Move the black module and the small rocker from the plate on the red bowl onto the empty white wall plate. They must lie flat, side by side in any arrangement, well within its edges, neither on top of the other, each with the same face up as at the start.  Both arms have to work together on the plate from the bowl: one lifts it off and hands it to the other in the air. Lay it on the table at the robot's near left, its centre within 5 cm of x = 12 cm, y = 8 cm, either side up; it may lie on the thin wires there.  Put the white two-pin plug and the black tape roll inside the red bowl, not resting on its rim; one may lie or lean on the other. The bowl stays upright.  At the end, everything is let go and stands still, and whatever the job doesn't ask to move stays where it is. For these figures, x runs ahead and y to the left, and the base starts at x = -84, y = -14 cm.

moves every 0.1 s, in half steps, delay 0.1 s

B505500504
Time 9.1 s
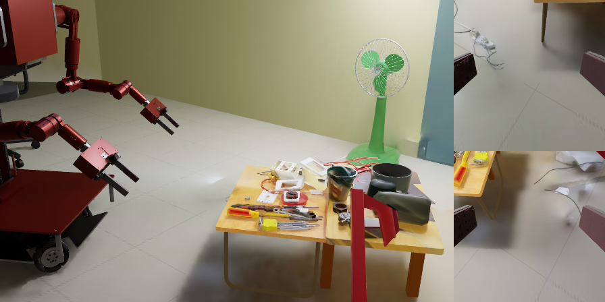C520 R426656591575566491486502401094e303618605 L438673796572569493486505401094e316620816 E500541

R505492491 L499502504 B510501506
R505492491 L499502504 B515502508
R501496496 B518502509
R501496496 B518503509
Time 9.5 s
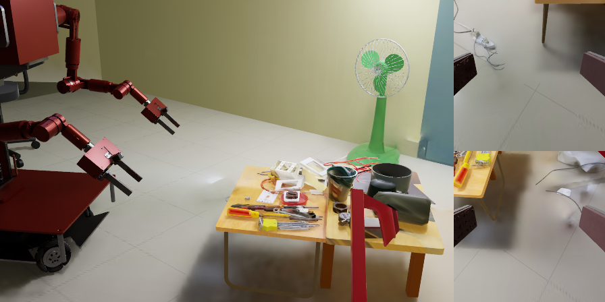C520 R430656593575566492487502401094e306618605 L440673797573569494487505401094e317620816 E500541

R503496496 B518503509
R502498498 B518503509
B518503509
B518503509
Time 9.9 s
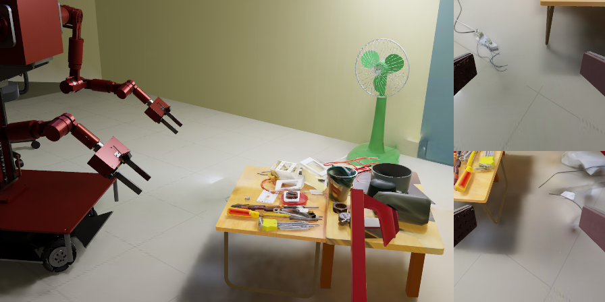C520 R437656595575566493489502401094e313618605 L443673800573569495489505401094e320620816 E500541

B518503509
B518503509
B518503509
B518503509
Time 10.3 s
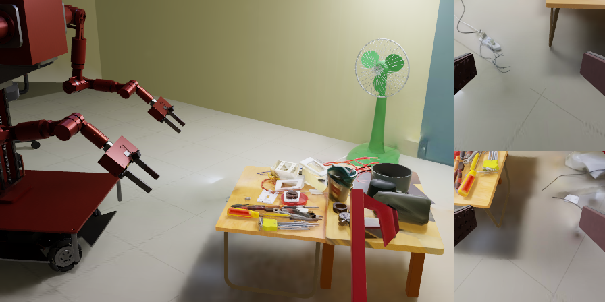C520 R444656598575566494491502400094e320618606 L446673803573569497491505401094e323620816 E500541

B518503509
B518503509
B518503509
B518503509
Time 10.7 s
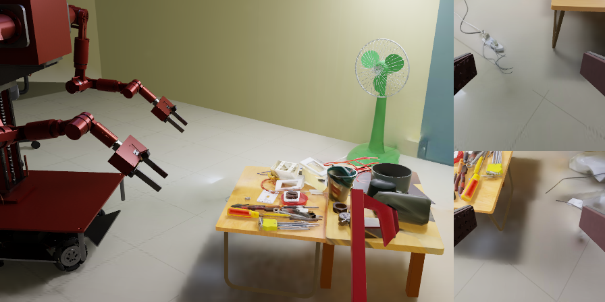C520 R451656601575566496493502400094e327618606 L449673806573569498493505400094e326620817 E500541

B518503509
B518503509
B518503509
B518504510
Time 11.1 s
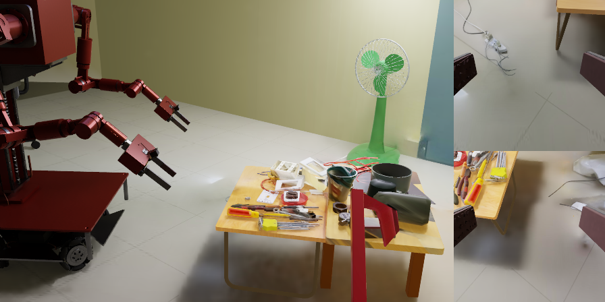C520 R458656604575566497495502400094e334618607 L452673809573569499495505400094e329620818 E500541

B518504510
B518503509
B519503509
B519503509
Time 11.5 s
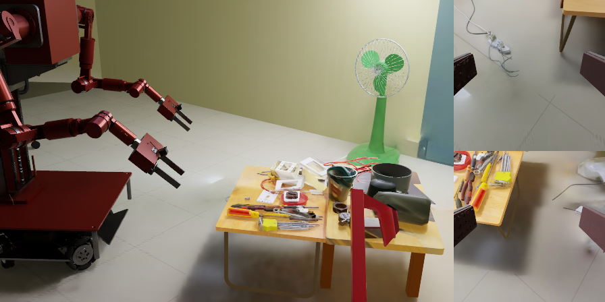C520 R465656607575566499497502400094e340618608 L455673812573569501497505400094e332620818 E500541

B519503509
B518503509
B518503509
B518503509
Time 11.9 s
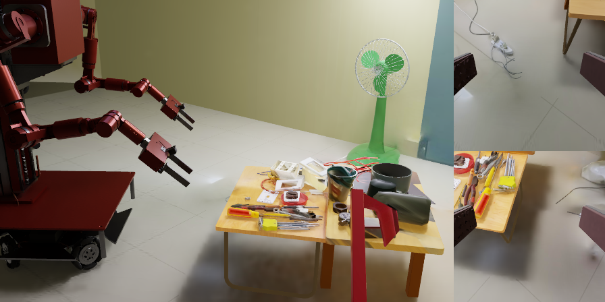C520 R472656610575566500498502400094e347618609 L459673815573569502498505400094e335620819 E500541

B518503509
B518503509
B518503510
B518503509
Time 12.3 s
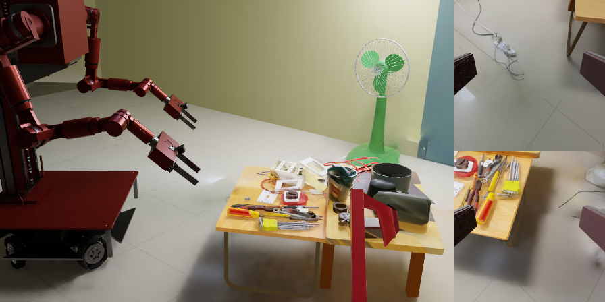C520 R478656614575566501500502400094e354618610 L461673818573569503500505400094e338620820 E500541

B518503509
B518503509
B518503509
B518503509
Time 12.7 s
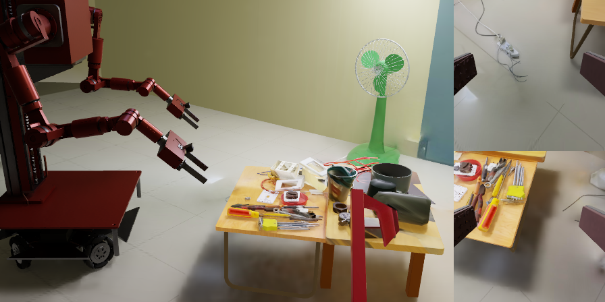C520 R485656617575566503502502400094e361618611 L464673821573569505502505400094e340620821 E500541

B518504510
B519504510
B519503509
B519503509
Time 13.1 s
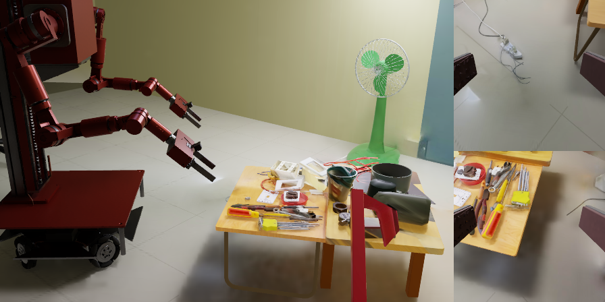C520 R492656621575566504504502400094e367618613 L467673824573569506504505400094e343620822 E500541

B518503509
B518503509
B518503509
B518503509
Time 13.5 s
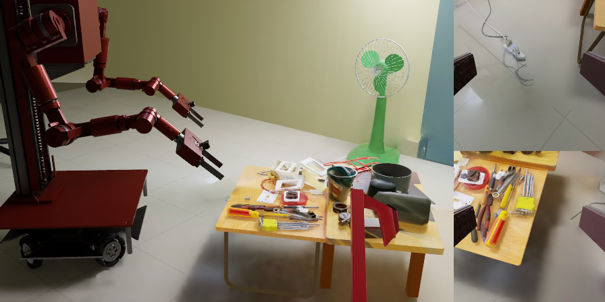C520 R498656625575566505506502400094e374618614 L470673828572569507506505400094e346620823 E500541

B518503509
B518503509
B518503509
B518503509
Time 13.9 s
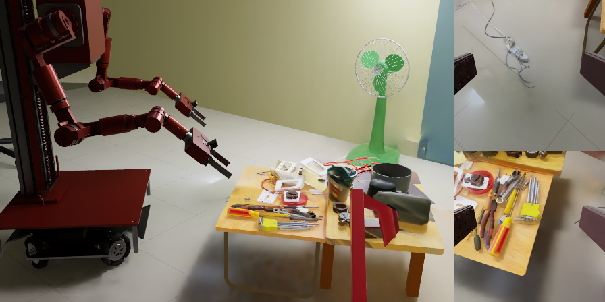C520 R505656628575566507508502400094e381618616 L473673831572569509508505400094e349620824 E500541

B519503509
B519503509
B519503509
B518503510
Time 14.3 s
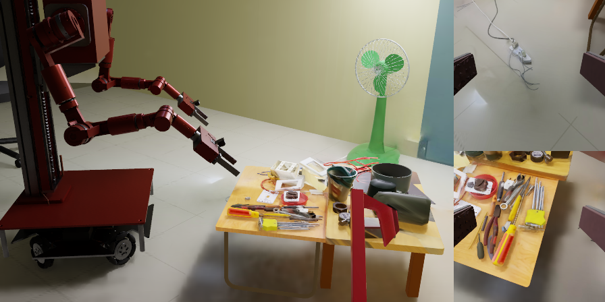C520 R511656632575566508509502400094e387618617 L475673834572569510509505401094e352620825 E500541

B518503510
B518503509
B518503509
B519503509
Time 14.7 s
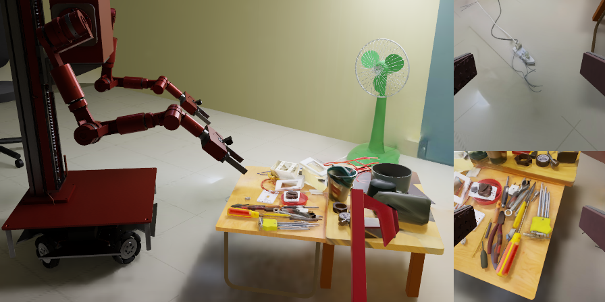C520 R517656637575566510511502401094e394618619 L478673838572569511511505401094e354620826 E500541

B518503509
B519503509
B518503509
B518503509
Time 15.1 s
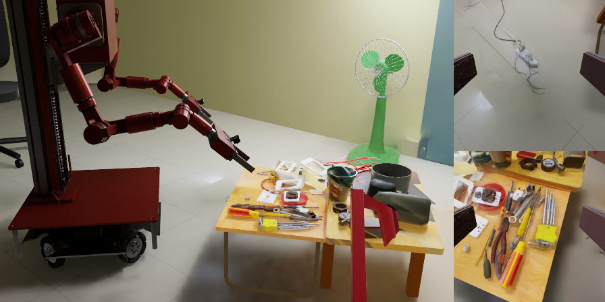C520 R523656641574566511513502401094e400618621 L480673841572569513513505401094e357620827 E500541

B518503509
B518503509
B519503509
B519503509
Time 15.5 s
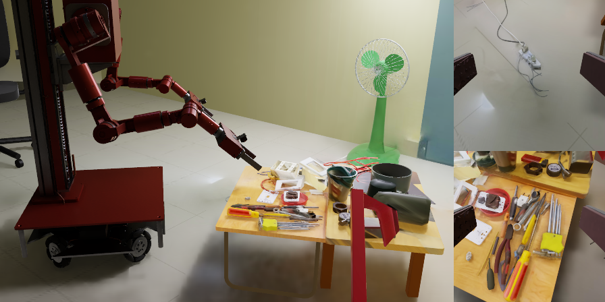C520 R530656645574566512515502401094e407618623 L483673844571569514515505401094e360620828 E500541

B519503509
B518503510
B518503510
B518503509
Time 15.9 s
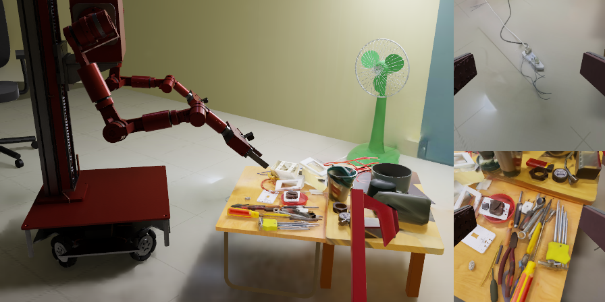C520 R536656650574566514517502401094e413618625 L485673848571569515517505402094e363620830 E500541

B518503509
B519503509
B519503509
B519503509
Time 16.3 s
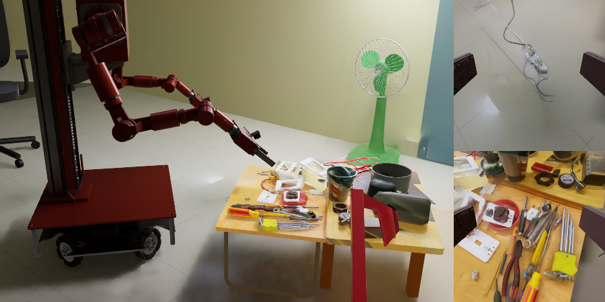C520 R542656654574566515519502402094e420618628 L487673852571569517519505402094e365620831 E500541

B518503509
B518503509
B518503509
B518503509
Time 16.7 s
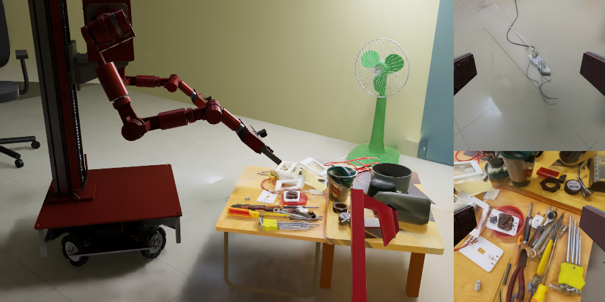C520 R548656659573566516520502402094e426618630 L490673855571569518520505402094e368620832 E500541

B519503509
B518503509
B519503509
B518503510
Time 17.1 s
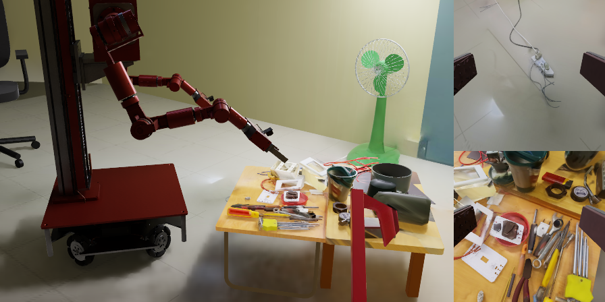C520 R553656663573566518522502402094e433618633 L492673859570569519522505403094e371620834 E500541

B519503510
B519503509
B519503509
B518503509
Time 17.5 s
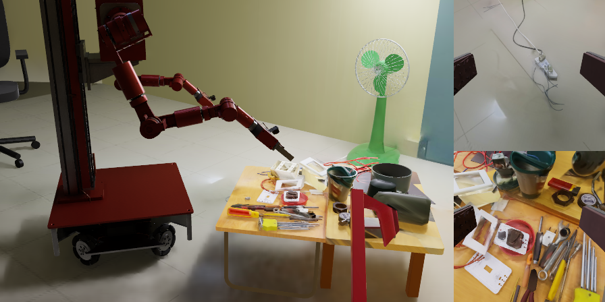C520 R559656669573566519524502403094e439618635 L494673863570569521524505403094e373620835 E500541

B518503509
B518502509
B518502509
B519503509
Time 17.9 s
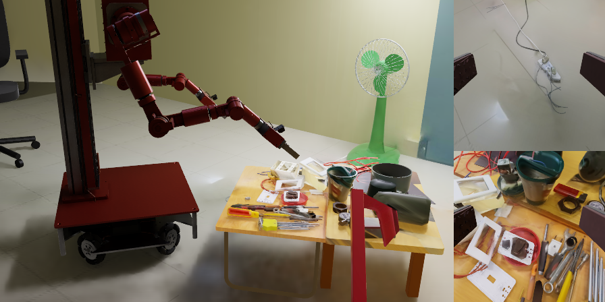C520 R565656673572566520526502403094e445618638 L496673866569569522526505403094e376620837 E500541

B519503509
B519503509
B518503509
B518503509
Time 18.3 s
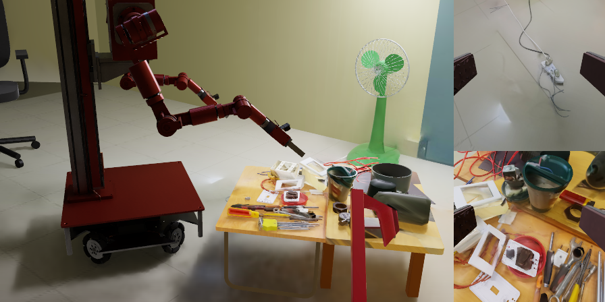C520 R570656678572566522527502404094e451618641 L498673870569569523528505404094e378620838 E500541

B518503509
B518503509
B519503510
B519503510
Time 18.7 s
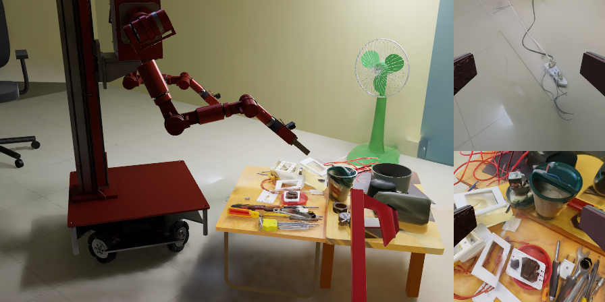C520 R576656684572566523529502404094e458618644 L500673874569569524529505404094e381620840 E500541

B519503510
B519503509
B518502509
B518502509
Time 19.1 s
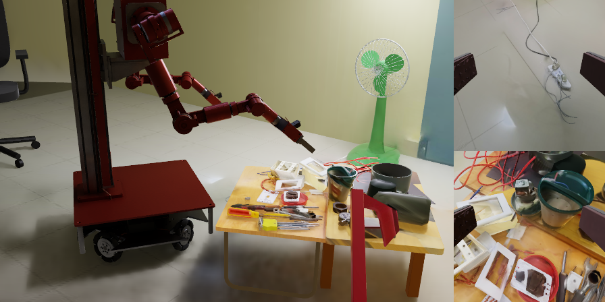C520 R581656689571566524531502405094e464618647 L502673878568569526531505405094e383620842 E500541

B518502509
B518503509
B519503509
B514502507
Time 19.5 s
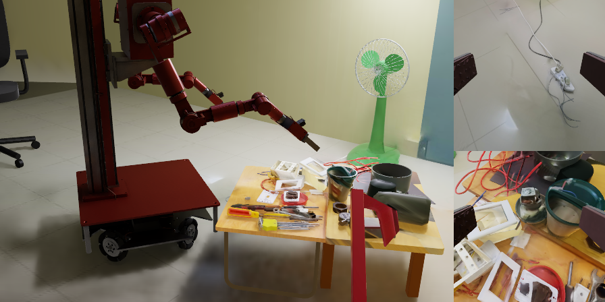C520 R586656694571566526533502406094e469618650 L504673882568569527533505406094e386620843 E500541

B509502504
hold
hold
hold
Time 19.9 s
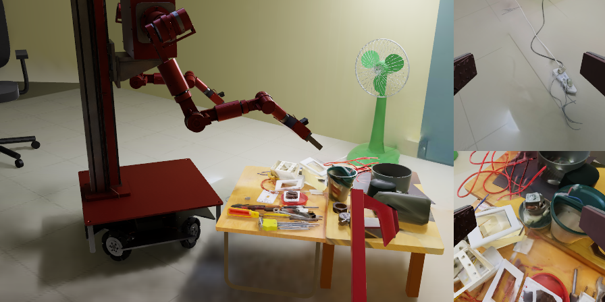C520 R588656697570566526533502406094e472618652 L504673883567569527533505406094e387620844 E498542

hold
E340545
E340545
E386516
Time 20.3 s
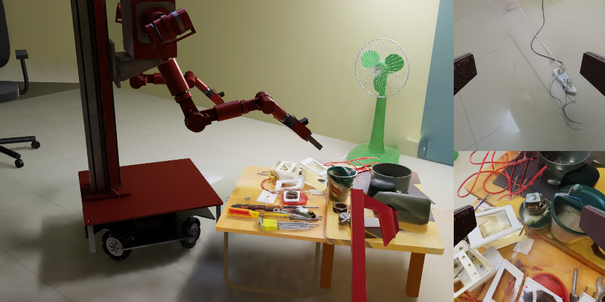C520 R588656697570566526533502406094e472618652 L504673883567569527534505406094e387620844 E485548

E457501
E493500
hold
hold
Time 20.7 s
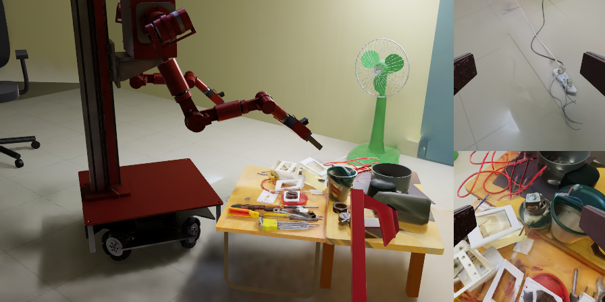C520 R588656697570566526533502406094e473617650 L504673883567569527534505406094e387620844 E468550

R496498499497492503500
R491496498491484504500
R485492495479468509489
R474488495472452512489
R470484492467442516486
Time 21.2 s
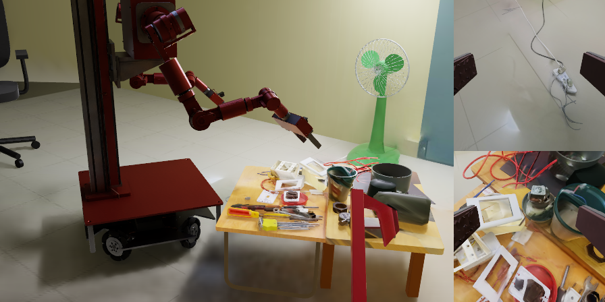C520 R585655696559574532555492417084e481614645 L504673883567569527534505406094e387620844 E468550

R467484491463438518489
R468480493463438518486
R468482493463438516489
R468482493463436516486
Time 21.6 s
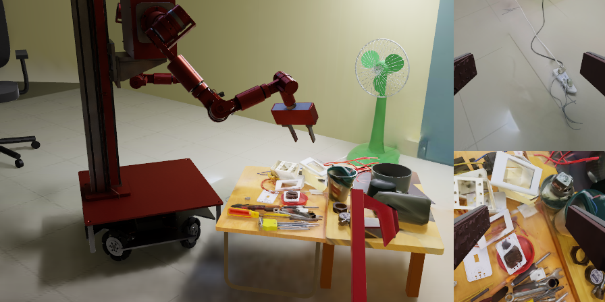C520 R577651695532590531589483457066e497605641 L504673883567569527534505406094e387620844 E468550

R467480491465436518488
R468480493465438518485
R468480493463438516489
R474484493470448513490
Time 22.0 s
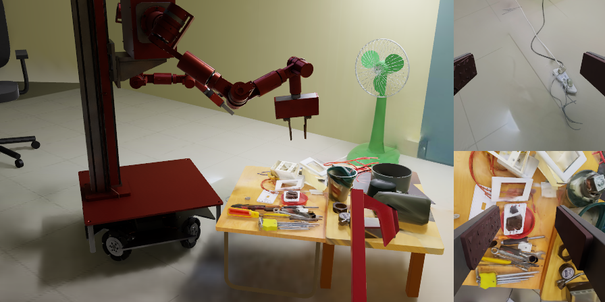C520 R569648692507599513599492509046e511595645 L504673884567569527534505406094e387620844 E468550

R478486495476458511492
R485492497483472508494
R492496500489484505500
R496496501494492501500
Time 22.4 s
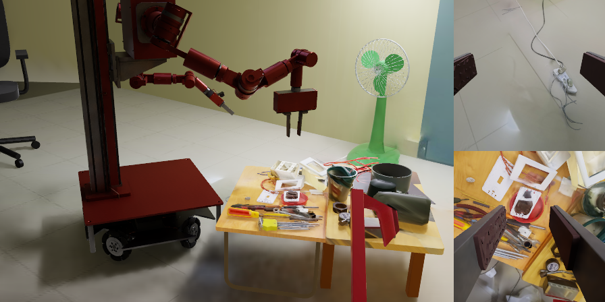C520 R566646691499600500595501532037e516590650 L504673884567569528534505406094e387620844 E468550

hold
hold
hold
R500514498e500514498 L500514502e500514500
R500528498e500528498 L500528502e500528500
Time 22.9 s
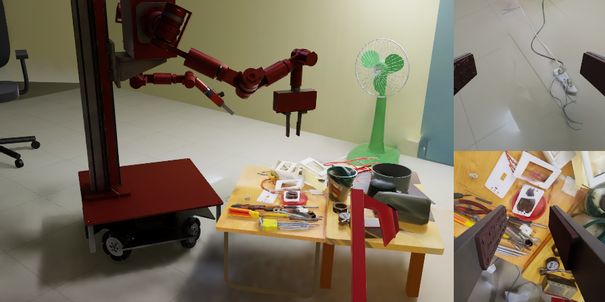C520 R565646692499600500594501533037e517591651 L504674884567568528534505406094e387622844 E468550

R500536500e500536500 L500536500e500536500
R500536500e500536500 L500536498e500536500
R500536500e500536500 L500536500e500536500
R500536502e500536500 L500536500e500536500
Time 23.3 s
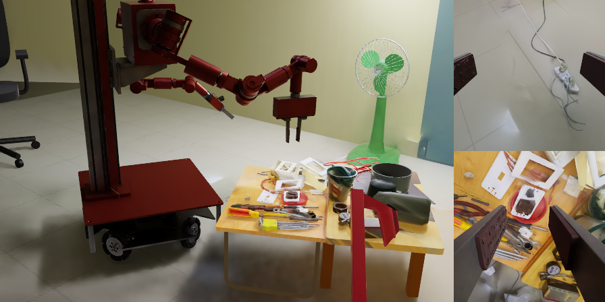C520 R565654692499600500594501533037e517597651 L504681884567568528534505406094e387628844 E468550

R500536500e500536500 L500536500e500536500
R500536500e500536500 L500536500e500534500
R500536500e500536500 L500536500e500534500
R500536500e500536500 L502534500e500536500
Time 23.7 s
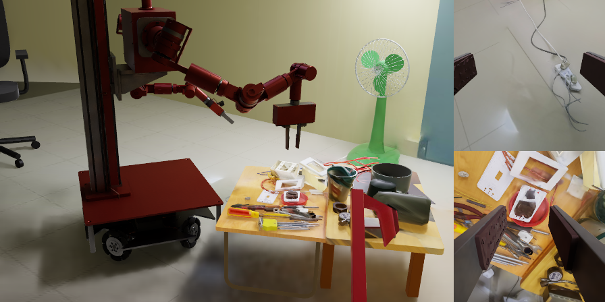C520 R565661691499600499594501533037e517604651 L504688884567568528534505406094e387635844 E468550

R500536500e500536500 L502534500e500536500
R500536500e500536500 L500536500e500536500
R500534500e500536500 L500536500e500536500
R500534500e500536500 L500536500e500536500
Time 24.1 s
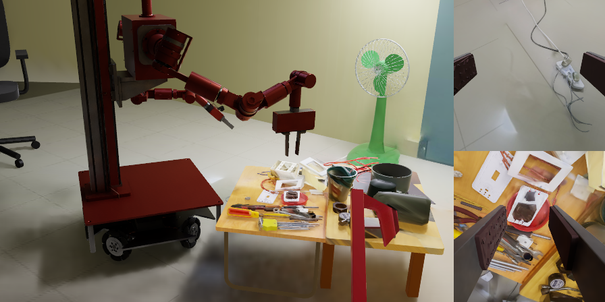C520 R565668691499600499594501533037e517611651 L504695884567568528534505406094e387642844 E468550

R500536500e500536500 L500536500e500536500
R500536500e500536500 L500536500e500536500
R500536500e500536500 L500536500e500534500
R500536500e500536500 L500536500e500534500
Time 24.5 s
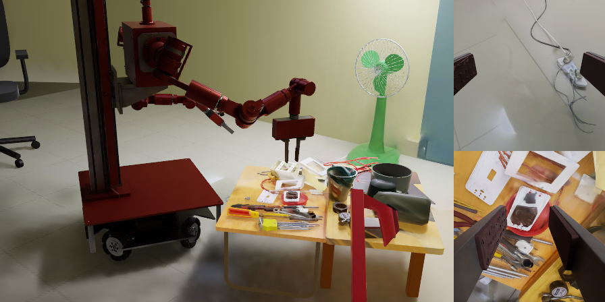C520 R565675691499600499594501533037e517618651 L504702884567568528534505406094e387649844 E468550

R500536500e500534500 L500534500e500536500
R500536500e500536500 L500536500e500536500
R500534500e500536500 L500536500e500536500
R500536500e500536500 L500536500e500536500
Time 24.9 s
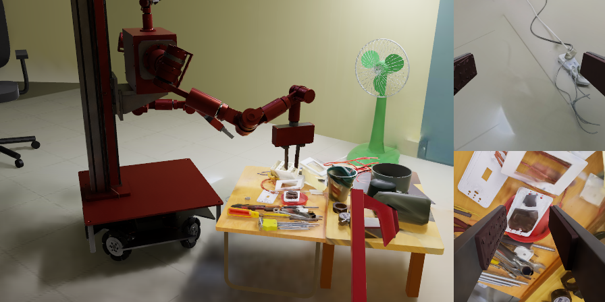C520 R565682691499600499594501533037e517625651 L504709884567569528534505406094e387656844 E468550

R500536500e500536500 L500536500e500536500
R500534500e500534500 L500534500e500536500
R500536500e500534500 L500534500e500536500
R500536500e500536500 L500536500e500536500
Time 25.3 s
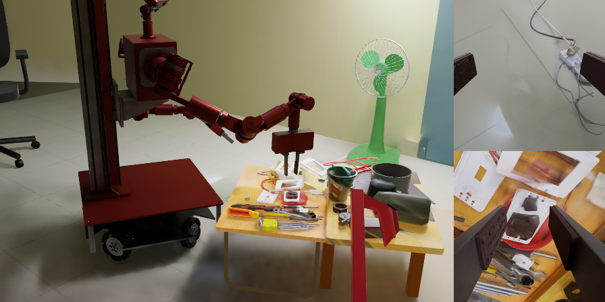C520 R565689691499600499594501533037e517632651 L504716884567569528534505406094e387663844 E468550

R500536500e500536500 L500536500e500536500
R500536500e500536500 L500536500e500536500
R500524500e500524500 L500524500e500524500
R500512500e500510500 L500512498e500512500
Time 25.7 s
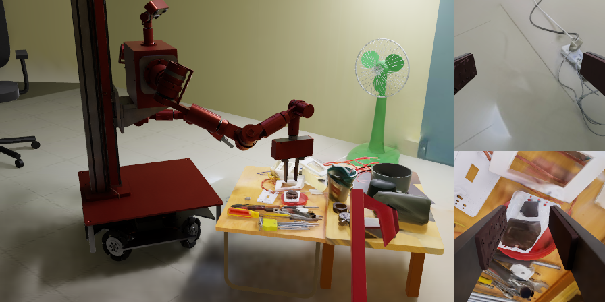C520 R565695691499600499594501533037e517637651 L504722884567569528534505406094e387668844 E468550

R500504500e500506500 L500506500e500506500
R500504500e502506500 L500506500e500508502
R500506500e502508500 L500506500e500510500
R500506500e502510500 L502504500e500512500
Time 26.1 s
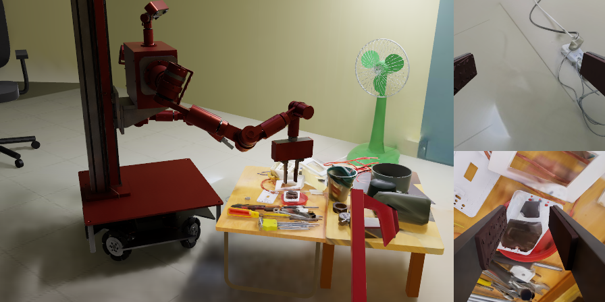C520 R565696691499600499594501533037e517639651 L504723884567569528534505406094e387669844 E468550

R500508500e500508500 L500506500e500510500
R500506500e502506500 L500506500e500508500
R500506500e502508500 L500506500e500510502
R500506500e502508500 L500506500e500512502
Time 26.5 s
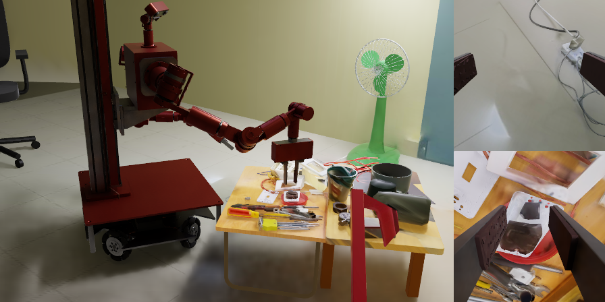C520 R565697691499600499594501533037e517640651 L504724884567569528534505406094e387671844 E468550

R500508500e500508500 L500508500e500508500
R500504500e500506500 L500506500e500506500
R500504502e502506500 L500506500e500508500
R500506500e502508500 L500504500e500510500
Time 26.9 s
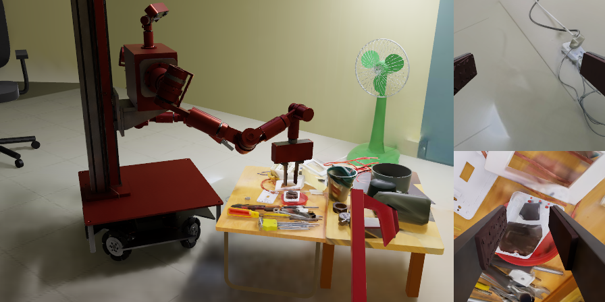C520 R565698691499600499594501533037e517641651 L504725884567569527534505406094e387672844 E468550

R500506500e502510500 L500504500e500512500
R500508500e500508500 L500508500e500510500
R500506500e500506500 L500506500e500508500
R500504500e502506500 L500506500e500508500
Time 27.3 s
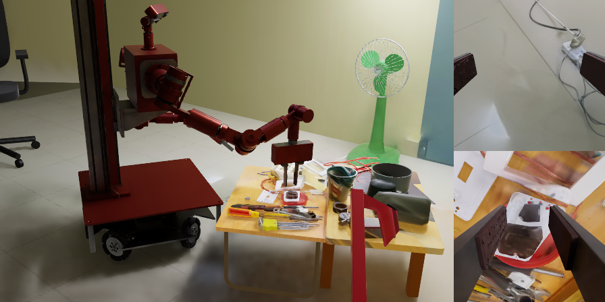C520 R565699691499600499594501533037e517642651 L504726884567569528534505406094e387673844 E468550

Re502506500 Le500508502
Re502506500 Le500508502
Re504504499 Le500508500
Re503504497 Le500508500
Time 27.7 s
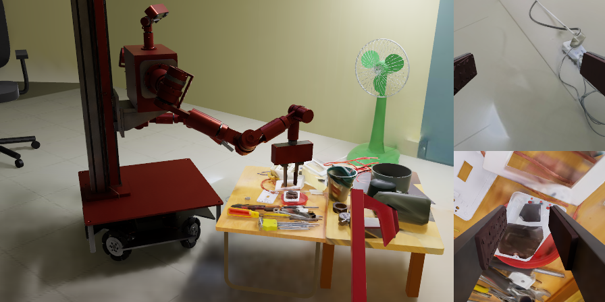C520 R565699691499600499594501533037e517642651 L504726884567569527534505406094e387673844 E468550

Re502506500 Le500508502
hold
hold
hold
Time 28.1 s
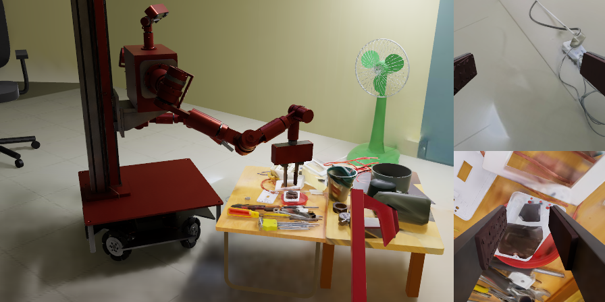C520 R565699691499600499594501533037e516642651 L504726884567569528534505406094e387673844 E468550

hold
R505516497
R509530494
R505532497
R502528500
R500516500
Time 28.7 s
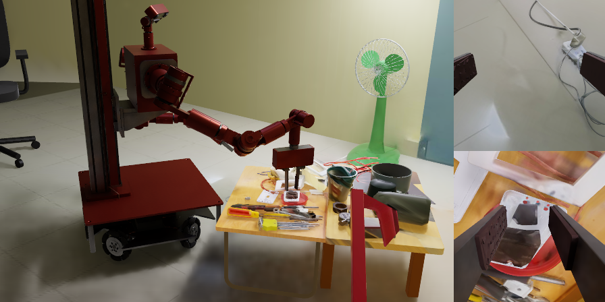C520 R567705691499600500594501533037e516643651 L504726884567569528534505406094e387673844 E468550

R500504500
hold
hold
R498504498502498502500
R497508497
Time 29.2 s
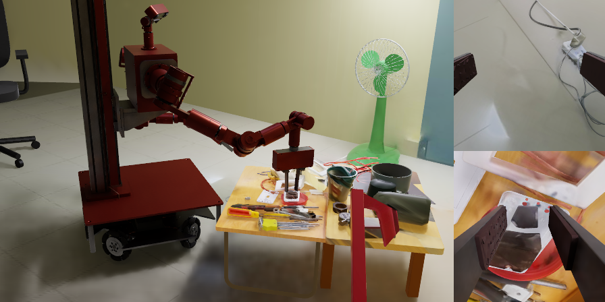C520 R566705691499600500594501534037e515644651 L504726884567569528534505406094e387673844 E468550

R498508498
R500506498
R500506500
R500506500
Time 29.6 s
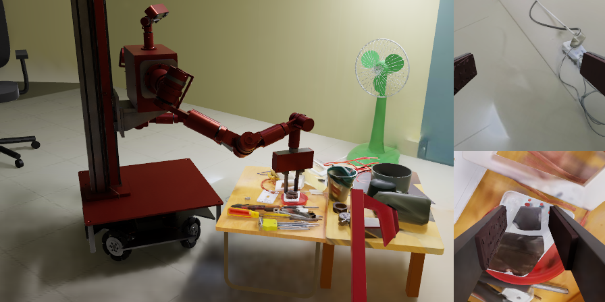C520 R566707690499600500594501534037e515644651 L504726884567569528534505406094e387673844 E468550

R500500500
R500500500
hold
R500500500
R500498500
hold
R500498500
R500496500
R500498500500500500483
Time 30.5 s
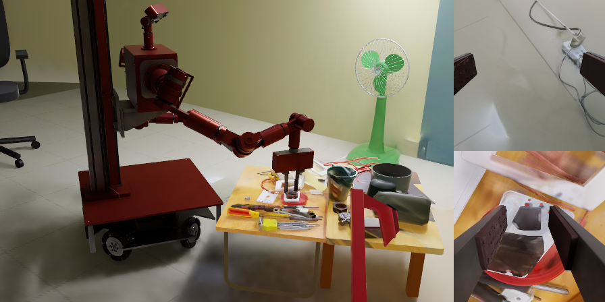C520 R566707690499600501594501534037e515644651 L504726884567569528534505406094e387673844 E468550

R500500498500500500483
R500500498500500500493
R500500500500500500495
R500500500500500500495
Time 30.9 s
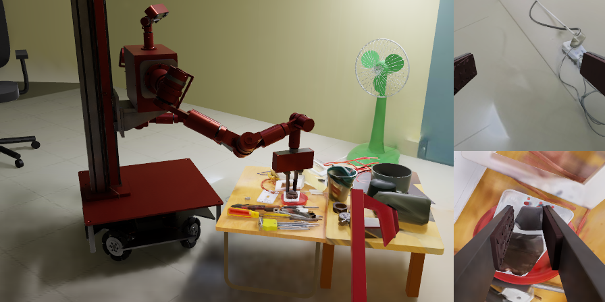C520 R566707690498600500594501534024e515644650 L504726884567569528534505406094e387673844 E468550

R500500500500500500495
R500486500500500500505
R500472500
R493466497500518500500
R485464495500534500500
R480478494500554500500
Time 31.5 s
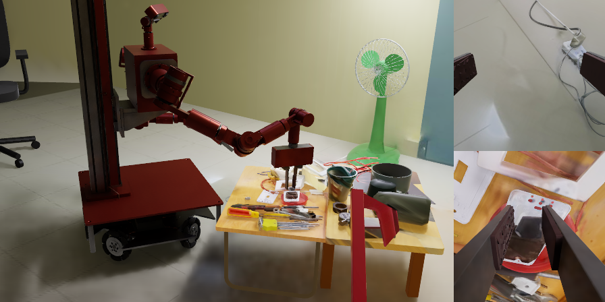C520 R564699690498600501598501522021e515644651 L504726884567569528534505406094e387673844 E468550

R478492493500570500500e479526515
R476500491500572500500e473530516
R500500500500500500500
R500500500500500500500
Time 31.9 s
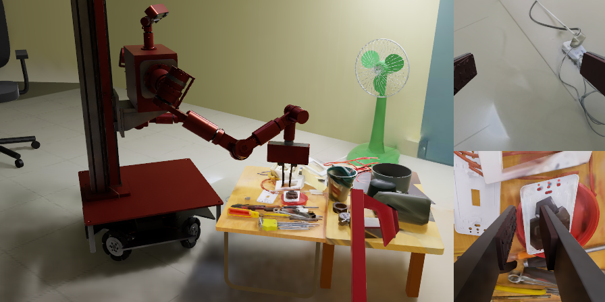C520 R561698688498600501600502491020e512647652 L504726884567569527534505406094e387673844 E468550

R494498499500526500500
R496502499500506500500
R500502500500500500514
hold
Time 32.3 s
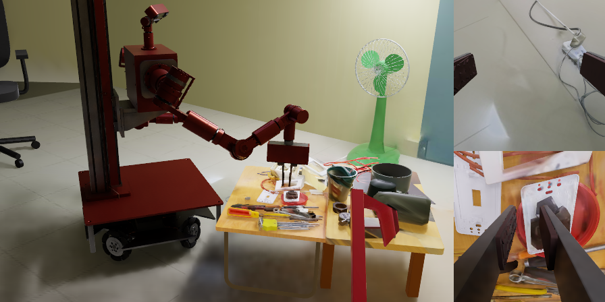C520 R561698688499600501598501480029e512647652 L504726884567569528534505406094e387673844 E468550

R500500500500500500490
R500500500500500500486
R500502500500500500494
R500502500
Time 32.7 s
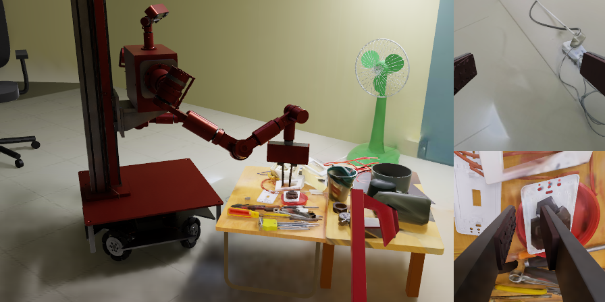C520 R561698688499600501598501480020e512647652 L504726884567569528534505406094e387673844 E468550

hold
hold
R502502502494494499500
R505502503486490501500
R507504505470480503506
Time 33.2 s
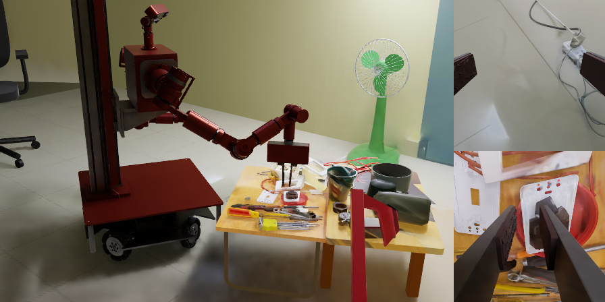C520 R561698688499600496599500483020e513645656 L504726884567569528534505406094e387673844 E468550

R510506506457468501506
R512506508451462501508
R514506509445460502506
R513504513453466502505
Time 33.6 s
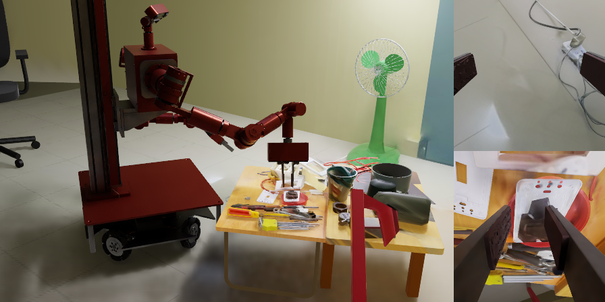C520 R563700689502591460599502510031e516640669 L504726884567569527534505406094e387673844 E468550

R512502510461472500500e486486583
R506504507473480500500e480498558
R503502503484488500500
R502500502494494501500
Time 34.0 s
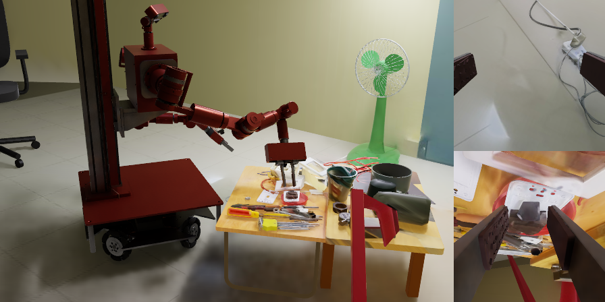C520 R565701690510581442597506525034e515637683 L504726884567569528534505406094e387673844 E468550

hold
hold
hold
R502506500
R503508497500502500500
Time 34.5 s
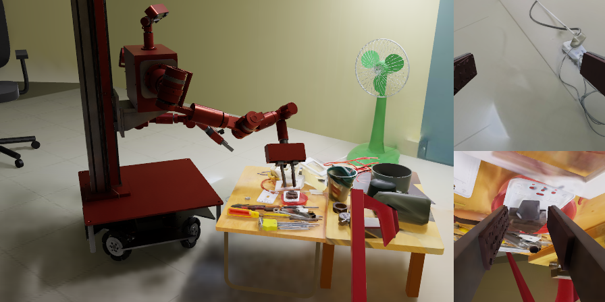C520 R565701690510581442597506525034e515637684 L504726884567569528534505406094e387673844 E468550

R503508495
R502504498
R502506498
R501508496e491508506
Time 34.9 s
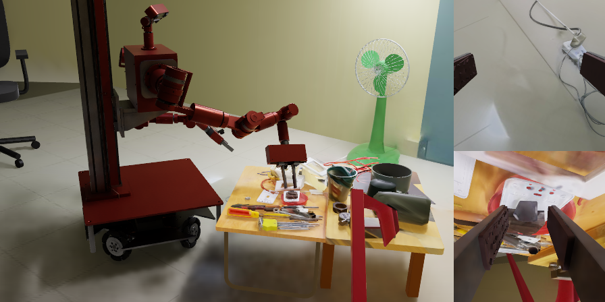C520 R566701690510581442597506525034e514637684 L504726884567569528534505406094e387673844 E468550

R501508494e489510506
R499510494
R501508494
R501508496
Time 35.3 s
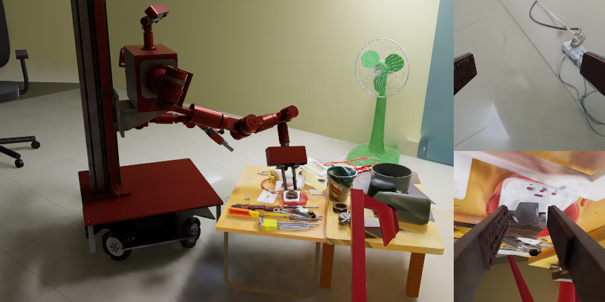C520 R566703688510581442597506525034e513638684 L504726884567569528534505406094e387673844 E468550

R501506496
R500504498
R500506498
R502506498
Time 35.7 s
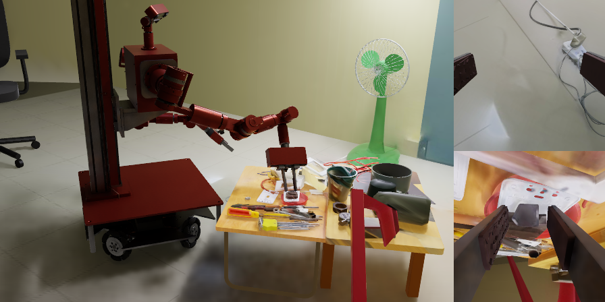C520 R566704688510581442597506525034e513639684 L504726884567569528534505406094e387673844 E468550

R502504498
R501504496e492506508
R501504496e490508508
R500504498
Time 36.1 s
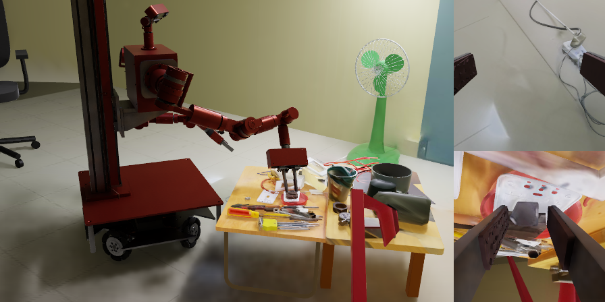C520 R567705687510580441597506525034e512639684 L504726884567569528534505406094e387673844 E468550

R500500500
R500500500
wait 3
R498500500
R498500500500500500484
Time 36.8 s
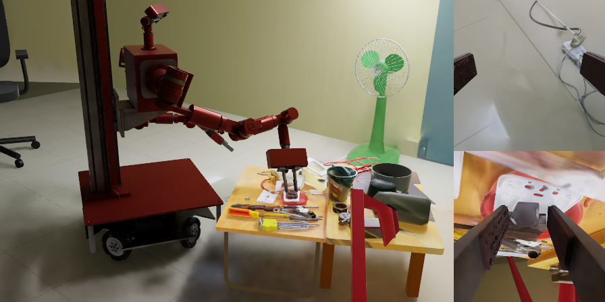C520 R566705687510581442597506525034e512640684 L504726884567569528534505406094e387673844 E468550

R500502500500500500484
R500500500500500500494
R500500500500500500495
R500500500500500500495
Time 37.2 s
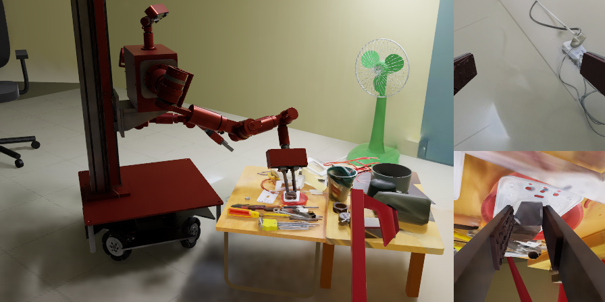C520 R566705687510581442597506525024e512640684 L504726884567569528534505406094e387673844 E468550

R500500500500500500505
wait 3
R498488502
R499474504
R490468502503516495500
R482464500507534492500
R479478498510552488500
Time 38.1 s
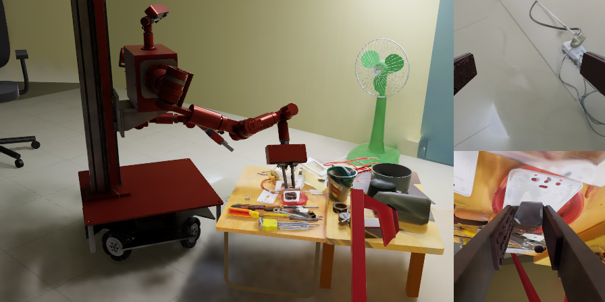C520 R564698688505582443599503513024e513638684 L504726884567569528534505406094e387673844 E468550

R479492496513566483500
R476498495513570485500
R472502494513568485500
R472502494513568483500e494518481
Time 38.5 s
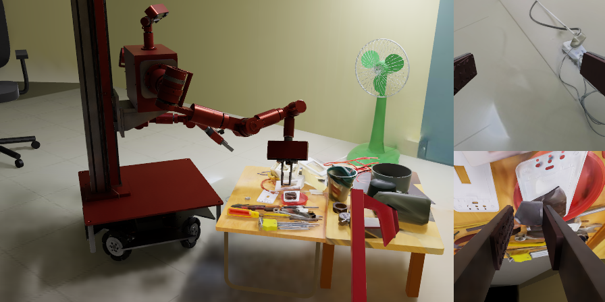C520 R559697687489587453592491461024e515637682 L504726884567569528534505406094e387673844 E468550

R474502491513570485500e489524480
R474502491515570484500
R472504494515570482500
R472504492513570485500
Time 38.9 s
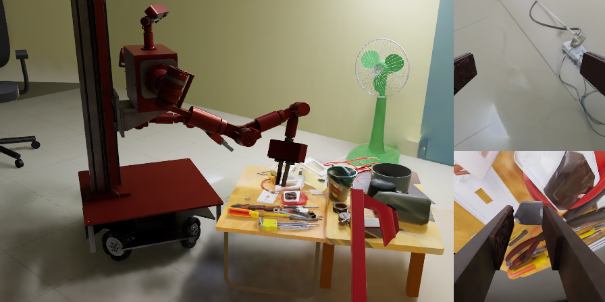C520 R553697686480594471556487418024e512642677 L504726884567569528534505406094e387673844 E468550

R472504492513568485500
R474504493513570483500
R474504493513570485500
R478508495513566485500
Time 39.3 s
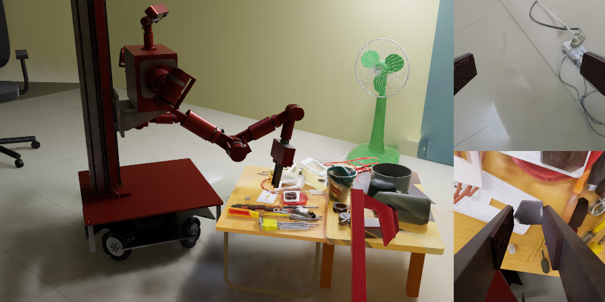C520 R548697684482598492504492400024e504651672 L504726884567569528534505406094e387673844 E468550

R483510496513560485500
R483524498508540490500
R483540496503520497500
R491536498502508500500
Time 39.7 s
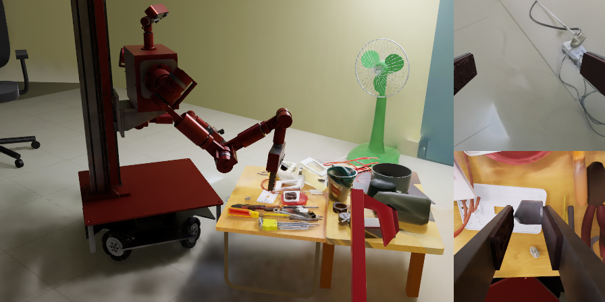C520 R544702683488599502472499404024e496657671 L504726884567569528534505406094e387673844 E468550

R498528498
R500516500
R498504500
hold
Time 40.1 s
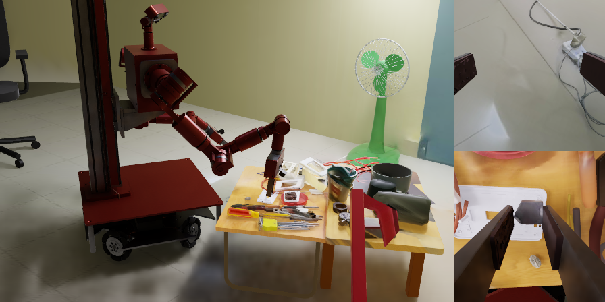C520 R544705683489599503471499404024e493659671 L504726884567569528534505406094e387673844 E468550

hold
R498510502500502500500
R497518505500504500500
R497520503
R498518502
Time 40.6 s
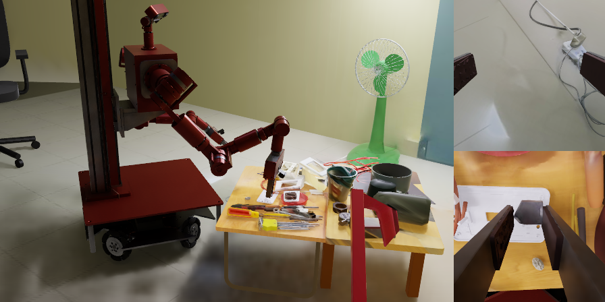C520 R543708684489599503470500405024e492660671 L504726884567569528534505406094e387673844 E468550

R498516500
R498516500
R500510500500502500514
R500502500500502500507
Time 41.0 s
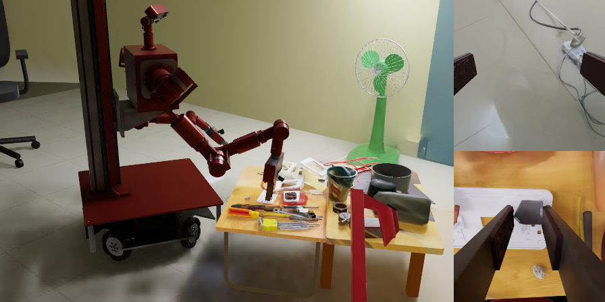C520 R543711684489599503469500405032e491660671 L504726884567569528534505406094e387673844 E468550

hold
hold
hold
hold
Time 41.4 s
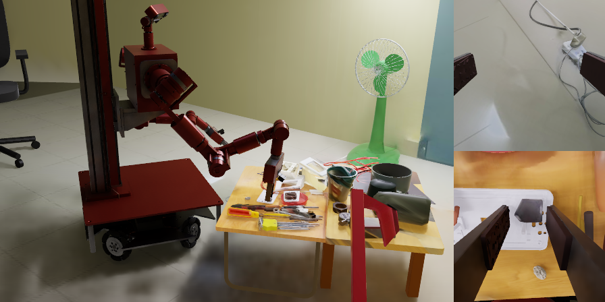C520 R543711684489599503469500405032e491661671 L504726884567569528534505406094e387673844 E468550

hold
hold
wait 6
R500486500
R500472500
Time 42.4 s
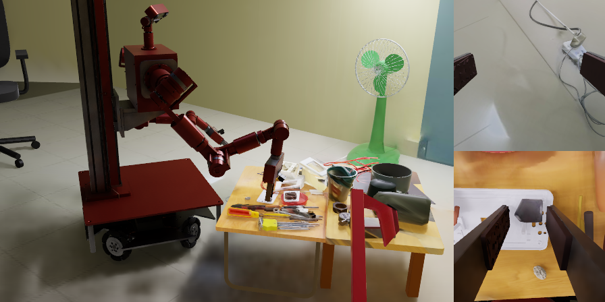C520 R543710684489599503469499405032e492660671 L504726884567569528534505406094e387673844 E468550

R510446498500494500507
R518424498500488498507
R524448497503460495507
R526480496503432495500
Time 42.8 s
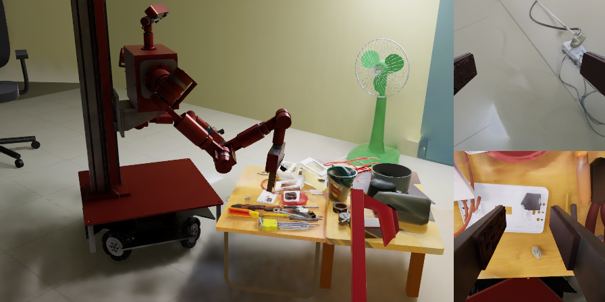C520 R546697684490599503484501401042e498656670 L504727884567569528534505406094e387673844 E468550

R528494496503426495506
R532496495503426495500
R534498495503426495505
R535500492501426496500
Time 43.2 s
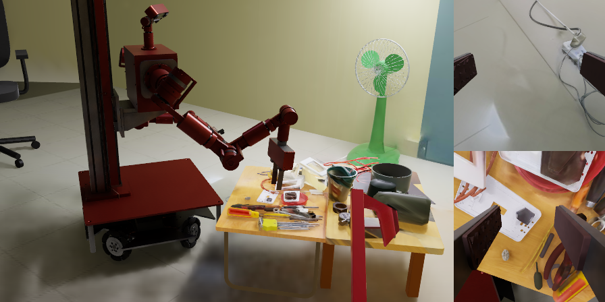C520 R552697683492600500541503409050e503654664 L504727884567569528534505406094e387673844 E468550

R537502492501426496506
R538502494503426495505
R536500494503426495506
R536500494503428495505
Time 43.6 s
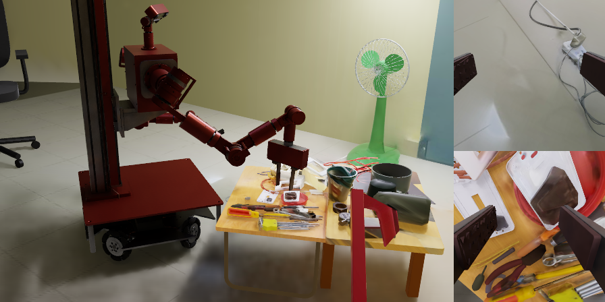C520 R560697682496600499585503447059e508650659 L504727884567569528534505406094e387673844 E468550

R530502496503440495500
R524500497502450498500
R516500497500466498500
R512500497502482498500
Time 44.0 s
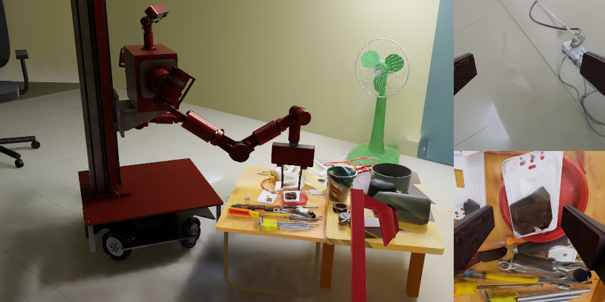C520 R565697681499600500598501483060e511648656 L504727884567569528534505406094e387673844 E468550

R504502499502492500500
hold
hold
hold
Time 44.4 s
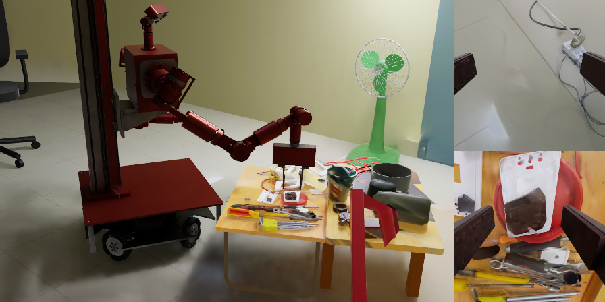C520 R566697681499600501599501486060e511648654 L504727884567569528534505406094e387673844 E468550

R499512496498492500500
R496524493498486500500
R494530493500488500500
R495534495500492500500
R498530498
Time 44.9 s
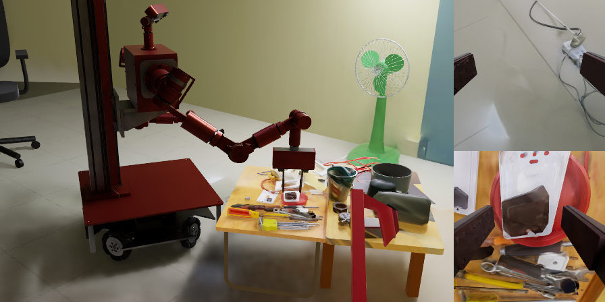C520 R565703680499600500600501495060e509649653 L504727884567569528534505406094e387673844 E468550

R500524500
R500514500500500500481
R498504500500500500481
R500500500500500500493
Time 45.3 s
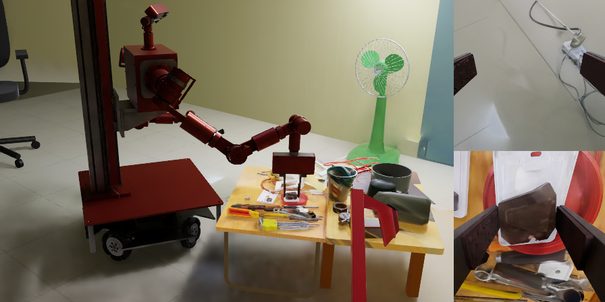C520 R565706679499600500600501495047e508650653 L504727884567569528534505406094e387673844 E468550

R500502500500500500494
R500502500500500500494
R500500500500500500495
R500500500500500500505
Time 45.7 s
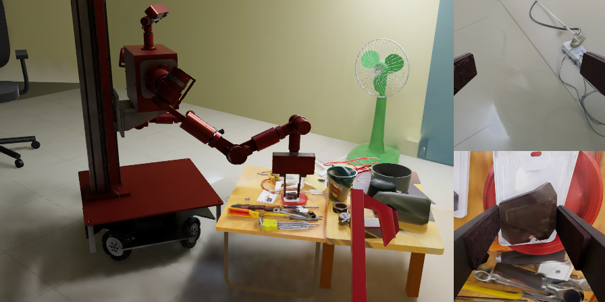C520 R565706679499600500600501495047e508650653 L504727884567569528534505406094e387673844 E468550

R500502500
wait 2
R500486500
R500472500
R472464514500508500500
R447458530500516500500
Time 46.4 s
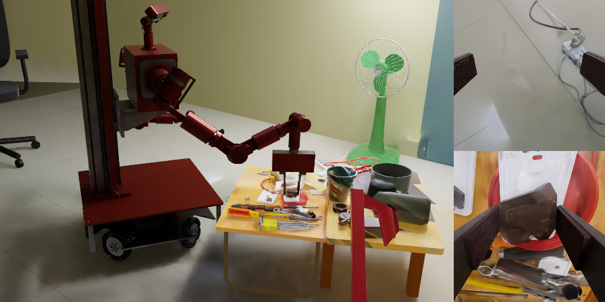C520 R563701680500600499600500492047e507651654 L504727884567569528534505406094e387673844 E468550

R422476546500524500500
R406496556500530500500
R422518546500524502500
R446530532500516500500
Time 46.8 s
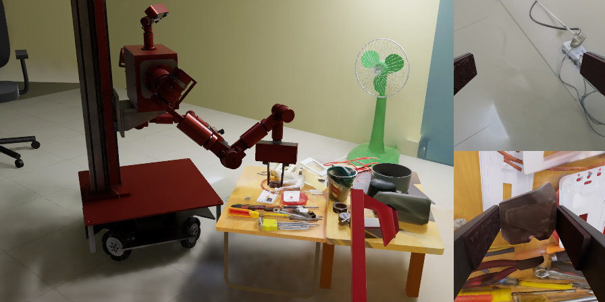C520 R546698691499600500597501474047e501657659 L504727884567569528534505406094e387673844 E468550

R471530517500508500500
R491530504
R500516500
R500504500
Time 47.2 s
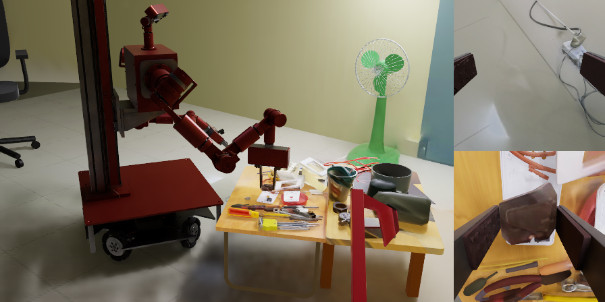C520 R542704693499600500595501470047e495660661 L504727884567569528534505406094e387673844 E468550

hold
hold
R502512502500504500500
R505522503500506500500
R505526503
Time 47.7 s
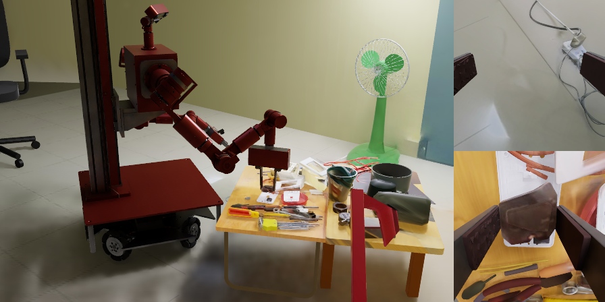C520 R543706693499600499595500468047e495661661 L504727884567569528534505406094e387673844 E468550

R503526503500504500500
R500522502
R500518500
R500510500500500500514
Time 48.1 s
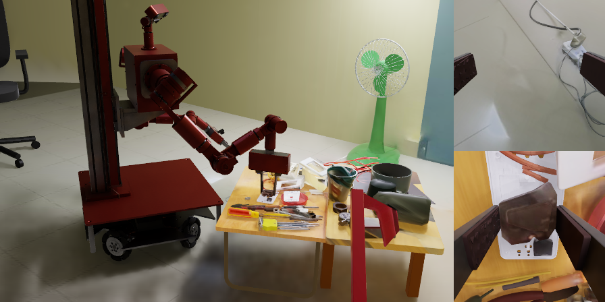C520 R543710693499600500594501466047e493661661 L504727884567569528534505406094e387673844 E468550

R500504500500500500510
hold
hold
hold
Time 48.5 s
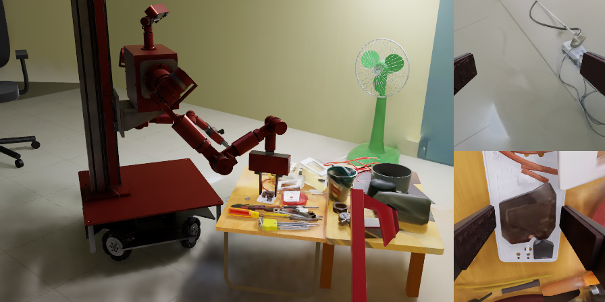C520 R543711693499600500594501466057e494661661 L504727884567569528534505406094e387673844 E468550

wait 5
R500484500
R500468500
R516442490502496500505
R533422481502492502505
R571448458504482501508
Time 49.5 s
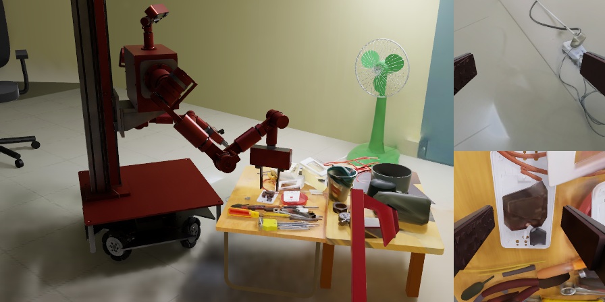C520 R547699692499600500595501469062e499657660 L504727884567569528534505406094e387673844 E468550

R601482439508476500506
R587506446506482501505
R565518461504486501500
R535526480504492501500
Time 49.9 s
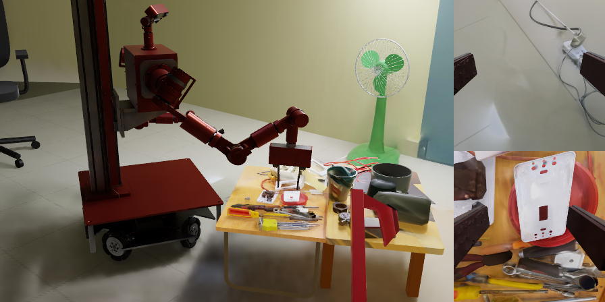C520 R564700681497600505599504485071e509650654 L504727884567569528534505406094e387673844 E468550

R509528494
R500516500
hold
hold
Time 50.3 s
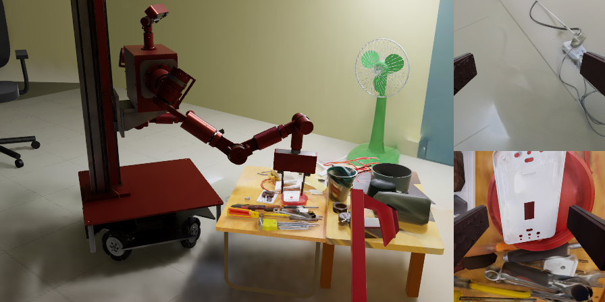C520 R566703679497600506599504485071e509649653 L504727884567569528534505406094e387673844 E468550

hold
R500512502498498498500
R499524504
R499526504
R500522502
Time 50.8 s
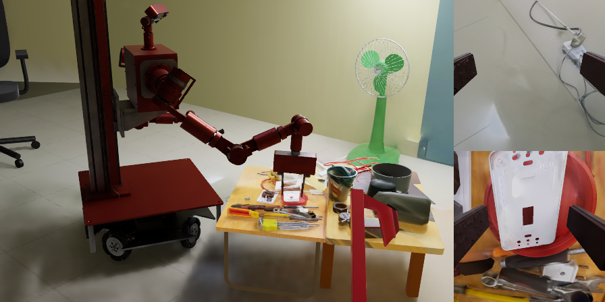C520 R566706681498600505599503485071e509650653 L504727884567569528534505406094e387673844 E468550

R500512500500500500482
R500504500500500500482
R500500500500500500493
R500500500500500500493
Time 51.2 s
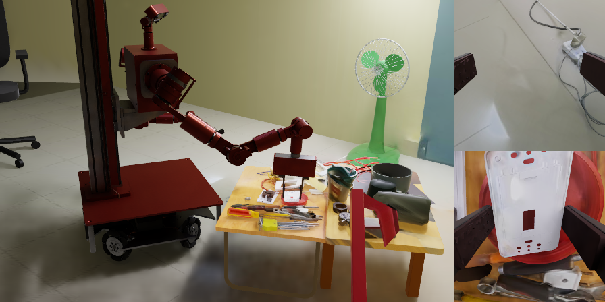C520 R566707681498600505599503485061e508650653 L504727884567569528534505406094e386672845 E468550

R500502500500500500493
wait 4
R500486500 L503492487500506500500
R500470500 L506486472500512500500
R491438506 L511472438498526498500
R483410514 L515458411498538498500
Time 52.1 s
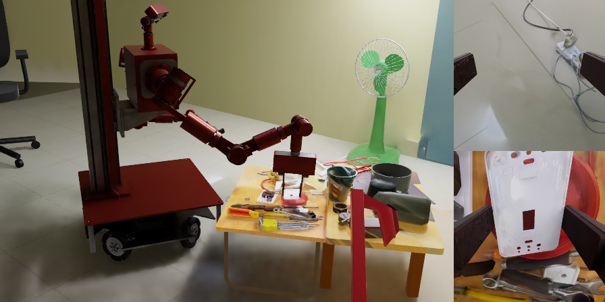C520 R565701681497600505599504486061e509650655 L506723877570568520523504403094e385672849 E468550

R446440543 L518452396498546498500
R411476569 L520446385498550498500
R403494583 L520444385498550498500
R407500588 L520444385495550497500
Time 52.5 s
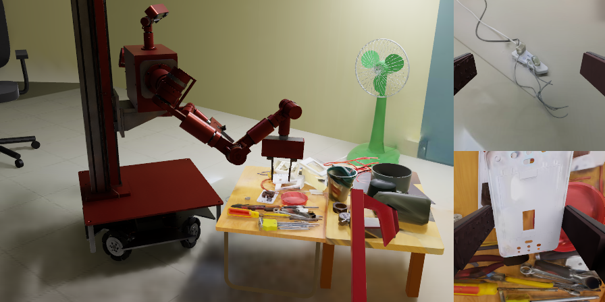C520 R550691694498600505599503485061e506652661 L510711852573567491487502401094e387668863 E468550

R420504601500480502490 L520442387495550497500
R434508611500462502490 L521442383498550498500
R452510617502454500490 L522442387498548498500
R463512619502448500490 L524440384497550497500
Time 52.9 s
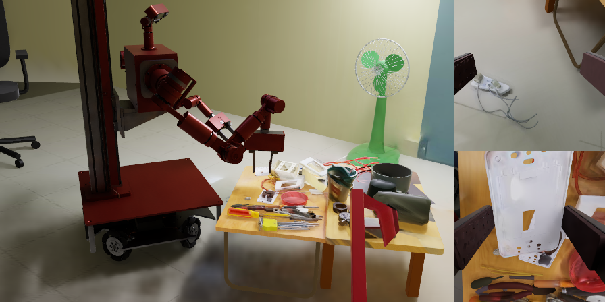C520 R535693716496600504600504509061e500654674 L514698826566565462451500413094e401660876 E468550

R473510602500454500490 L524438384497550497500e603446539
R480508586500464500490 L522438385495550497500e609444523
R486504558500476500490 L520444383497550497500
R491502535500486500490 L521448381497550497500
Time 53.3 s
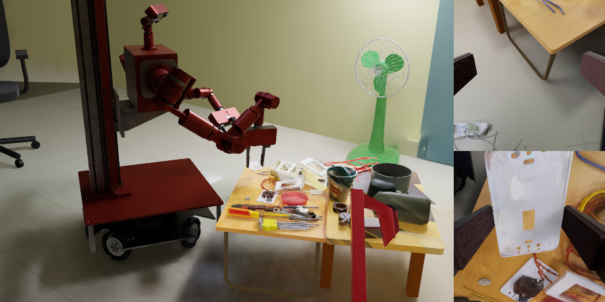C520 R530695736495600504593504537061e500651685 L518687801548563439421500438094e423651879 E468550

R498502517500494500490 L520462375495544497500
L517476371496536499500
L515494372498520500493e559516395
L515508370498504500493e531536379
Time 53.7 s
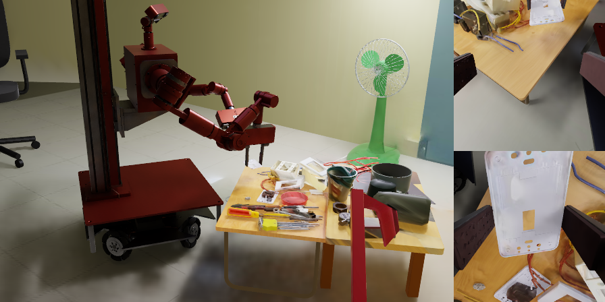C520 R530695737494600503592504539061e500650687 L522681774531561428408501461090e441646867 E468550

L509520390500500500493
R500500498500500500504 L507520408500500500495
R500500500500500500490 L503516440
R500502500500500500493 L503510465e496516454
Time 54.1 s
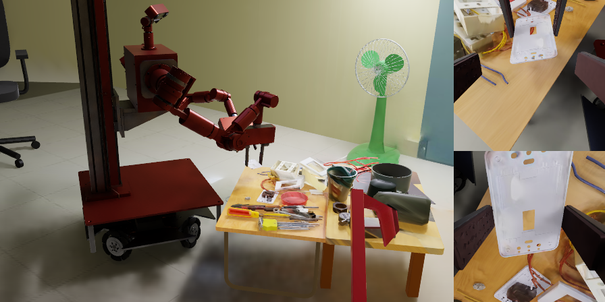C520 R530695737494600503592504539061e500650687 L523685754531562427408500461085e445650850 E468550

R500502500500500500494e507500492 L503504485e493514469
R500500500500500500493 L499502496
hold
hold
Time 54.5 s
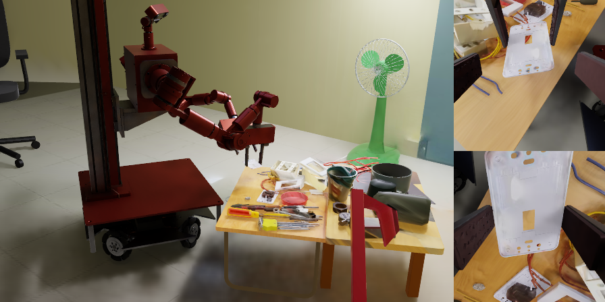C520 R530695737495600503592504539061e500650687 L523686752531561427408500461084e444651845 E468550

hold
hold
L506514489
L509528477
L512532469
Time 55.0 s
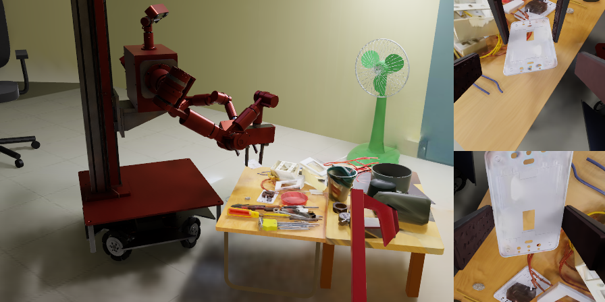C520 R530695737494600503592504539061e500650687 L525689751531562428408500461084e445651843 E468550

L513532466
L510524471
L507520478
L504510489500500498472
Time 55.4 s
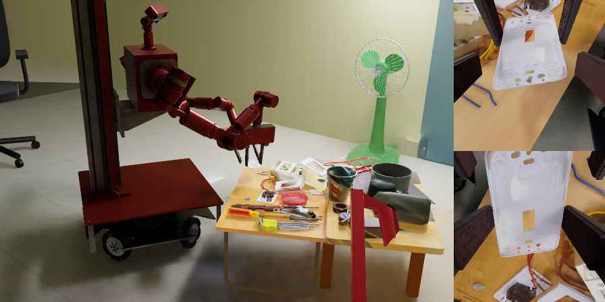C520 R530695737494600503592504539061e501649686 L527695745531562428408500461084e446651837 E468550

L501502496500500498472
L500500500500500500487
L500500500500500500493
L500502500500500500493
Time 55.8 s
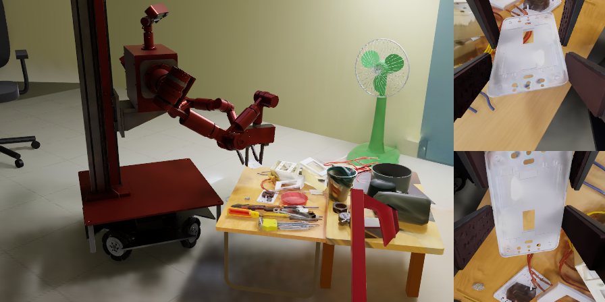C520 R530695737494600503592504539061e501649686 L527695744531561427408500461064e446651836 E468550

L500502500500500500493
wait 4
R500502500500500500516
R500502500500500500516
R500500500500500500506
hold
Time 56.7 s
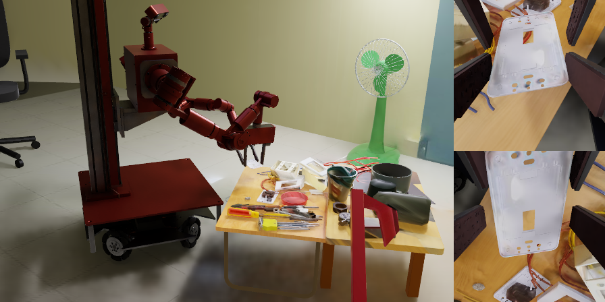C520 R530695737494600503592504539076e501649686 L527695744531561427408500461064e446651836 E468550

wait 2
R502488491
R507474484
R516462460502514500500 L503516503
R523456438502528500500 L504530507
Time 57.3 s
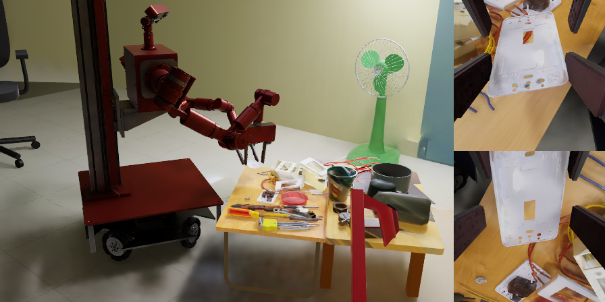C520 R532690733495600504593503536076e502649683 L527696744532561428408501461064e446651836 E468550

R528476414502552498494 L507546513
R533494399502572498494 L507558515
R532504395502576500493 L504548509
R535502396502576498495 L501534504
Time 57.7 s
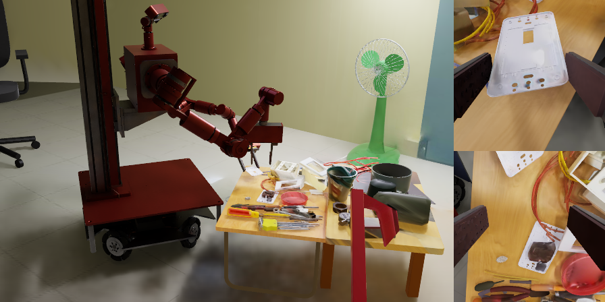C520 R539686713499600507599502488068e503652674 L529707748531562428408501461064e445651835 E468550

R542504399502576498493 L500526500
R548506400502576498494 L500524500
R554508402502576498491 L500514500
R562510407502576500492
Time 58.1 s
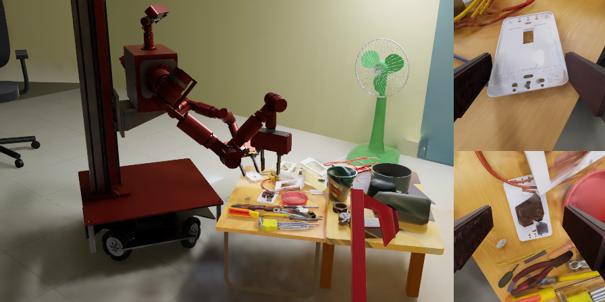C520 R549687692505600507576501435058e502655664 L529711748531562428408501461064e446651834 E468550

R570514409500576500488 L500500500500502502517
R577516412500576500490 L500500500500502502517
R584516416500576500488 L500500500500500500507
R588518417500576500491
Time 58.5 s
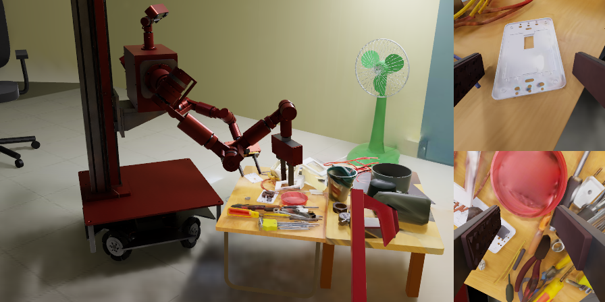C520 R565691672507600502526500403042e506652660 L529711747531562427408500461080e446651834 E468550

R586518424500572498489 L497490507
R578518428500568500491 L494478511
R555530451500546500494 L489452527
R532542470500524500500 L482430541
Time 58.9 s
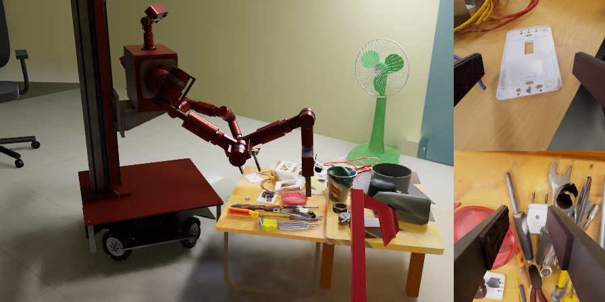C520 R582695657509600498478500402031e513645658 L527705750530561427408499461080e445652839 E468550

R514540487500510500500 L475424557
R503530497 L472422568
R500516500 L476436560
R500506500 L481448551
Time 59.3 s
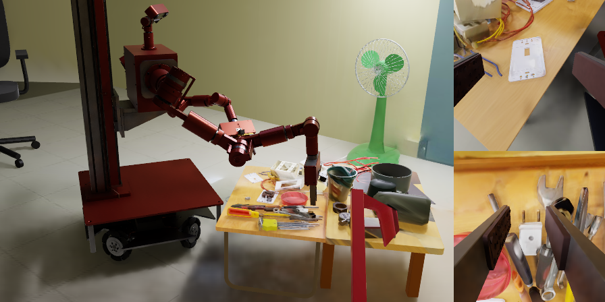C520 R583702656508600497474500404030e513645657 L522688762531561427408500461080e441653851 E468550

L487466534e489504517
L494480520e492506502
L497492507
hold
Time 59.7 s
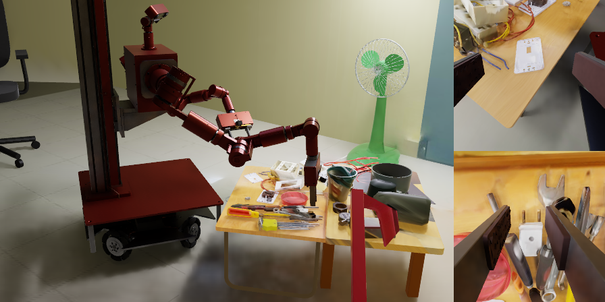C520 R583702656508600498474500404030e513645657 L520683767531562427408500461080e440653855 E468550

hold
hold
R498514500500500500494
R496530499500500502494
R494534499500500502495
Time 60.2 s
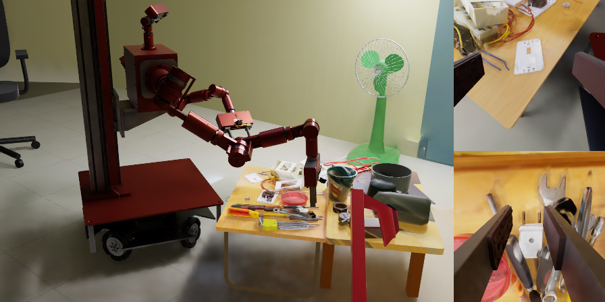C520 R583705656508600498474500404026e512646657 L520683767531562427408500461080e440653855 E468550

R496532501
R498528500
R500522500
R500512500500500500516
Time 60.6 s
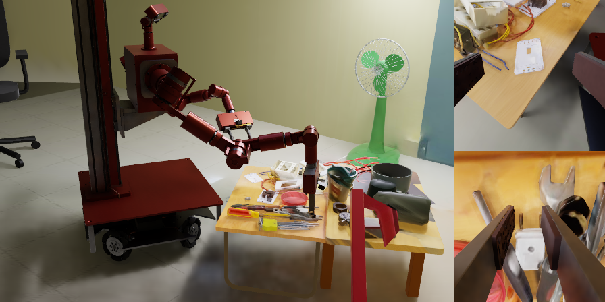C520 R583711656508600498474500404023e511647656 L520683767531562427408500461080e440653855 E468550

R500504500500500500516
R500500500500500500505
hold
hold
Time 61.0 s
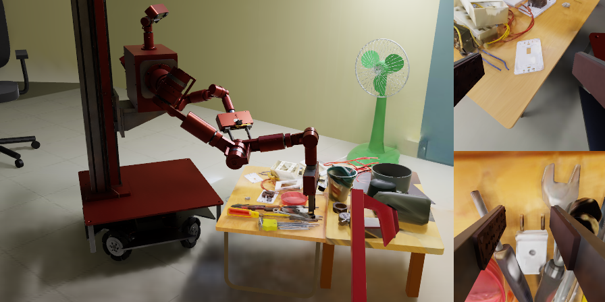C520 R583711656508600498474500404039e511647656 L520683767531562427408500461080e440653855 E468550

hold
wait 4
R494502499
R485504497
R482504500
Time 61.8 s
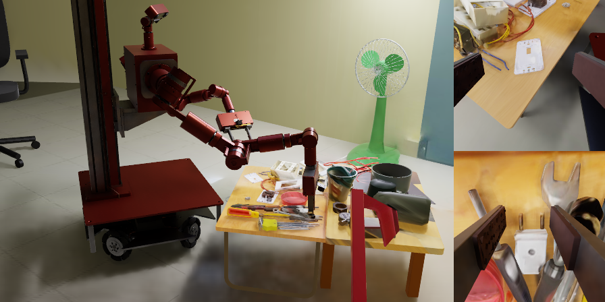C520 R581712656508600498474500404039e510648656 L520683767531562427408500461080e440653855 E468550

R480502504
R488502503498500500485
R496502501498500500485
R500500500500500500494
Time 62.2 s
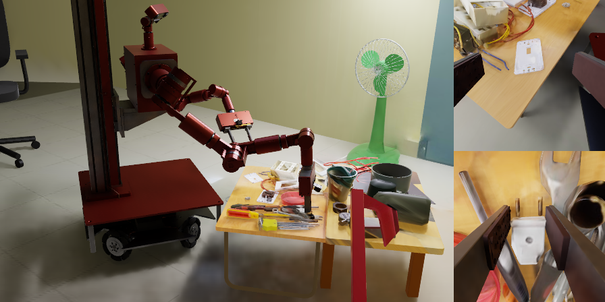C520 R579712656508600497473500404030e508650657 L520683767531562427408500461080e440653855 E468550

R500500500500500500495
R500500500500500500495
R500502500500500500505
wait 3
R500488500
R500476500
R498450509500498500500
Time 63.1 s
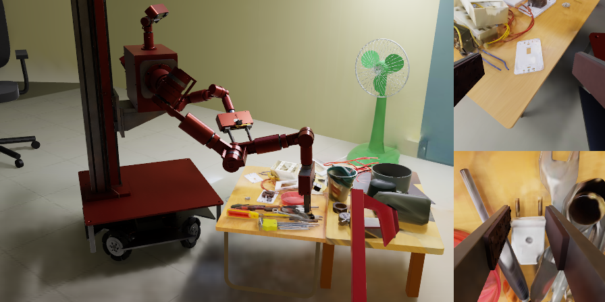C520 R578710656507600498473500404030e508650657 L520683767531562427408500461080e440653855 E468550

R497428515500496500500
R485452554502466500500
R473484590502438500500
R467498601500434500500
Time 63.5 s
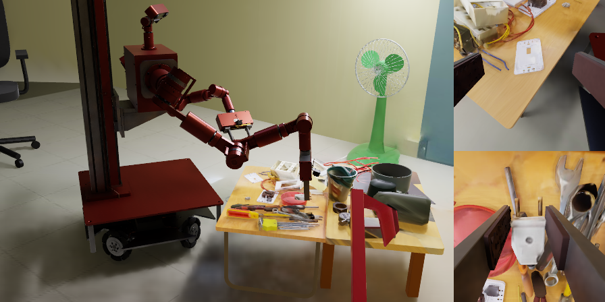C520 R576699667508600500498500400030e509649660 L520683767531562427408500461080e440653855 E468550

R467500601500436500500
R474510579500450502500
R483518555500466500500
R492522528500482500500
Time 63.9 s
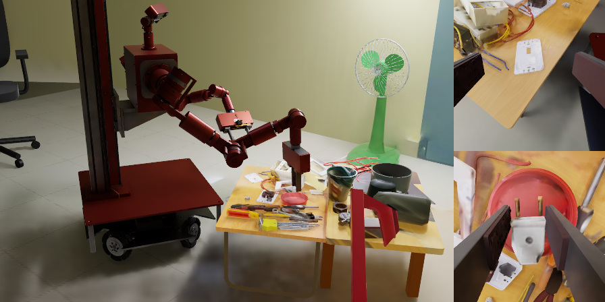C520 R570700684507600503535500407030e506651666 L520683767531562427408500461080e440653855 E468550

R498524509
R500512500
hold
hold
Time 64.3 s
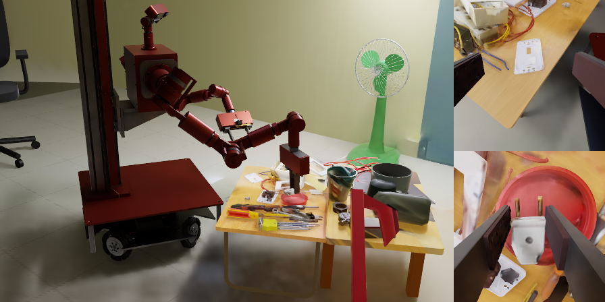C520 R569703686507600504538501407030e505652666 L520683767531562427408500461080e440653855 E468550

hold
R500512498
R499524496
R500528498
R500526498
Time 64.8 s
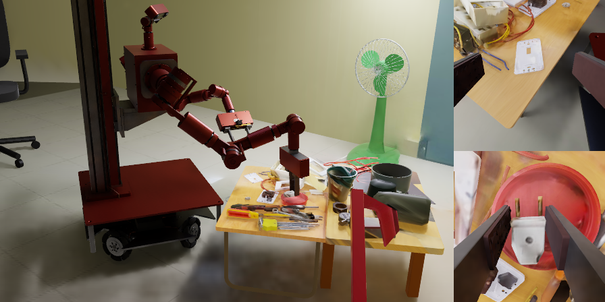C520 R570707685507600503538500407030e504653666 L520683767531562427408500461080e440653855 E468550

R500522498
R500518500
R500510500500500500514
R500504500500500500505
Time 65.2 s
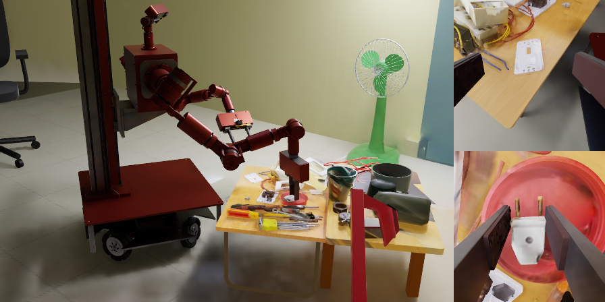C520 R569711685507600503538500408038e503654666 L520683767531562427408500461080e440653855 E468550

hold
hold
hold
hold
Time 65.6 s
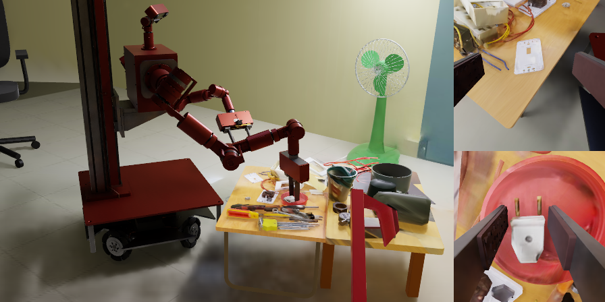C520 R569711685507600503538500408035e503654666 L520683767531562427408500461080e440653855 E468550

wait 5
R500484500
R500468500
R504436491500506498500
R508412480500510498500
R521430446500540490508
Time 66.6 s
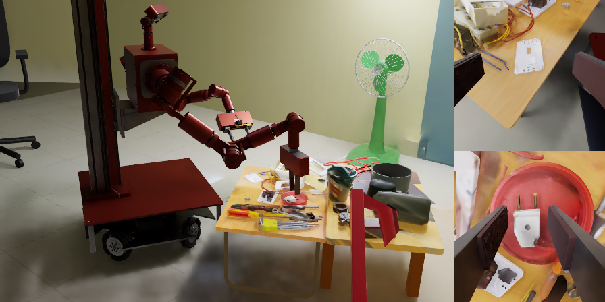C520 R570699683507600503535500406035e505652665 L520683767531562427408500461080e440653855 E468550

R531456417500570482508
R533472409500576482510
R537476406498576482507
R546480410500574482508
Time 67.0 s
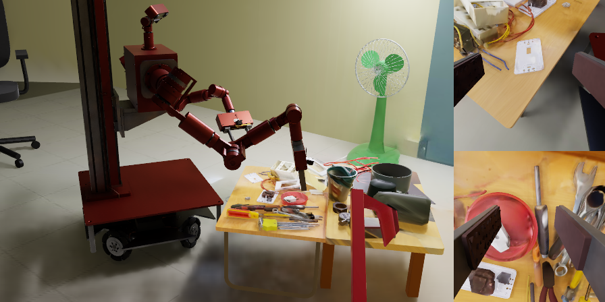C520 R577690665520598494479498402050e507651663 L520683767531562427408500461080e440653855 E468550

R554484417500574482507
R569490422502576481507
R580496427504574479505
R580502435502570481505
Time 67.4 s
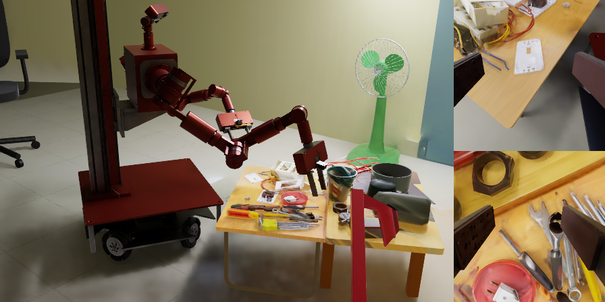C520 R592688647528594481429507430061e511646662 L520683767531562427408500461080e440653855 E468550

R580506444502566483500
R564518457501542487500
R550528469501520494500
R532528479502510498500
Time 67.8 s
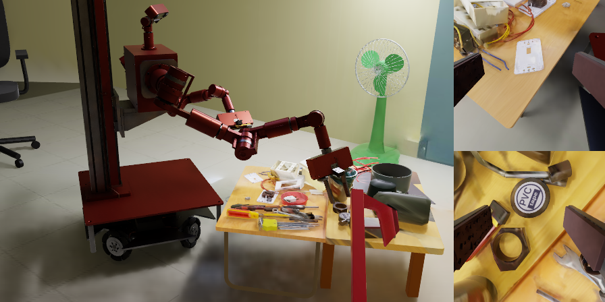C520 R606693637527592472410514459064e519638661 L520683767531562427408500461080e440653855 E468550

R518524488
R509514496
R502502500
hold
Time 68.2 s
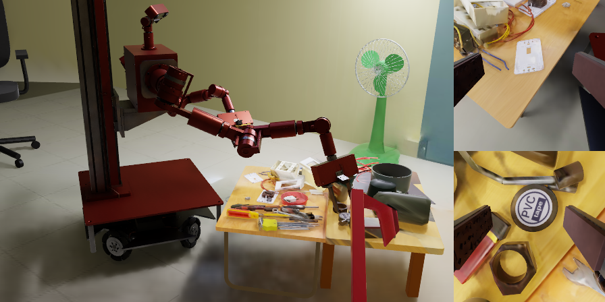C520 R609696636528592472410515460064e520635658 L520683767531562427408500461080e440653855 E468550

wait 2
R499516494
R497532488498498500500
R499534488
R504530491
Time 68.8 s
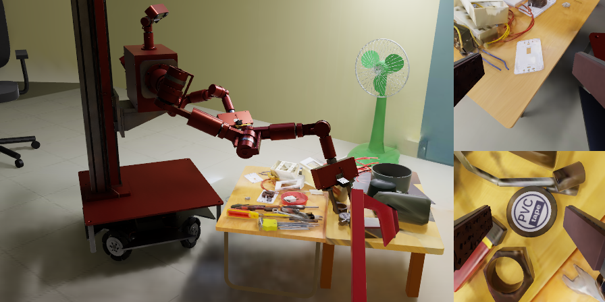C520 R609700634528592471410515459064e520635657 L520683767531562427408500461080e440653855 E468550

R506526490
R507522492
R503512495500500500484
R502502500500500500484
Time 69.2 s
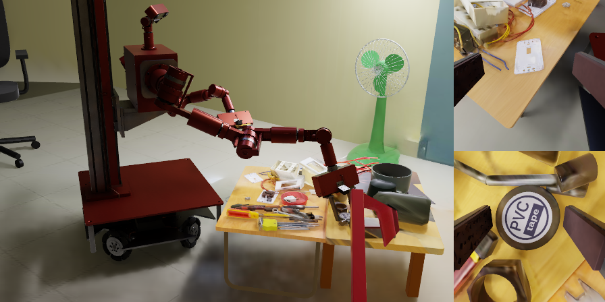C520 R609705633528592471410514459056e521635656 L520683767531562427408500461080e440653855 E468550

R500500500500500500493
R500500500500500498493
R500500500500500500493
hold
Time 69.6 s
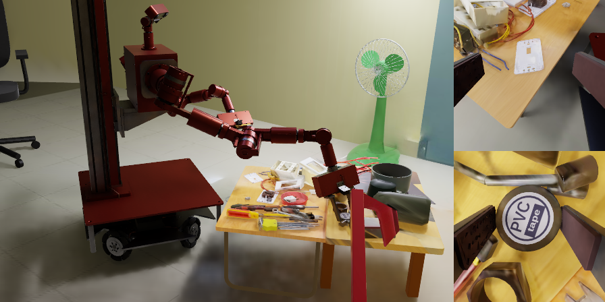C520 R609705632528592471410515459056e521635655 L520683767531562427408500461080e440653855 E468550

hold
hold
hold
hold
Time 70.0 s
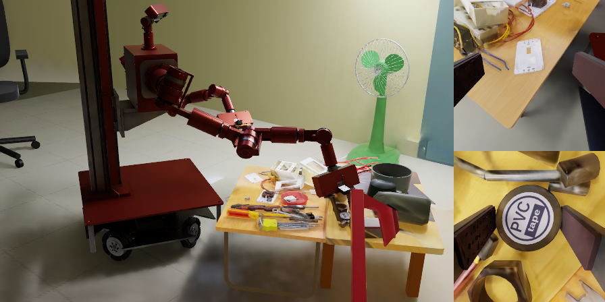C520 R610705633528592471410515459056e521635656 L520683767531562427408500461080e440653855 E468550

hold
R498486500
R497470503
R476450520
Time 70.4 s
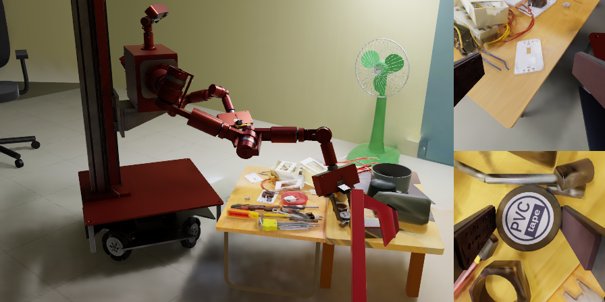C520 R609702632528592471410515460056e519637657 L520683767531562427408500461080e440653855 E468550

R455436538
R425466561
R403498579
R399510592507500503490
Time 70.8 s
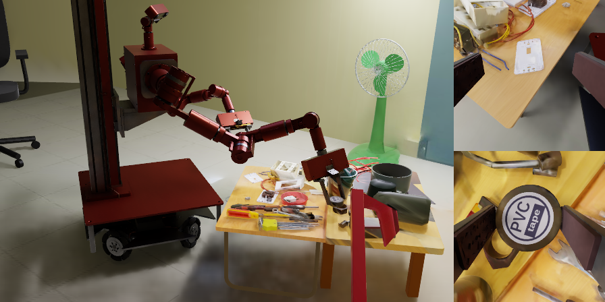C520 R594693644528592471410515460056e512645665 L520683767531562427408500461080e440653855 E468550

R405510599515502505490
R416512604527502512490
R426512610536502517490
R441516595532504514490
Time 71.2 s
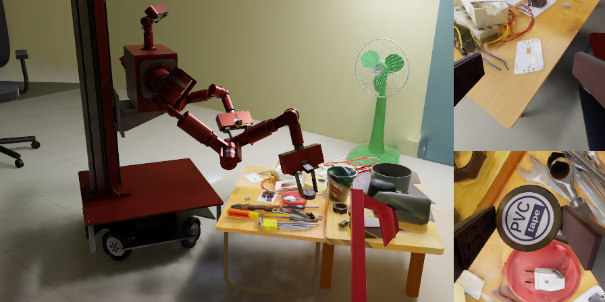C520 R576695667521597489408515464056e502652674 L520683767531562427408500461080e440653855 E468550

R455522575525504511490
R476528542514500507490
R494528511
R500516500
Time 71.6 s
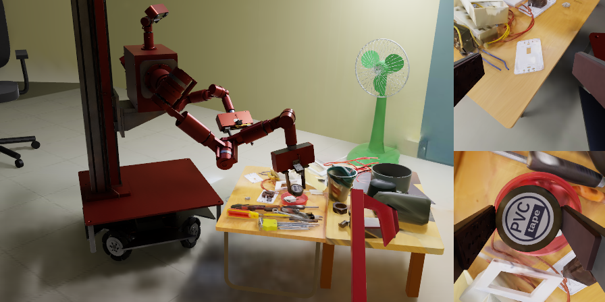C520 R570700677515599500407514466056e499653678 L520683767531562427408500461080e440653855 E468550

R500506500
hold
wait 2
R500510500
R498520498
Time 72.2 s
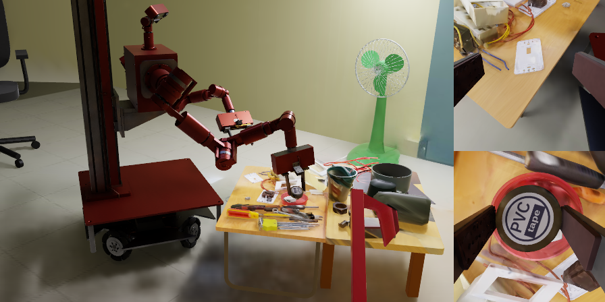C520 R570701677515599500407514467056e498654678 L520683767531562427408500461080e440653855 E468550

R498524498
R500526500
R500522500
R500518500
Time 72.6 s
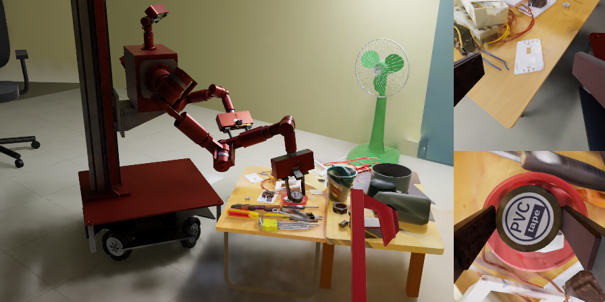C520 R570706676515599500407514467056e497655677 L520683767531562427408500461080e440653855 E468550

R500510500500500500514
R500504500500500500506
hold
hold
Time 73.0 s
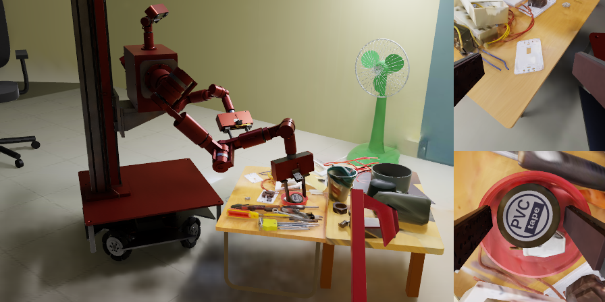C520 R570707676515599500407514467062e496656677 L520683767531562427408500461080e440653855 E468550

hold
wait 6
R496484499
R494470499
R485440497
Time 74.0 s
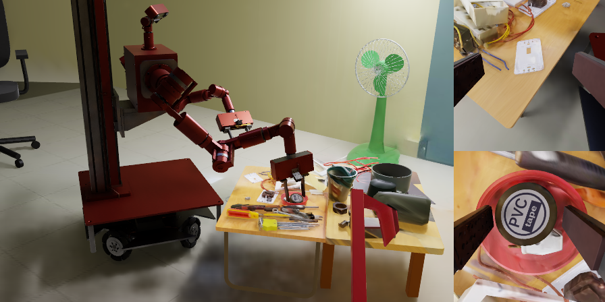C520 R569705676515599500407514467062e497655677 L520683767531562427408500461080e440653855 E468550

R478412494
R476412491
R471424488
R479450490
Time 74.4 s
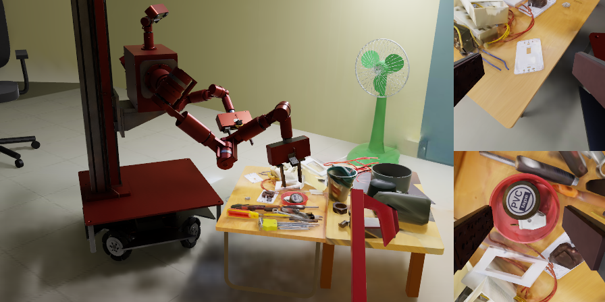C520 R563687675515599500407514467062e500653678 L520683767531562427408500461080e440653855 E468550

R489470494
R495486497
hold
hold
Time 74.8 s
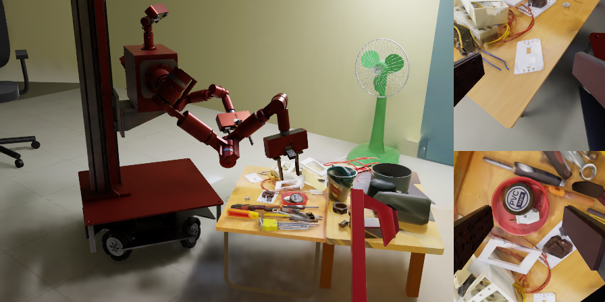C520 R562683674515599500407514467062e502651678 L520683767531562427408500461080e440653855 E468550

hold
hold
hold
hold
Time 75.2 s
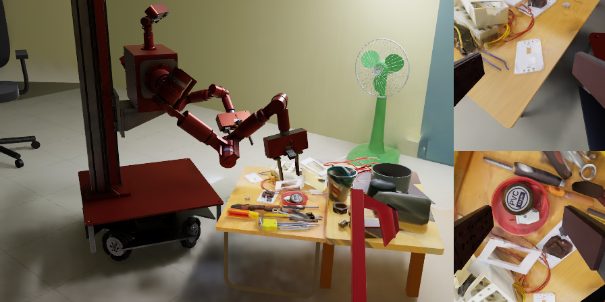C520 R562683674515599500407514467062e502651678 L520683767531562427408500461080e440653855 E468550

hold
hold
hold
hold
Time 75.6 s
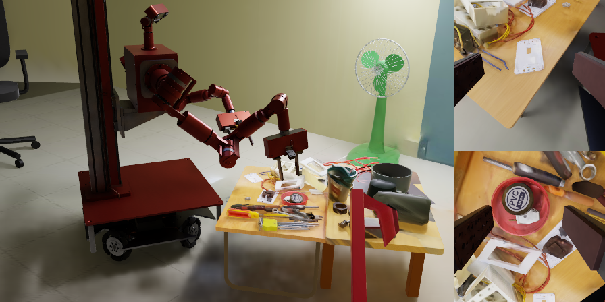C520 R562683674515599500407514467062e502651678 L520683767531562427408500461080e440653855 E468550

hold
hold
hold
hold
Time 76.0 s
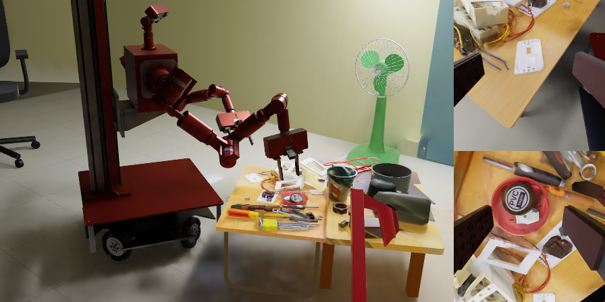C520 R562683674515599500407514467062e502651678 L520683767531562427408500461080e440653855 E468550

done
